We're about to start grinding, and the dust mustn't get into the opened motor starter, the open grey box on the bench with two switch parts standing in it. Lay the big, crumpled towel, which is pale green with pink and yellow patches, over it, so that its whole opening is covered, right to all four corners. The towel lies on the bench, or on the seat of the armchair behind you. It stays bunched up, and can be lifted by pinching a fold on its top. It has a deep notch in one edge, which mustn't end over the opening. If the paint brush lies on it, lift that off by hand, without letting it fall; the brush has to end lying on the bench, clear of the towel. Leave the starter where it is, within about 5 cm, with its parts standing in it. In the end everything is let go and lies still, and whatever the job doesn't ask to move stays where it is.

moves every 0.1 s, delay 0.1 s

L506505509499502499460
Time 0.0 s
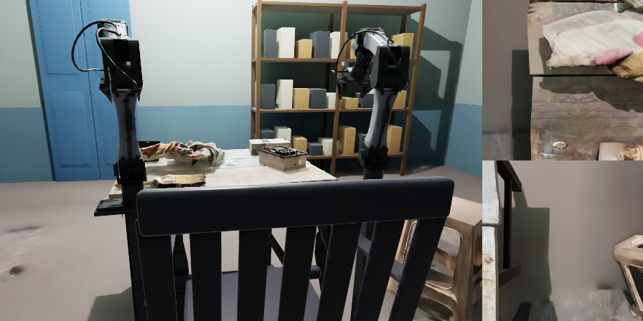C515 R616521586495588548598496517094 L398523545494588547598497518094

L513510518499504498460
L519516529498506497472
L522520535498506496491
L522521538498505495495
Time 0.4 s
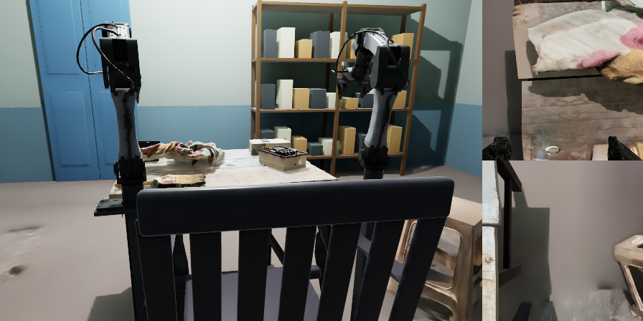C515 R616521586495588548598496517094 L402526550499589546599495512049

L522520538499504495500
L522518538499504496500
L524518538499503495500
L517511528500502496500
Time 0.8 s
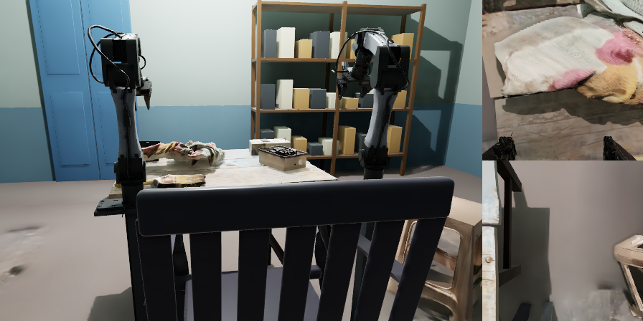C515 R616521586495588548598496517094 L411535562506591541600492504047

L517508530501501496500
L519506533502501496500
L525508539501502496500
L520506531501502496500
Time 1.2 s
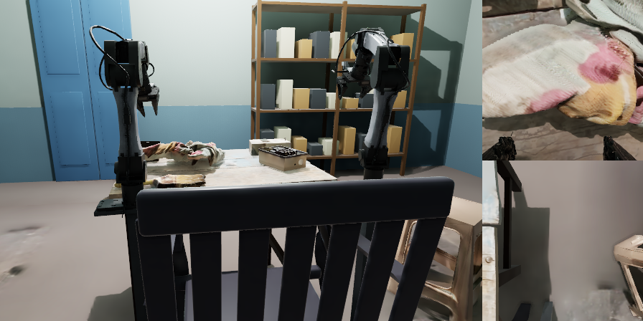C515 R616521586495588548598496517094 L415540569508592538599490503047

L520506531501501496500
L521505532501500496500
L526507539501501495500
L521507530500501496500
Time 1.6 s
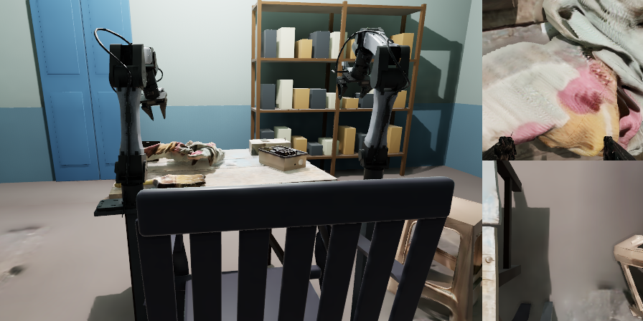C515 R616521586495588548598496517094 L421544577511593536599488501047

L520508528500500495500
L519506526500499495500
L522505528500500495500
L522506526499500495500
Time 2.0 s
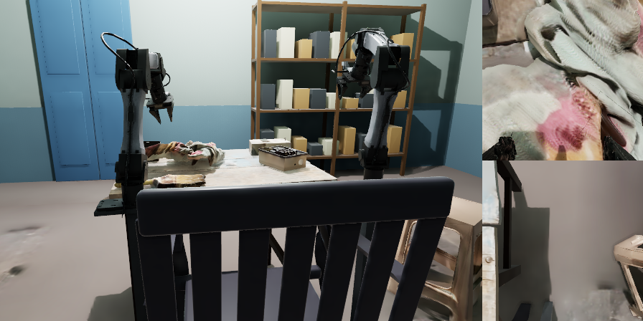C515 R616521586495588548598496517094 L425548586513593534599486501047

L518505519499500496500
L515504514499500496500
L514503510499500496500
L514502510499500496500
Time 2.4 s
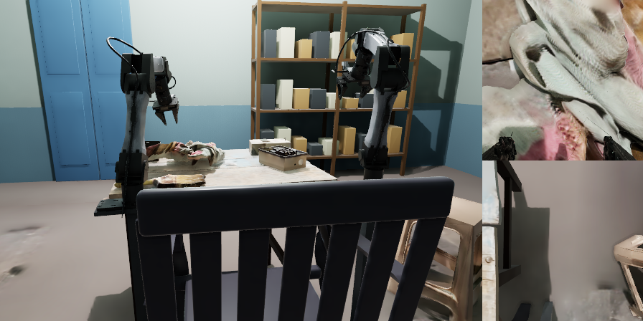C515 R616521586495588548598496517094 L429551592514593534599485501047

L514503509498501496500
L513503508498501496500
L513504506497501496500
L513505504497500496500
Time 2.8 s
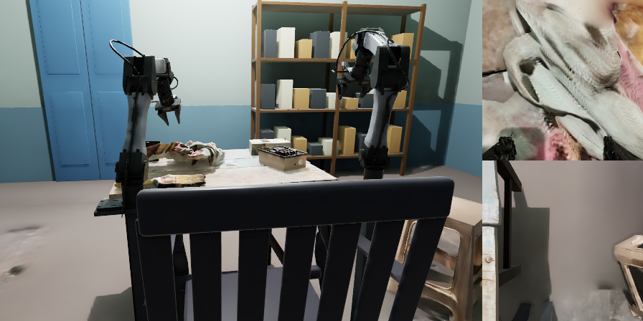C515 R616521586495588548598496517094 L431551595514593534599484500047

L513504502497500496500
L511503500497501496500
L510501499497501497500
L509500499497501497500
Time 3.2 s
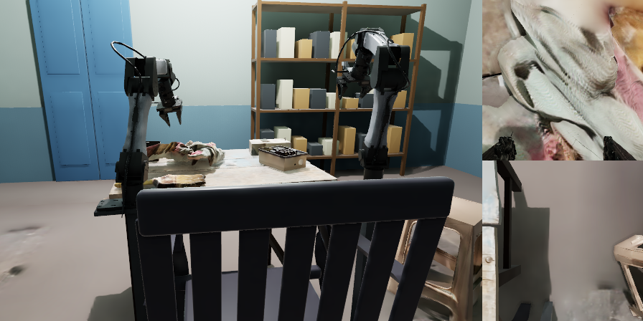C515 R616521586495588548598496517094 L432552597515593534599484501047

L508501497497501497500
L508502497497501497500
L507503496497501497500
L505502498498500498500
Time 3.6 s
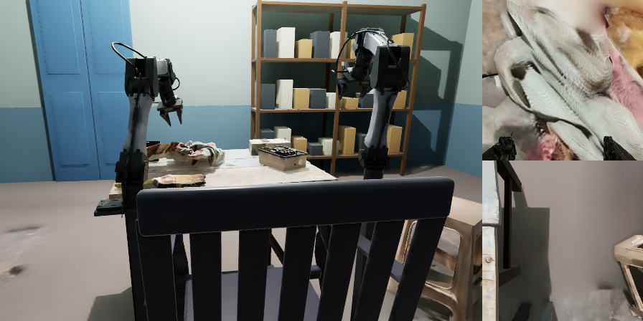C515 R616521586495588548598496517094 L433552596517593533598482500047

L503501499
hold
hold
hold
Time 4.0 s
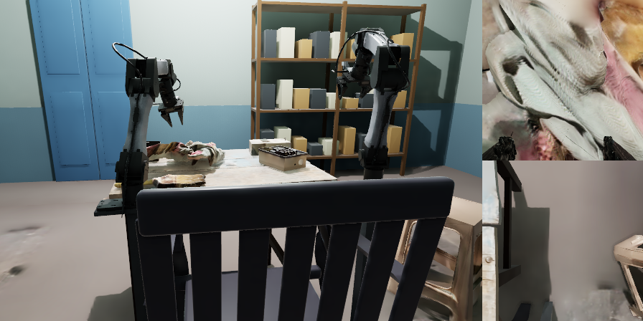C515 R616521586495588548598496517094 L434553596518593531598481501047

hold
L506510500498500500500
L512521499495501500500
L516535501494501500500
L516546503493501501500
L509539503495500501500
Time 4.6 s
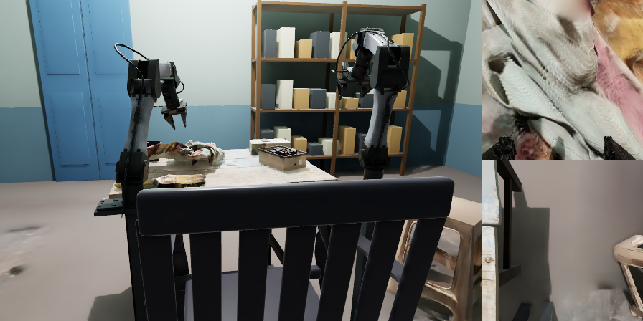C515 R616521586495588548598496517094 L438557596518594528598481500047

L504534507
L501528509
L501526510
L501526509
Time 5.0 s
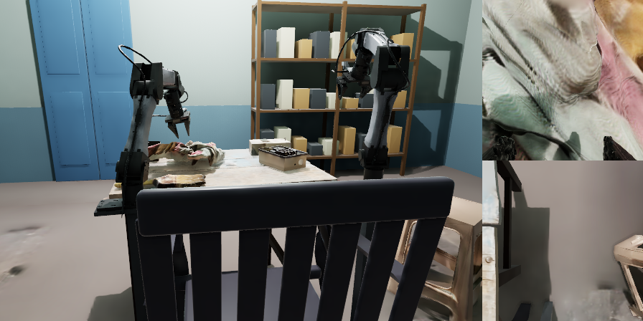C515 R616521586495588548598496517094 L440566596519595524598481501047

L501524508
L500522506
L500518505
L499517504
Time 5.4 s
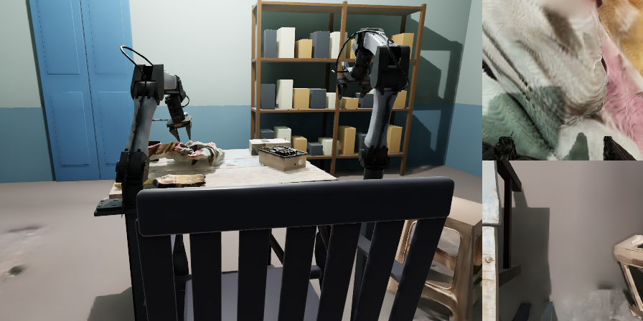C515 R616521586495588548598496517094 L441570598519595524598480501047

L499516503
L498516502
L498515501
L498514501
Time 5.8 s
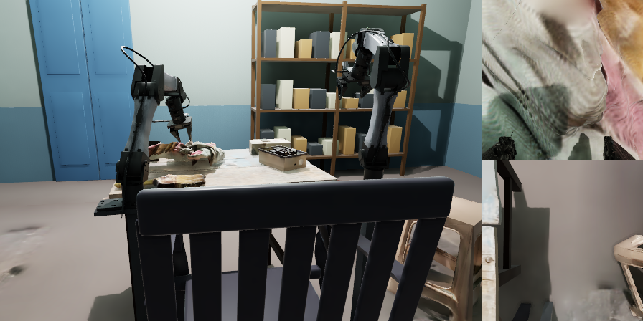C515 R616521586495588548598496517094 L442571599519595525598480501047

L497513500
L497513500
L497513500
L498513500
L497512499499499502460
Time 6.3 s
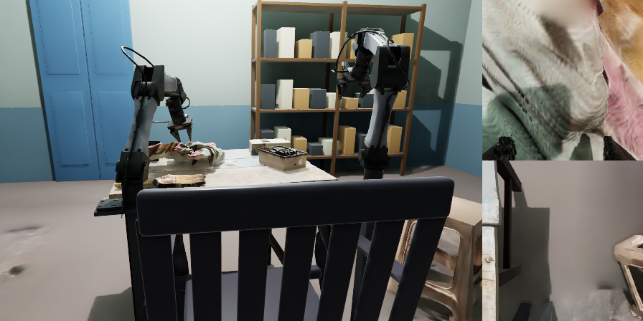C515 R616521586495588548598496517094 L442572599519595525598480501047

L497510499499499502460
L498509497498500501474
L499509494497500501491
L498508494497500501492
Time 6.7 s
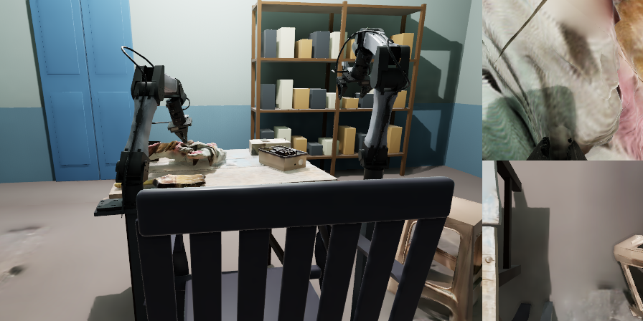C515 R616521586495588548598496517094 L442573601519594528598480501009

L498507494497500501492
L498497494497500501492
L498488494
L499475495499501501492
L499463496501501500492
L499446496505501500492
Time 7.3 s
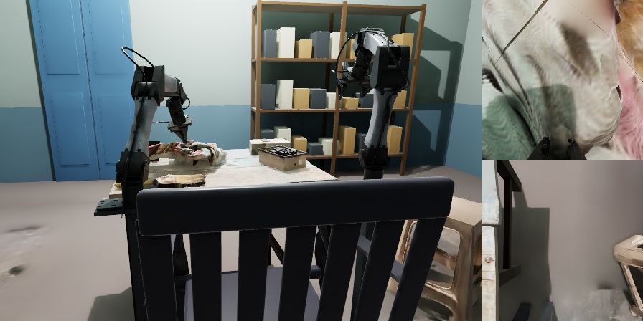C515 R616521586495588548598496517094 L442571600518595526598480502009

L499432497508501499492
L499429498509500499492
L500427499511500499492
L500443498509500499492
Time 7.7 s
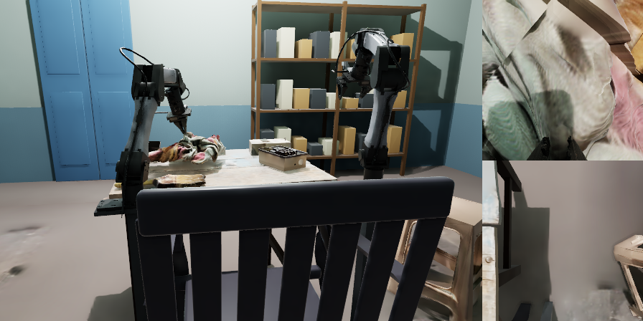C515 R616521586495588548598496517094 L442558601519593530598480501009

L500461495505500499492
L499472495504500500492
L499473498505500499492
L500474501506500499492
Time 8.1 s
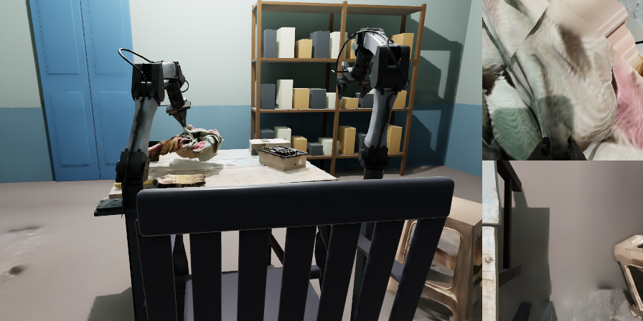C515 R616521586495588548598496517094 L441554599519594529598480501009

L500473503507500499492
L500476503507500499492
L500482502505500499492
L500487500503500500492
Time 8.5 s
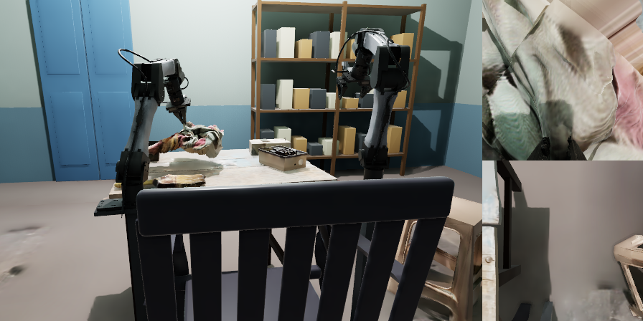C515 R616521586495588548598496517094 L442551600519593532598480501009

L500487500503500500492
L500490500503500500492
L500494499
L500496498
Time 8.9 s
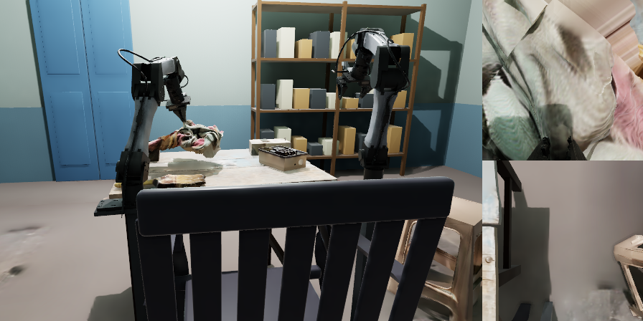C515 R616521586495588548598496517094 L442549600519592533598480500009

L500496498
L500497499
hold
L500504500
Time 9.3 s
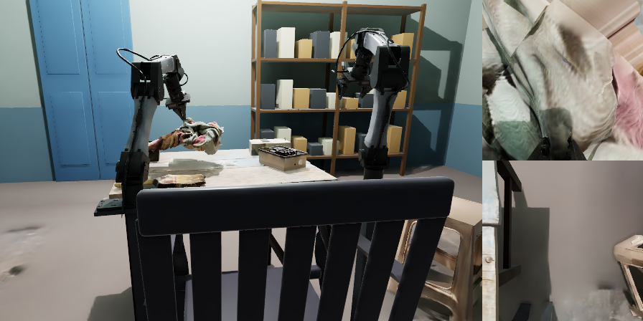C515 R616521586495588548598496517094 L442547600519592535598479500009

L500505501
L500503501
L500500503
L500500503
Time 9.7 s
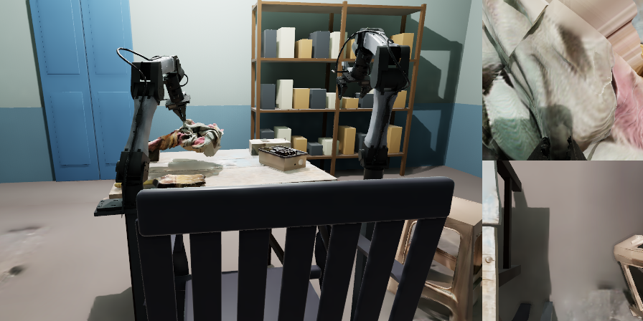C515 R616521586495588548598496517094 L442548599519592534598480500009

L500500503
L500500502
hold
hold
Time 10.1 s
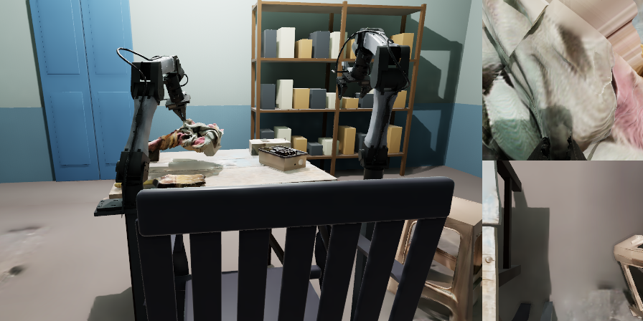C515 R616521586495588548598496517094 L442548599519592534598480500009

hold
hold
hold
hold
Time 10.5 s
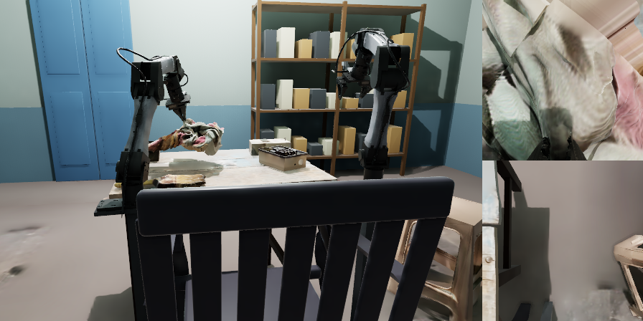C515 R616521586495588548598496517094 L442548600519592535598480500009

hold
hold
hold
hold
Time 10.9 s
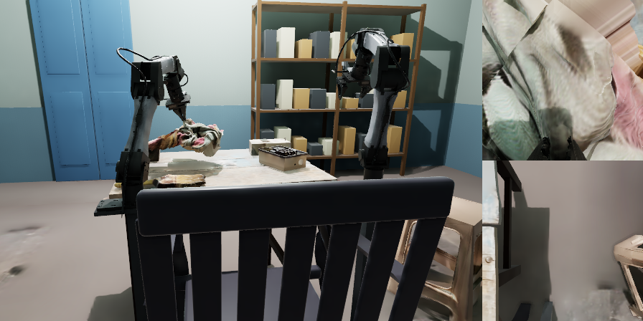C515 R616521586495588548598496517094 L442548600519592535598480500009

hold
hold
hold
hold
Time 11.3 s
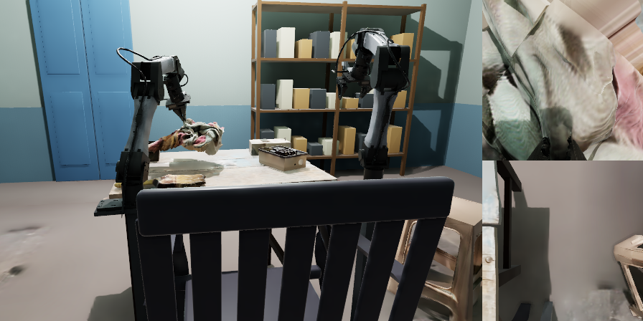C515 R616521586495588548598496517094 L442548600519592535598480500009

hold
hold
hold
hold
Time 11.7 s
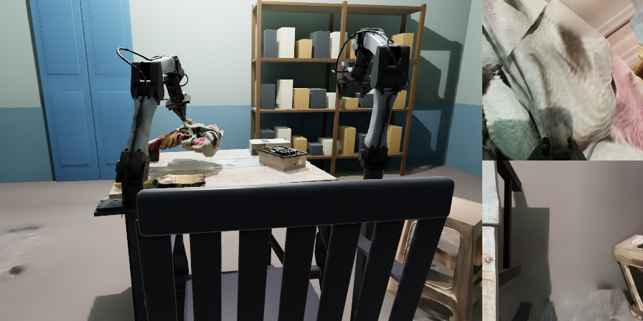C515 R616521586495588548598496517094 L442548600519592534598480500009

hold
hold
hold
hold
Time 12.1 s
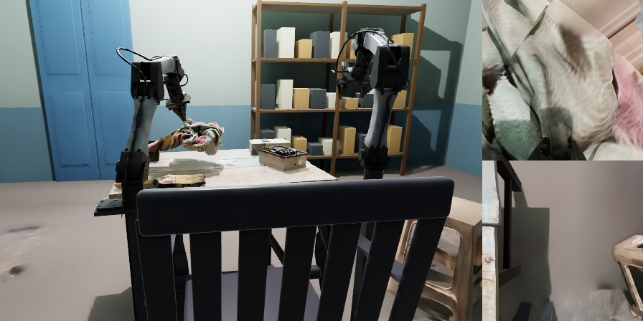C515 R616521586495588548598496517094 L442548600519592534598480500009

hold
hold
hold
hold
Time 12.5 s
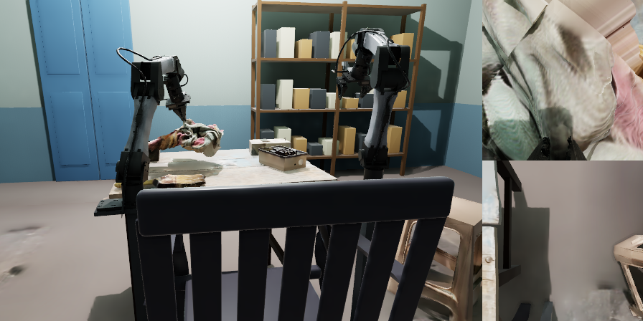C515 R616521586495588548598496517094 L442548600519592534598480500009

hold
hold
hold
hold
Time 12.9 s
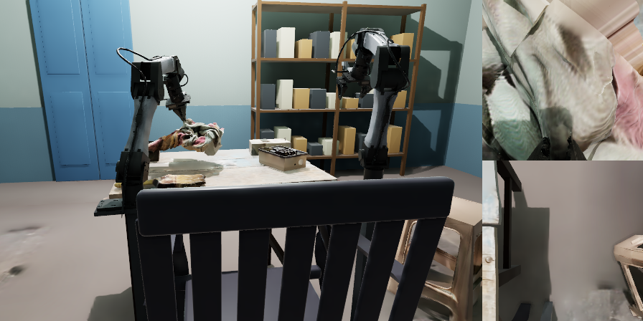C515 R616521586495588548598496517094 L442548600519592534598480500009

hold
hold
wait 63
L503495499500496499492
L506491499499492499492
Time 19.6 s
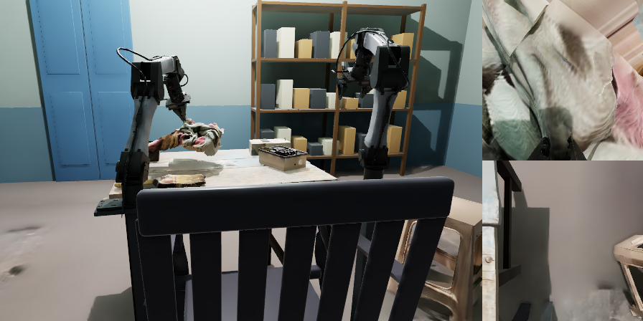C515 R616521586495588548598496517094 L442548600519592534598479500009

L512483497499485498492
L516475495499479497492
L518479493499475496492
L516488491498472496492
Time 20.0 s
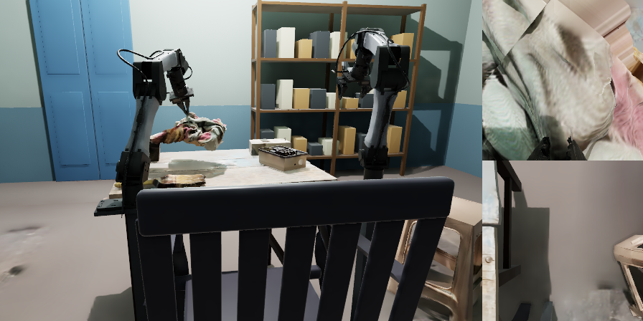C515 R616521586495588548598496517094 L447539599517590541597476511009

L513497490496470496492
L511493490498469496492
L511488490501468495492
L510485491503468494492
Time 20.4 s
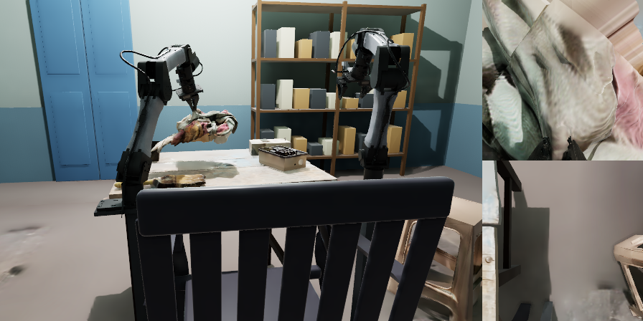C515 R616521586495588548598496517094 L454537596511590542590473534009

L510485489504467494492
L509484488505467494492
L509486486505467493492
L508490486504468493492
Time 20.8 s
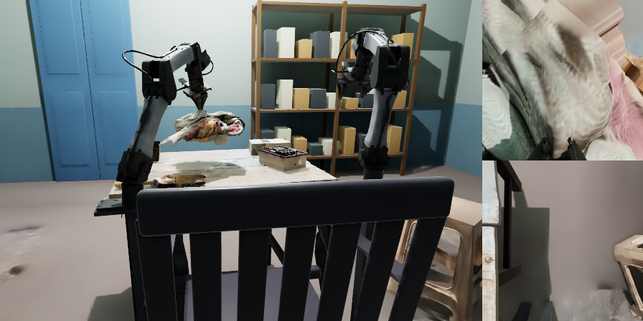C515 R616521586495588548598496517094 L462534593504588547574466559009

L508494486503468493492
L508496488504468493492
L508501486502468493492
L508507485501468493492
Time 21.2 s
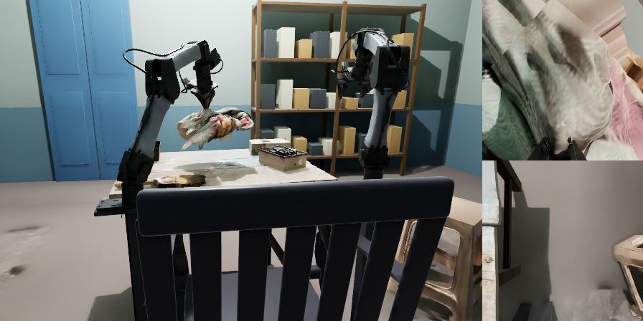C515 R616521586495588548598496517094 L468534590499587549555460573009

L504519485497471496492
L501532486493475499492
L497530489493481502492
L495537491491487505492
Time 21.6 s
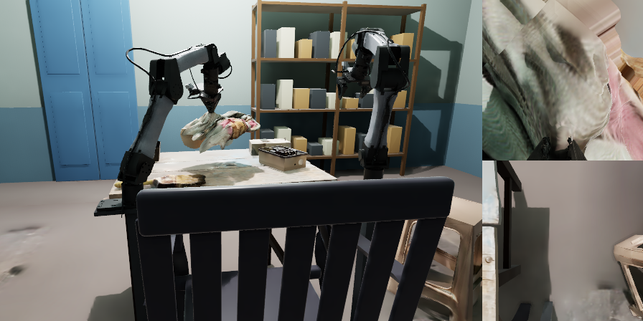C515 R616521586495588548598496517094 L473538586495589546534459584009

L494545492489491508492
L494549493487494510492
L499550491487496510492
L503553486486497511492
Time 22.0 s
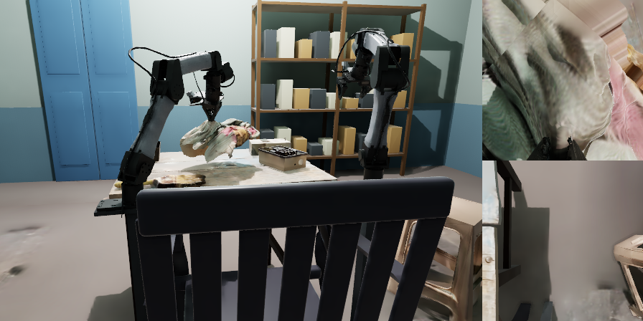C515 R616521586495588548598496517094 L473548583489592537528467590009

L502547485487498510492
L505544480489498509492
L506541477491498508492
L504536479492498507492
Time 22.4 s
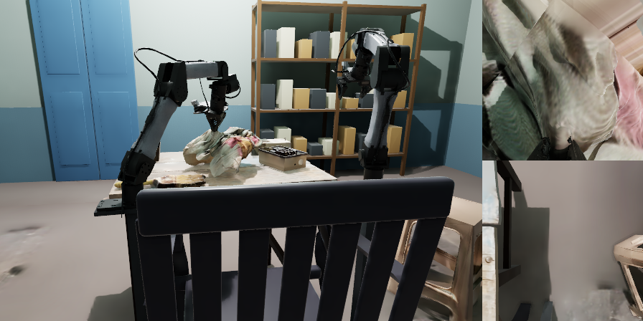C515 R616521586495588548598496517094 L476560578484594529530477592009

L504529480495498505492
L502530480494497503492
L503532480494497503492
L503534481492497503492
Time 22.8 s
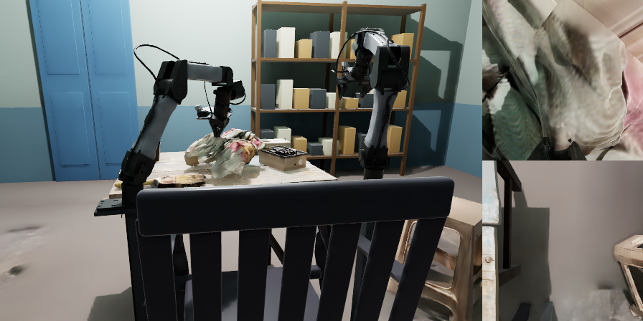C515 R616521586495588548598496517094 L479562574482593531531475592009

L502533484492497503492
L499532487492497503492
L499527488493498503492
L497523489494498503492
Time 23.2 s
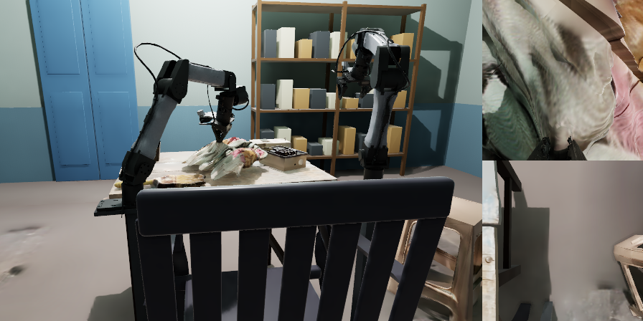C515 R616521586495588548598496517094 L481567570482594529530477593009

L498521489494498503492
L499519487494499503492
L499517486494499503492
L498515487494499504492
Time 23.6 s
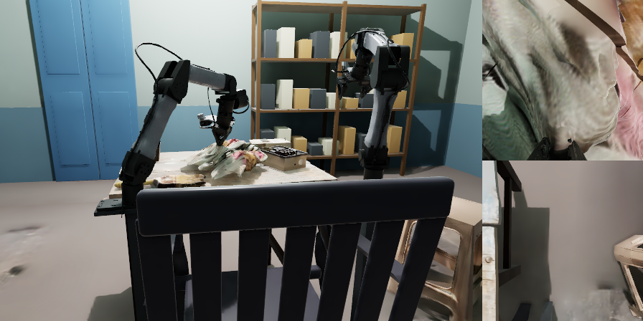C515 R616521586495588548598496517094 L481570570482594529529477593009

L497513488494499504492
L496512488494499504492
L495512489494500504492
L495512489494500504492
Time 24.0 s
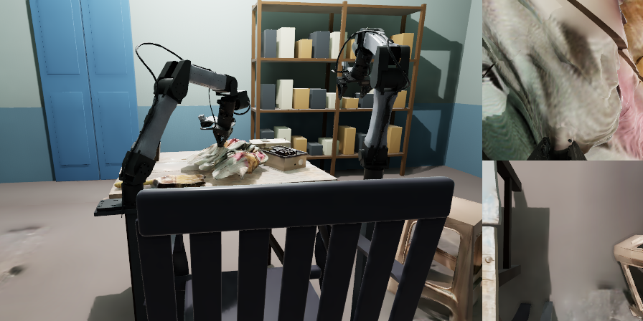C515 R616521586495588548598496517094 L482570569482594529529477593009

L495511489494500504492
L495511490494500504492
L495510490495500504492
L495509491495500504492
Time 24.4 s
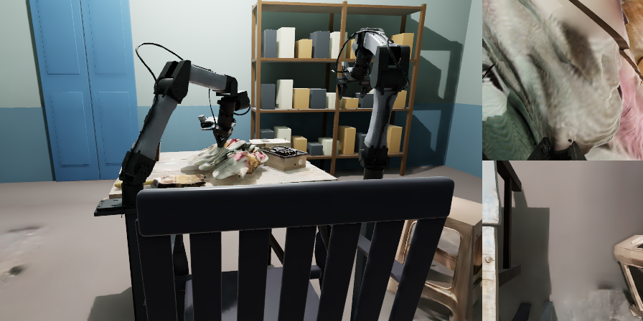C515 R616521586495588548598496517094 L482571569482594529529477593009

L495509492495500503492
L495507493495500503492
L495507494496500503492
L496507495496500502492
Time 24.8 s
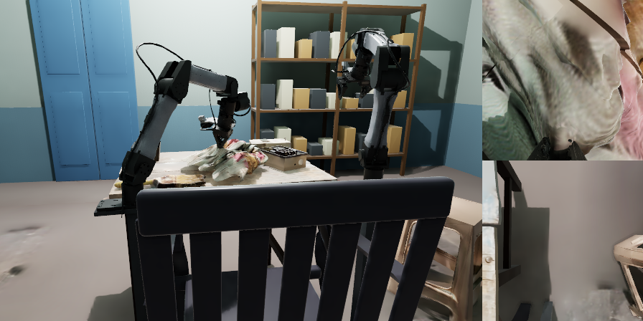C515 R616521586495588548598496517094 L481572567480594527529480593009

L498506497497500502492
L499505498
L499504499
hold
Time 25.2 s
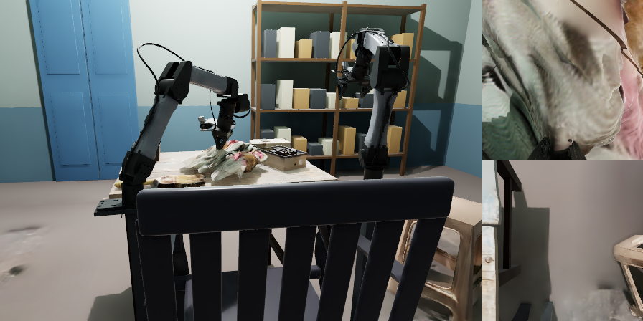C515 R616521586495588548598496517094 L481573567479594525529482594009

hold
hold
hold
L499500500500500500532
L499500500500500500532
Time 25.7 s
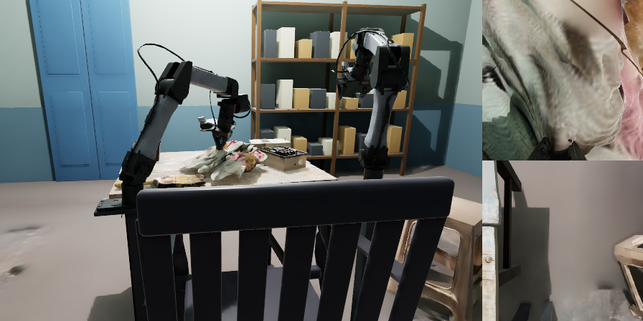C515 R616521586495588548598496517094 L481573566478595524529483594017

L501500501500500499523
L505498507504500497500
L505498507504500497500
L505498507504500497500
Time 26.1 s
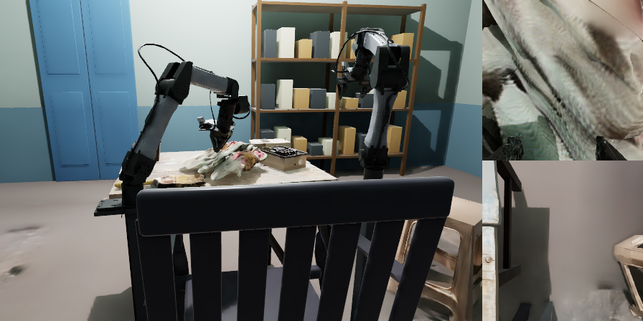C515 R616521586495588548598496517094 L480574565477595521530486594039

R488503498500496500460 L505489507505502496500
R476506495500491500460 L505480507507503496500
R464509492500486500471 L505469507509503494500
R459508491502485501491 L505457508512503492500
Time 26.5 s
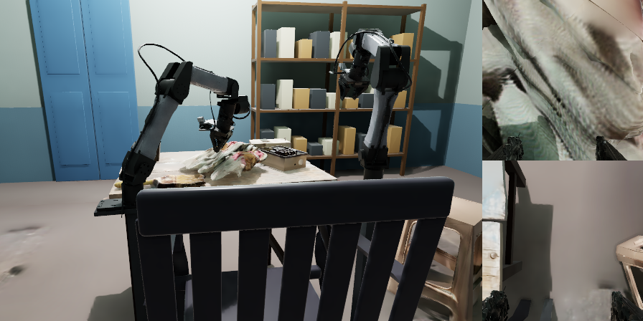C515 R612523585493589546597496523052 L480574565477595521530486594039

R460504492504485501495 L505447508514503491500
R460503492505486501500 L504435507517503489500
R459504493504486502500 L502426506518502488500
R458505494504486502500 L500420506520502488500
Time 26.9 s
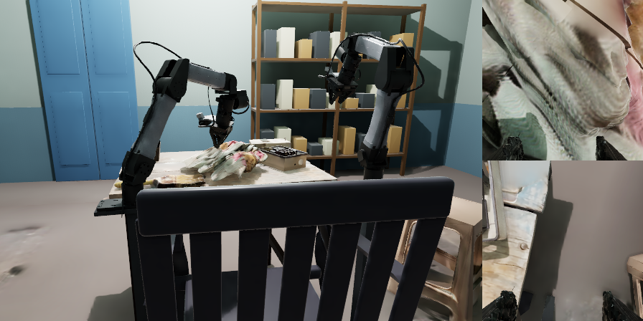C515 R596527581482589542589496544046 L480566565482595527530479593039

R473502498504492502500 L500433506517502490500
R472502498504492502500 L489440502515499492500
R468503497504491502500 L477446499513497493500
R459505494503487502500 L467445496512495493500
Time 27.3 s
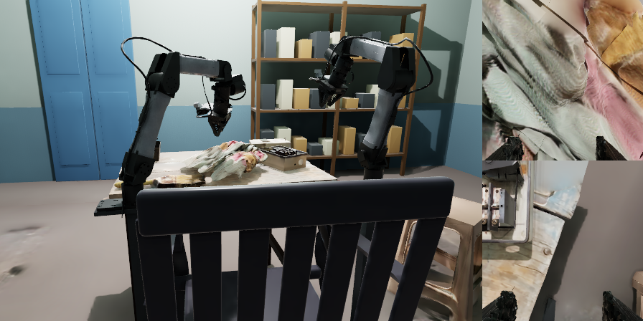C515 R587529580478589541584496554046 L480556565488593535528470591039

R468504496503490502500 L470452495511496494500
R469505498502492502500 L464457495510495495500
R464509498501491502500 L460465492508495496500
R456512496501489502500 L454467490507495496500
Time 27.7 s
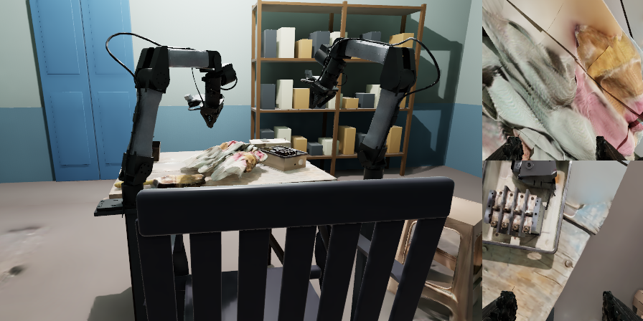C515 R577530577471587539575496565046 L473547564491592539523464590039

R466511499500492502500 L463467493507496496500
R466510500501493502500 L465464493508496496500
R463509499501492502500 L464466490508497496500
R454511496501490502500 L457468487507496497500
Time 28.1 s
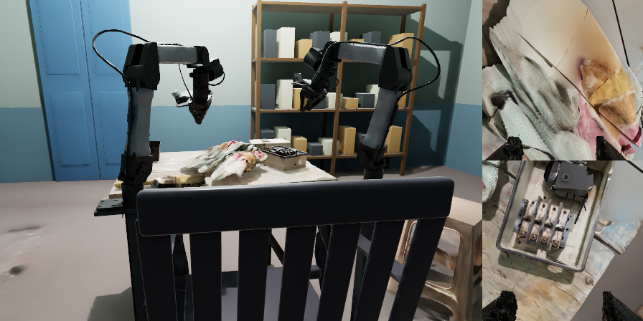C515 R566533575466587535567496574046 L462543562490591540517462591039

R464509498501493502500 L463469488507496497500
R464508499501494502500 L464468489507496497500
R462507498501494503500 L463470487507495498500
R454509496501492503500 L456471485506494498500
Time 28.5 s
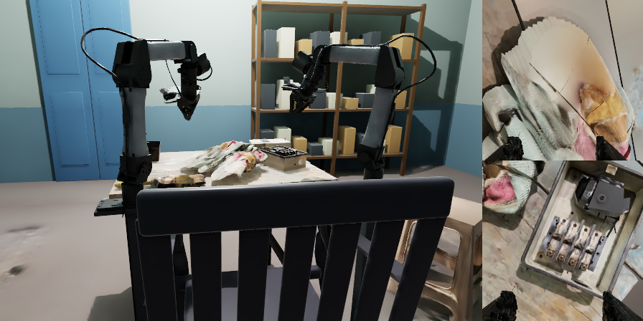C515 R553538572463588530557496582046 L450539560490591540509461591039

R463505499501495503500 L464472486506495498500
R462501500502495504500 L464471486507495498500
R458498500503495505500 L463471485507494498500
R450498498503494505500 L457471484507493499500
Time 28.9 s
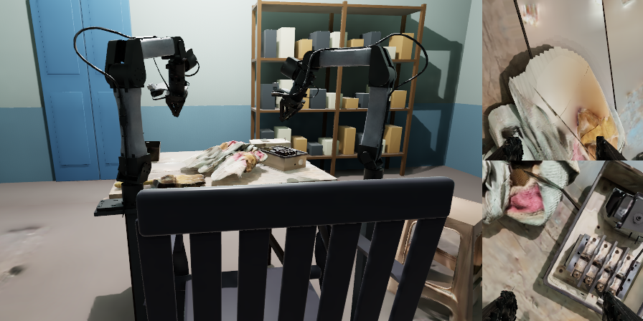C515 R543542570461589525550497586046 L439535558488591540501460591039

R459497500503496505500 L465473485507495499500
R460498500503497505500 L467473484507494500500
R458498500503497505500 L466473483507493499500
R450499498503495505500 L459472483508491500500
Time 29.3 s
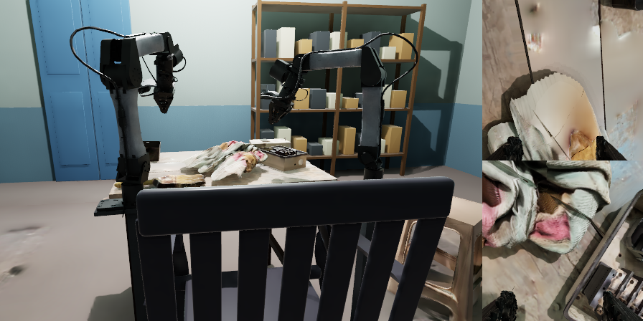C515 R533545568459588523545497589046 L430532556486590540494459591039

R459499499502497504500 L467472485508493500500
R460500499502497504500 L474471486509495500500
R458500498502498504500 L479472487509497500500
R450501496502497505500 L477471488510496500500
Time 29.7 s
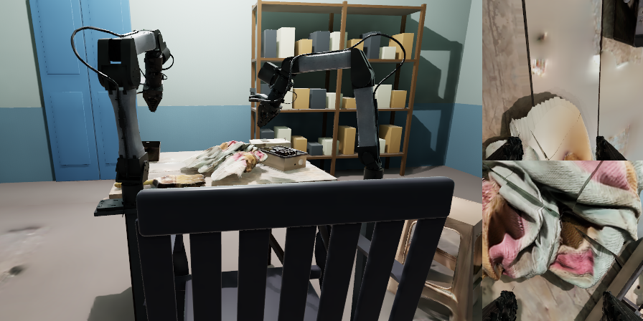C515 R521547566458588521539497592046 L420531554482591538485459590039

R459501497501498504500 L481470489510497501500
R461502497501498504500 L489471491510499501500
R462500498501499504500 L494473494510500501500
R460500497501498504500 L495473495510500501500
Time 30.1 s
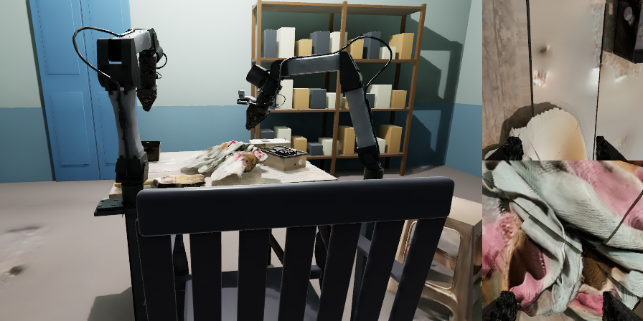C515 R510549565456588519535497594046 L416530552481591537482460590039

R463502496501498504500 L495473495510500501500
R472502498501499503500 L495473495510500501500
R477501499 L495474495510500502500
R478498500501501503500 L496477495509500502500
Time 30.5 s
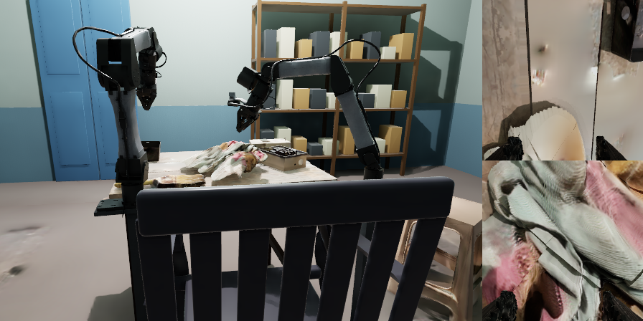C515 R501551563454587518532497595046 L415528552482590539482458589039

R479499499 L497485496506500501500
R482500499500500502500 L497494499
R484502499 L497501502
R485502499 L499502503
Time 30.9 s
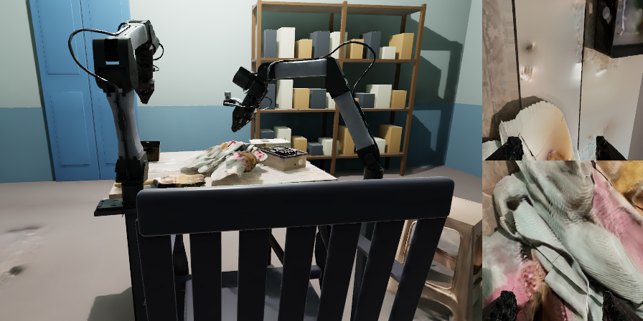C515 R496551563452586519532497595046 L415523550482587545482452586039

R486502497 L499502502
R488503496 L499502502
R491503497 L499502502
R494503498 L499502502
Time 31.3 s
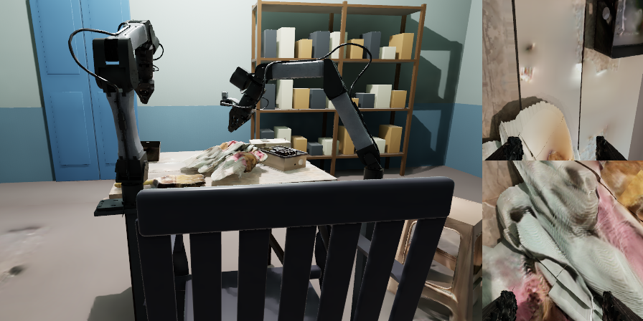C515 R493551562451585518531497595046 L415523550482587545482452586039

R496502499 L499502502
R496502500 L499502502
R496502499
R498503499
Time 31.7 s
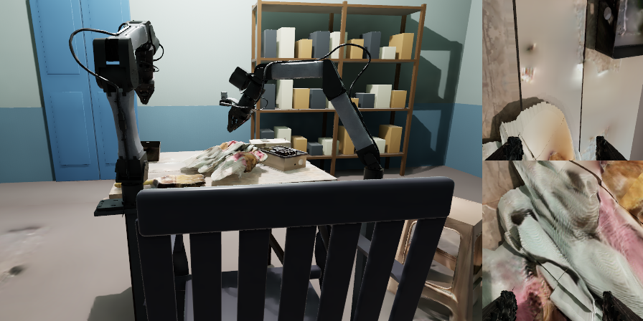C515 R492551563451585518531497595046 L415523551482588544482453586039

R500503498
hold
hold
hold
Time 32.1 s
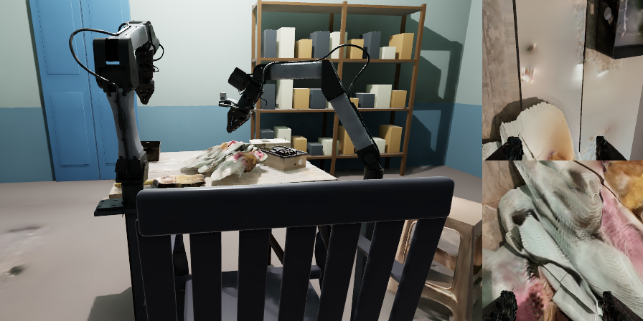C515 R492552562452586518532498595046 L415523551481588544482453586039

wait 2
R494511504501500502500
R488522506502501503500
R481535509503502503500
R477544511502502503500
R479536509502502503500
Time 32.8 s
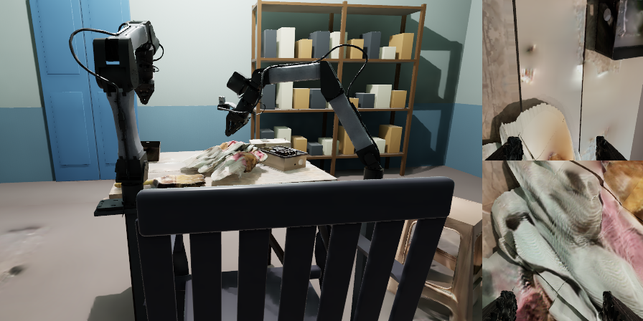C515 R490557563452585520533497594046 L414523551481588544482452586039

R481529508502501503500
R482521508502501504500
R482518507502500504500
R484518506501500504500
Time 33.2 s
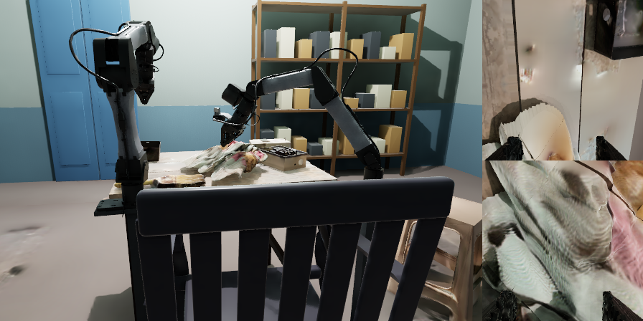C515 R485567566453586521534496594046 L414523551481587545482452586039

R486513505501500503500
R487509505501500504500
R489509504501500503500
R490510503
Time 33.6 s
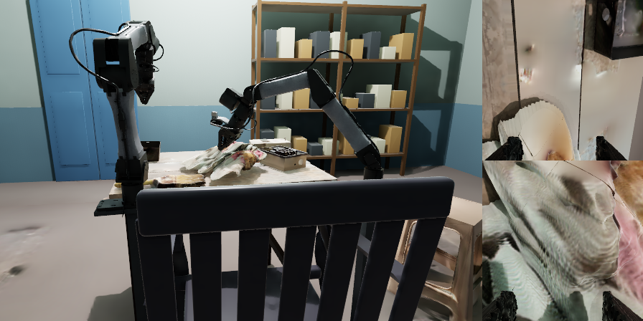C515 R483570567451585521534496594046 L414523551481587545482452586039

R492511503
R492511502
R494511502
R495511502
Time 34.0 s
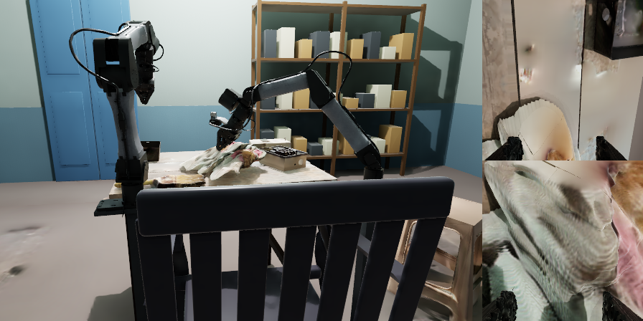C515 R481571567450584522534496594046 L414523551481587545482452586039

R496511501
R496511501
R496511501
R496511501
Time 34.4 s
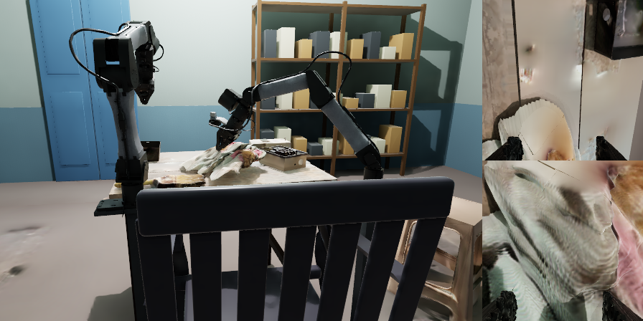C515 R481571567450584522534496594046 L414523551481587545482452586039

R497511501500500500460
R499511500499500499460
R502512496498499498475
R506510499498500497491
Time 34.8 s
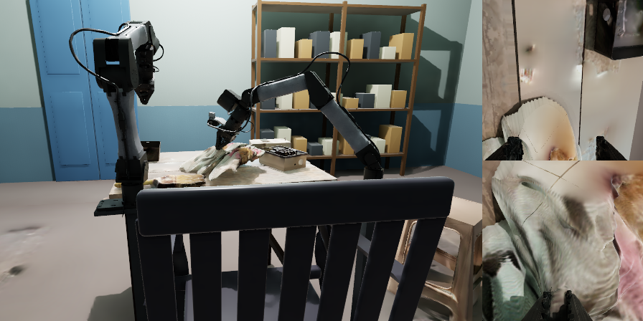C515 R479571568448582524535495594009 L414523551481587545482452586039

R506508499498500497491
R506508499498500497491
R506499498499500497491
R506489498499500497491
R506476497499500498491
R505463499500500500491
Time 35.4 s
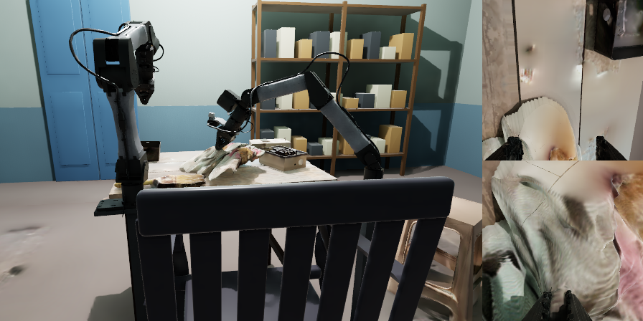C515 R479571568448582524535495594009 L414523551481587545482452586039

R505445499501500503491
R503429500502500507491
R501423500503500510491
R500423500504500511491
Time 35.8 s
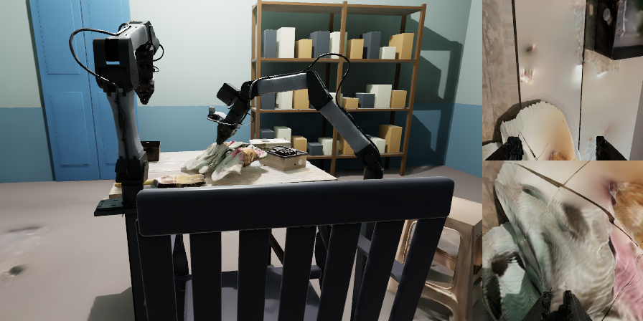C515 R480564567450584523535495594009 L414523551481587545482452586039

R500435500504500511491
R499445501504500510491
R499455501503500509491
R499454501504500509491
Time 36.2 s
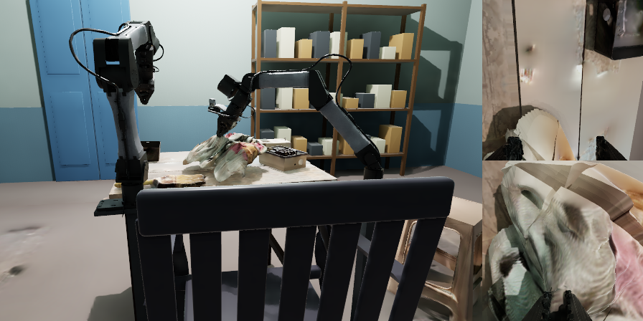C515 R481558567450584523535496594009 L414523551481587545482452586039

R497453502504500510491
R496454502504500511491
R496457502504500510491
R498464501503500509491
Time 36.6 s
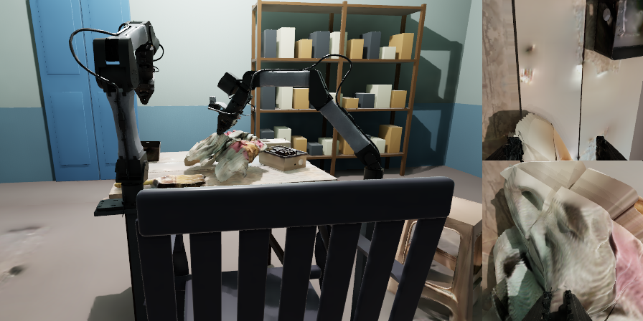C515 R480555567449583523535496594009 L414523551481587545482452586039

R498466501503500508491
R499472501503500507491
R498480500502500505491
R498492501501500503491
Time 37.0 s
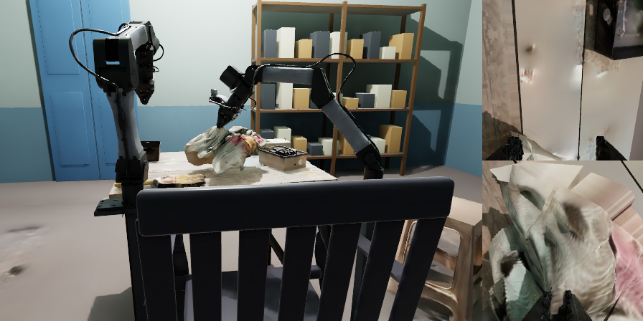C515 R480547567444579525535496594009 L414523551481587545482452586039

R497501502
R497505501
R497505501
R497505501
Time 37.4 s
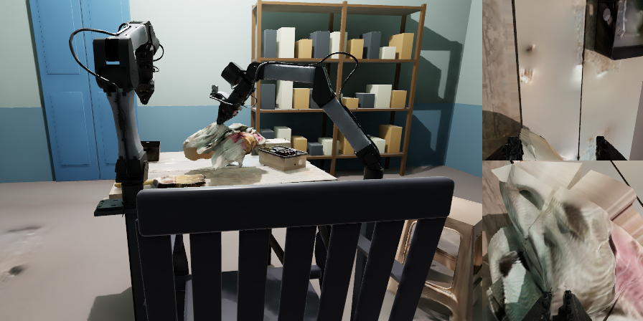C515 R480545567442578525535495594009 L414523551481587545482452586039

R498506501
R499507500
R499507500
R500507500
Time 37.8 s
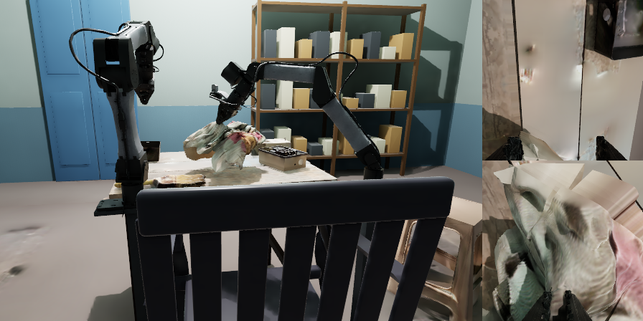C515 R480545567442577526535495594009 L414523551481587545482452586039

R501508500
R501508500
R501507500
R500505499
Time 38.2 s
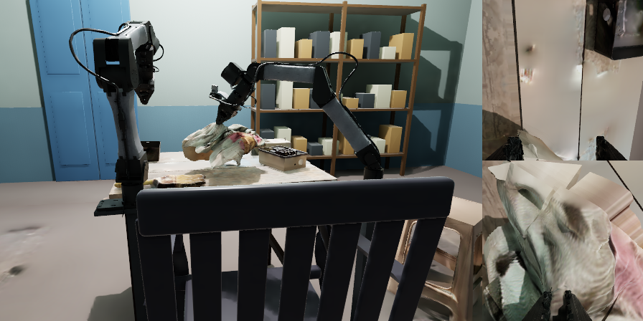C515 R480545567442577526535495594009 L414523551481587545482452586039

R500504499
R500504500
R500504500
R500504500
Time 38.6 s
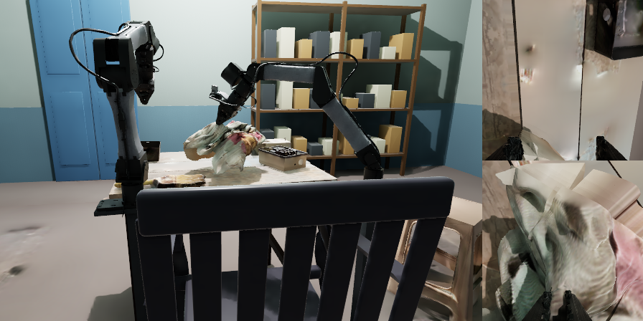C515 R480546567442577526535495594009 L414523551481587545482452586039

R500504500
R500504500
R500504500
R500503500
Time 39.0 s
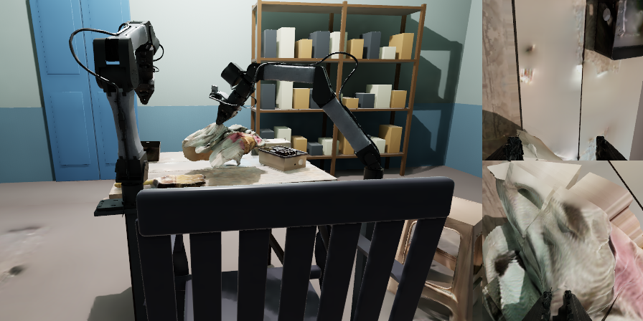C515 R480546567442577526535495594009 L414523551481587545482452586039

R500503500
R500503500
R500503500
R500503500
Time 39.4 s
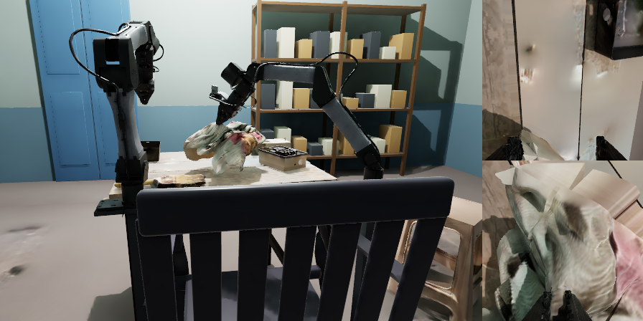C515 R480546567442577525535495594009 L414523551481587545482452586039

R500502500
hold
hold
hold
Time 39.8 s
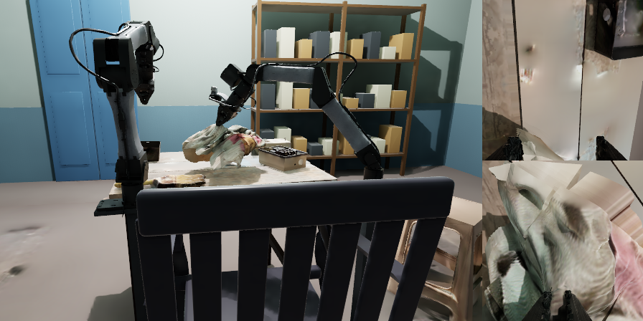C515 R479547567443578525535495594009 L414523551481587545482452586039

R501498499
R501498499
hold
R501498500
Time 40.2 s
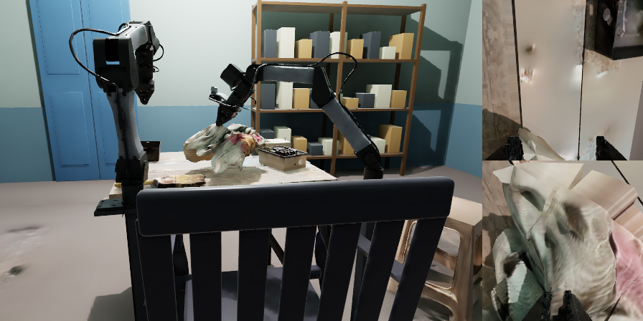C515 R479547567443578525535495594009 L414523551481587545482452586039

R501498500
R500498500
R500498500
R500498500
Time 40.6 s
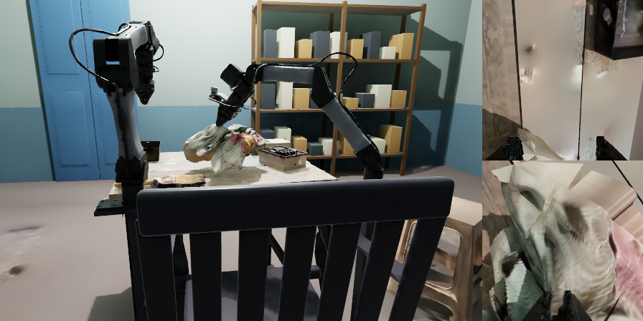C515 R480547567443578525535496594009 L414523551481587545482452586039

R500498500
R500498500
R500498500
R500498500
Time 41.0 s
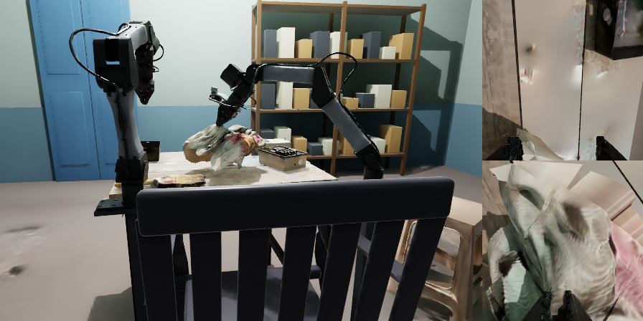C515 R480547567443578525535496594009 L414523551481587545482452586039

R500498500
R500498499
R500498499
hold
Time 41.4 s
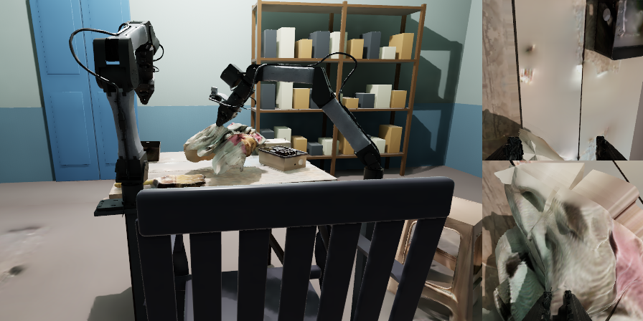C515 R480547567443578525535496594009 L414523551481587545482452586039

hold
hold
hold
hold
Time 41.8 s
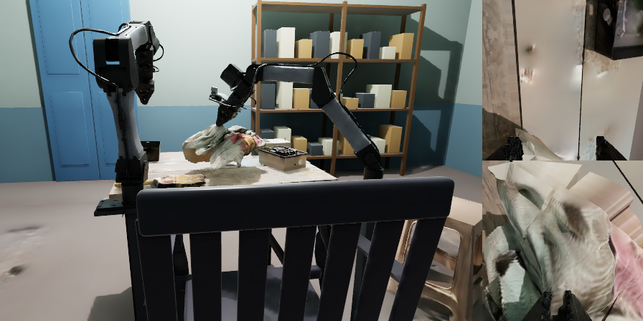C515 R480547567443578525535496594009 L414523551481587545482452586039

hold
hold
hold
hold
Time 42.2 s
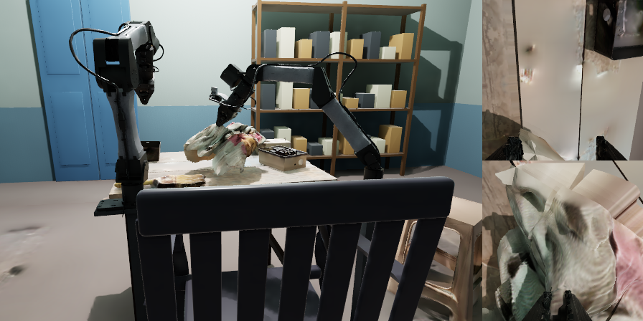C515 R480547567443578525535496594009 L414523551481587545482452586039

hold
hold
hold
hold
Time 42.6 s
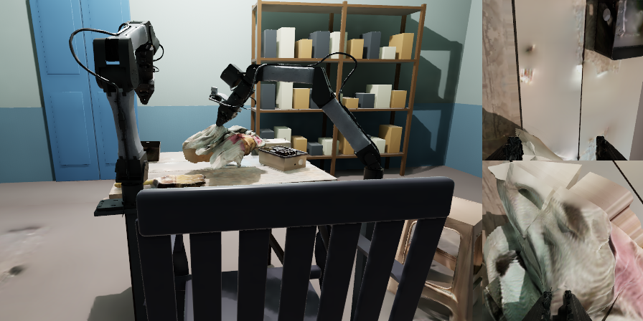C515 R480547567443578525535496594009 L414523551481587545482452586039

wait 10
R500498501
R500497501
R500498500
R499498500
R500498500
R500498500
R500498500
R502485502501501502492
R504473503502502504492
R513455510502506506492
R523438517503511509492
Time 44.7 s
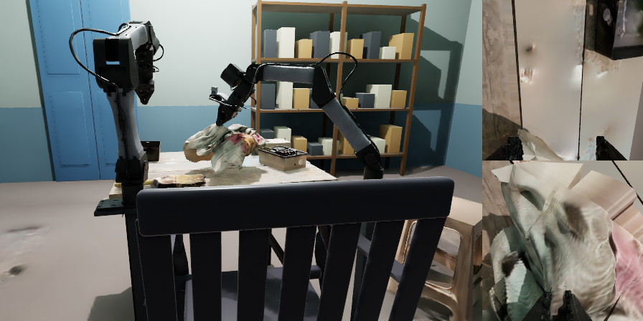C515 R480545567442577526536496593009 L414523551481587545482452586039

R536432527502517508492
R546436533501522506492
R548460536500524501492
R549488534498524496492
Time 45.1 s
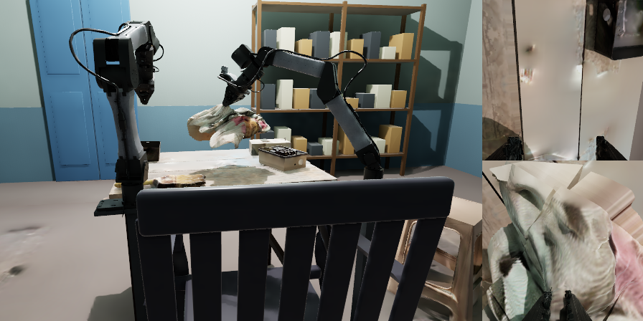C515 R489523575438569536550500586009 L414523551481587545482452586039

R543508529496521492492
R542518529495521490492
R542520530495522489492
R540518527495520490492
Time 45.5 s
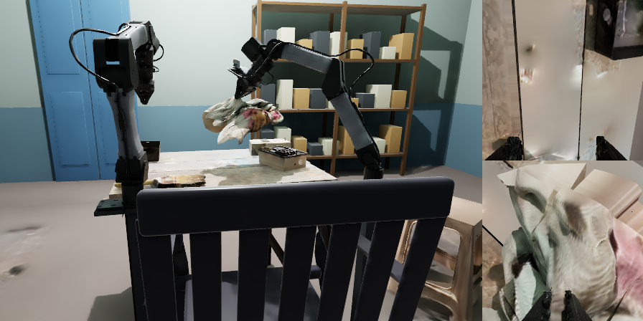C515 R499522582446572543564501577009 L414523551481587545482452586039

R543515527496521490492
R545512527496521491492
R543511525497520491492
R546510527497521492492
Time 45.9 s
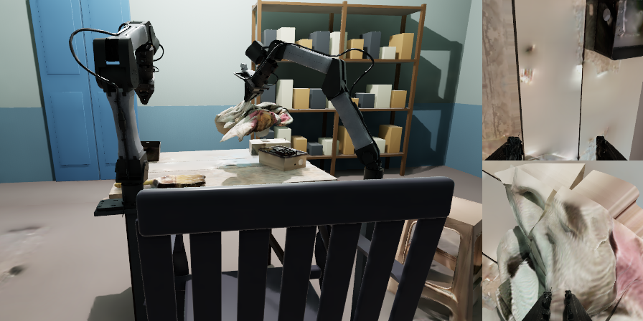C515 R509525590458577548577501564009 L414523551481587545482452586039

R547510527497521492492
R545510525497520492492
R547512525496521491492
R548514525495522490492
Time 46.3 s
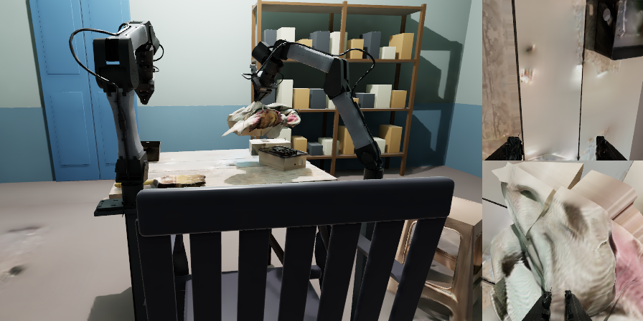C515 R522526598471580553588501548009 L414523551481587545482452586039

R544513523496520490492
R536525520501517490492
R527545517504514488492
R520547512504510489492
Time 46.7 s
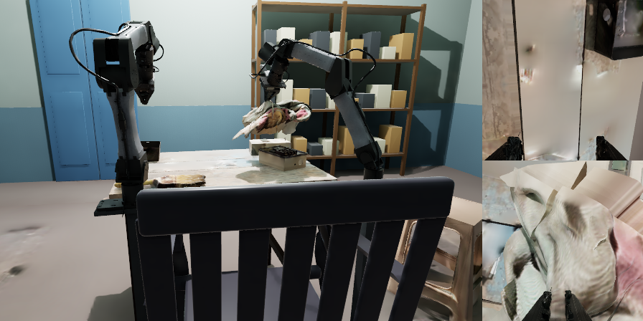C515 R534531602485583554594496533009 L414523551481587545482452586039

R507535508510508494492
R497524502515506497491
R496525486512505496491
R492523480508504496491
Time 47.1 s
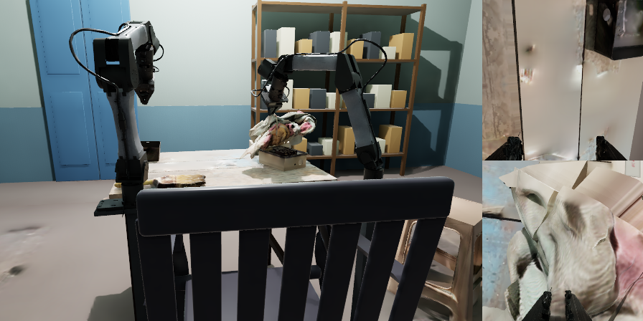C515 R534542600489579560595491529009 L414523551481587545482452586039

R496517486505504496491
R501518492504505495491
R504520495503505495491
R504522494502505494491
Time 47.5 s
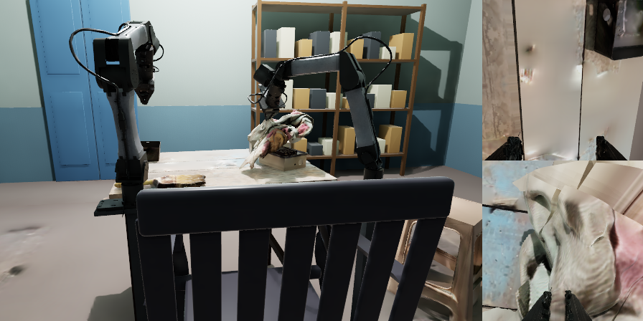C515 R531545596488577563595491529009 L414523551481587545482452586039

R503522494501504494491
R504521497501503494491
R506521499501503494491
R507521499501503494491
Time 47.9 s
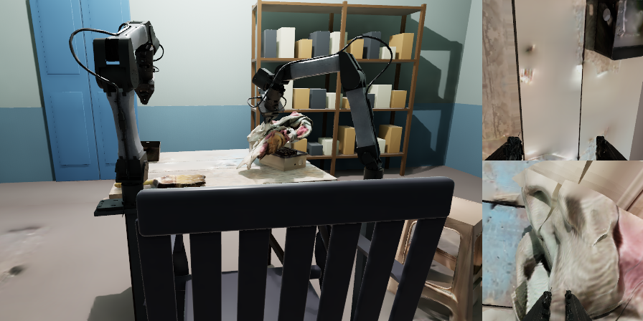C515 R530549594489576564596491528009 L414523551481587545482452586039

R507521499501503493491
R506520499501502494491
R505519499501502494491
R506516500501502494492
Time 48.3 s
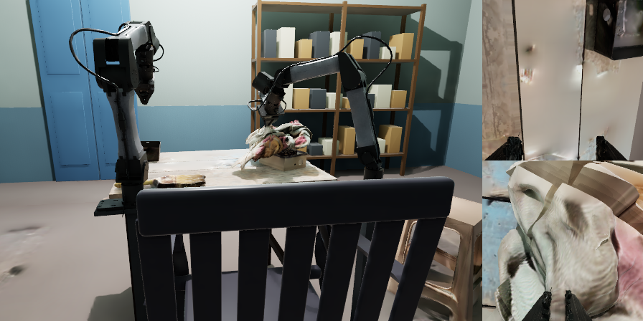C515 R530552593489576564596491527009 L414523551481587545482452586039

R506513500500502493491
R506512499500502493491
R506511500500502493491
R506511499500502493491
R506511499500502493491
R506511500500502493491
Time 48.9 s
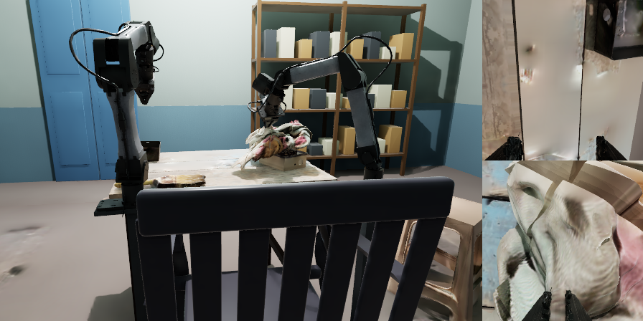C515 R530552593489576564596491527009 L414523551481587545482452586039

R506512500500502494491
R506512500499501494491
R505512500499501495491
R504512500498501495492
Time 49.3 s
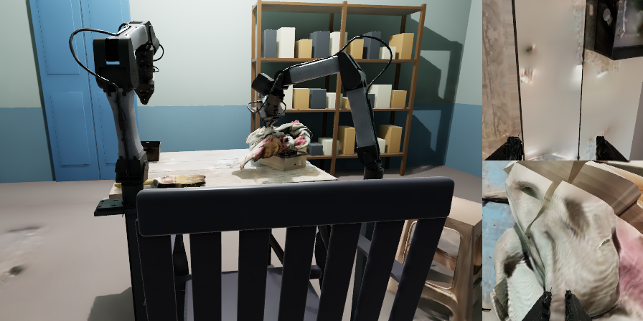C515 R531552593492575566596488525009 L414523551481587545482452586039

R504510499498500496491
R503508499498500497491
R502505498
R502505498
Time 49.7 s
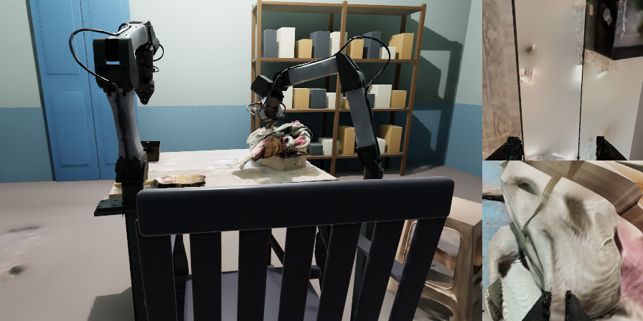C515 R531554594494575566596486525009 L414523551481587545482452586039

R501504499
R501504499
R501504499
R501504499
R501504498
R500503498
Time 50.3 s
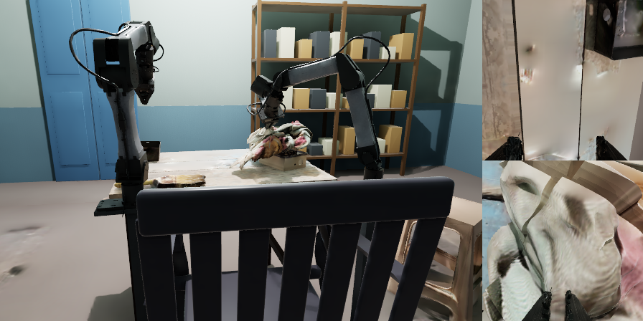C515 R531554594494575566596486525009 L414523551481587545482452586039

R500504498
R500503498
R500503498
R500503498
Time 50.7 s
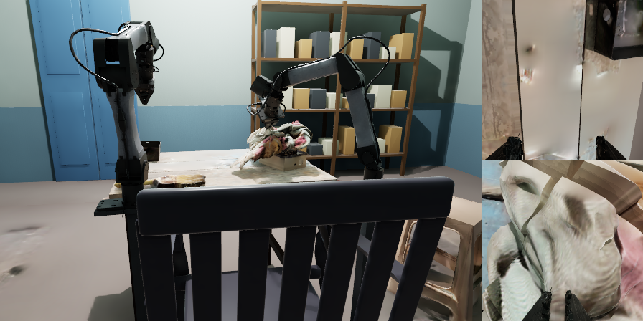C515 R531554594494575566596486525009 L414523551481587545482452586039

R500503498
R500503498
R500502498
R501502499
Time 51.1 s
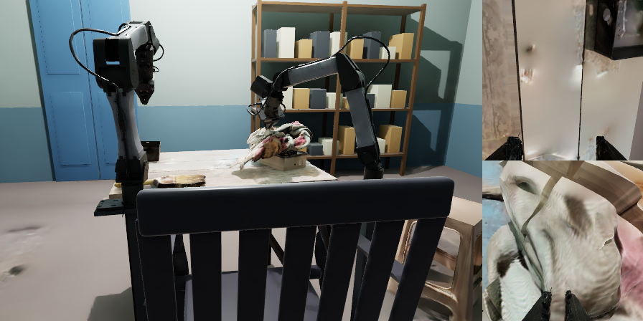C515 R531554594494575566596486525009 L414523551481587545482452586039

R501502499
R500502499
R500502498
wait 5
R501501499499500500532
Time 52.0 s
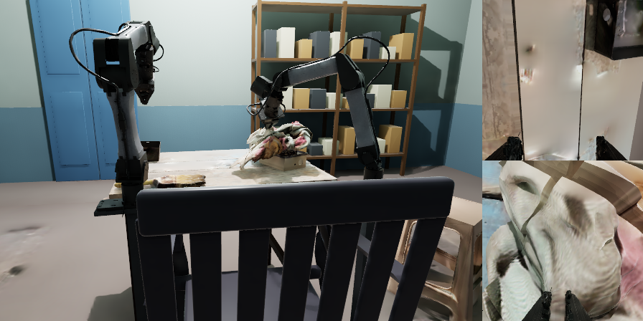C515 R531554594494575566596486525009 L414523551481587545482452586039

R501501500500500500532
R501501500500500500523
R502499501
R501499502
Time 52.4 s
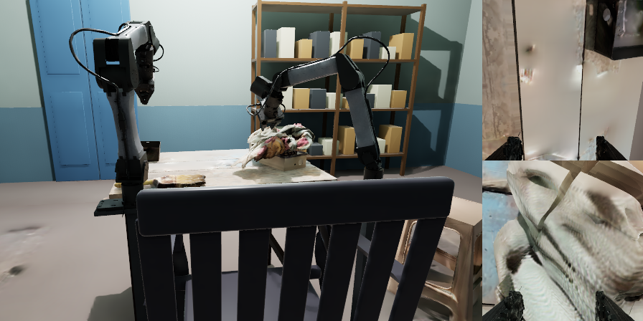C515 R531555593493576564595486526039 L414523551481587545482452586039

R501499502
R502490495
R503481488
R507465479
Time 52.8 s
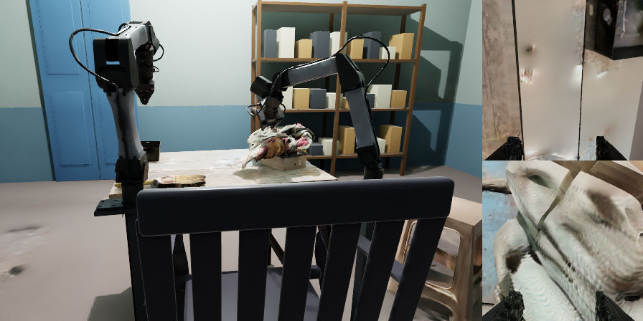C515 R531555592494577564595486526039 L414523551481587545482452586039

R511449472
R520432467503500505500
R517434478506501508500
R521421481509501513500
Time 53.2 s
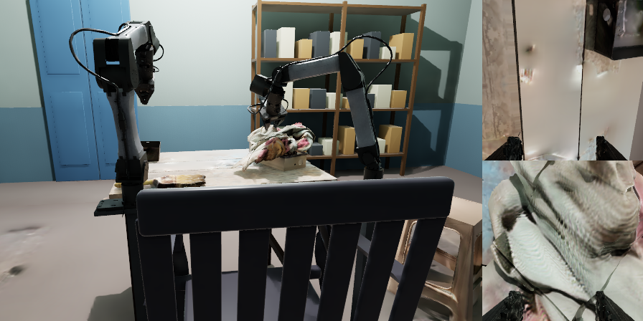C515 R535552583500581559593479529039 L414523551481587545482452586039

R522414482511500515500
R514425488512500515500
R518419485513500516500
R522418483513499516500
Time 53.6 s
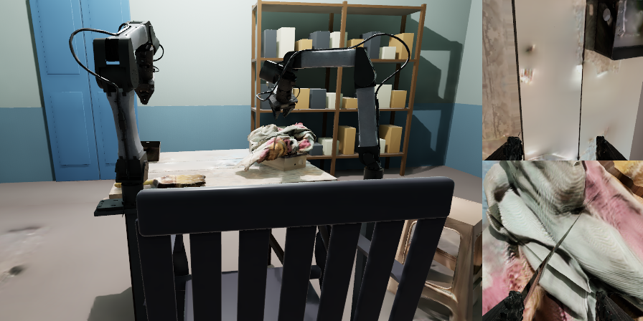C515 R543539576498581559593480530039 L414523551481587545482452586039

R517428489512500515500
R522422486512500517500
R521427488512500516500
R521430486512499515500
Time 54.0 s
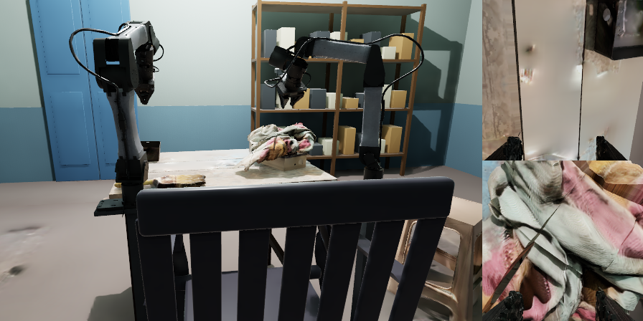C515 R549527570494579560593483532039 L414523551481587545482452586039

R515441492511500515500
R510452498511501514500
R504461503510502513500
R501463504510502513500
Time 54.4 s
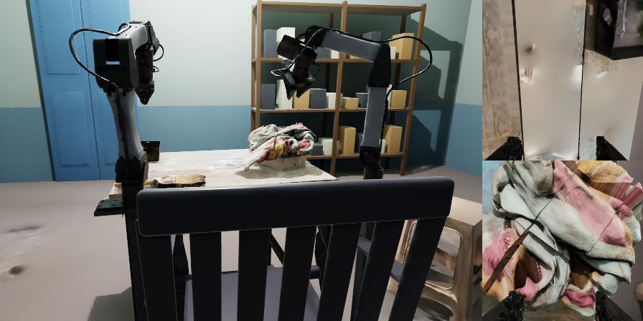C515 R553520566491579561593484534039 L414523551481587545482452586039

R499463505510502514500
R498462505511502515500
R498465505510502514500
R497473504508501512500
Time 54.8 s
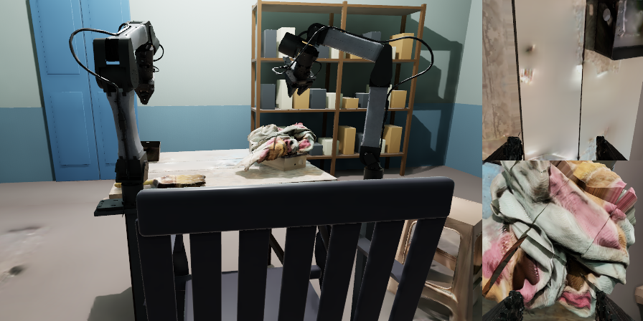C515 R555515566489575565594487532039 L414523551481587545482452586039

R494483505505501508500
R492495504502500504500
R493501503
R494504501
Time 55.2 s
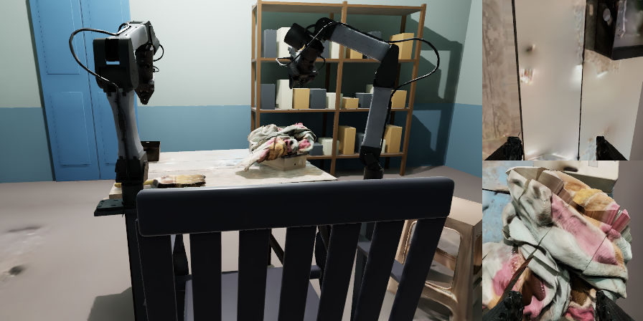C515 R554510567483570569595493530039 L414523551481587545482452586039

R496505501
R497506500
R498506500
R498506500
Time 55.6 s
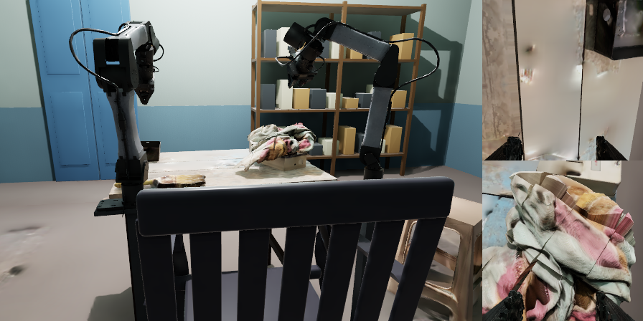C515 R554510567483570569595493530039 L414523551481587545482452586040

R499505500
R500504499
R501503499
R501503499
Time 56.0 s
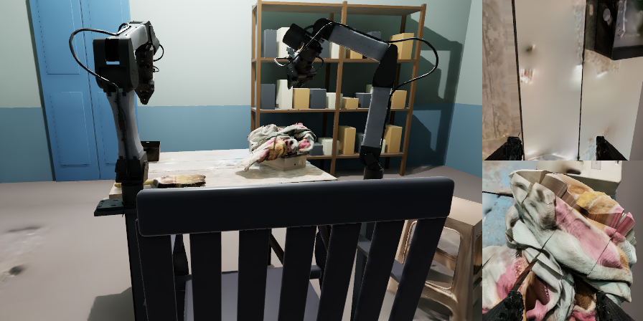C515 R553511567483571569595493531039 L414523551481587545482452586040

R501502499
R501503499
R501503499
R501502499
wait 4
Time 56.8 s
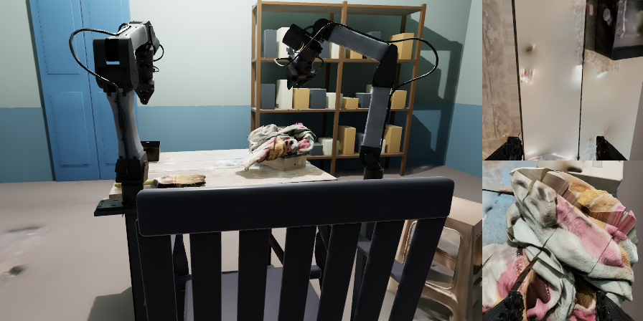C515 R553511567483571568595493531039 L414523551481587545482452586040

hold
hold
hold
hold
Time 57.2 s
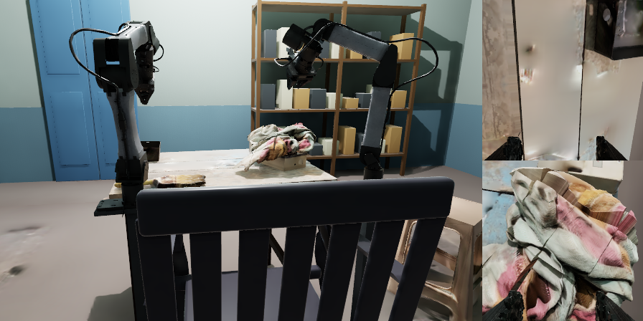C515 R553511567483571568595493531039 L414523551481587545482452586040

hold
hold
hold
hold
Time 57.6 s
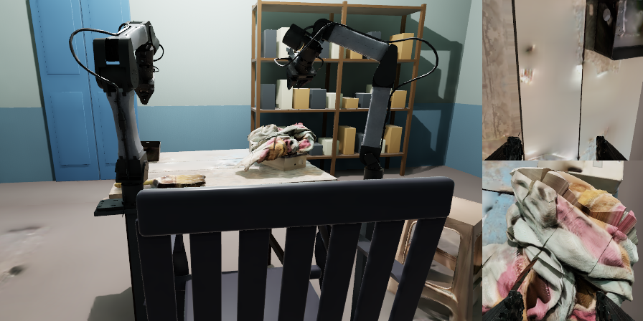C515 R553511567483571568595493531039 L414523551481587545482452586040

hold
hold
hold
hold
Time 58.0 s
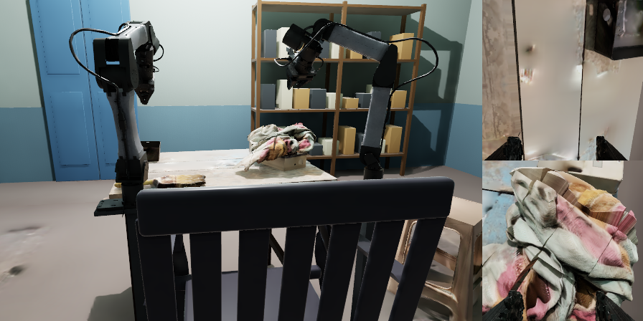C515 R553511567483571568595493531039 L414523551481587545482452586040

done
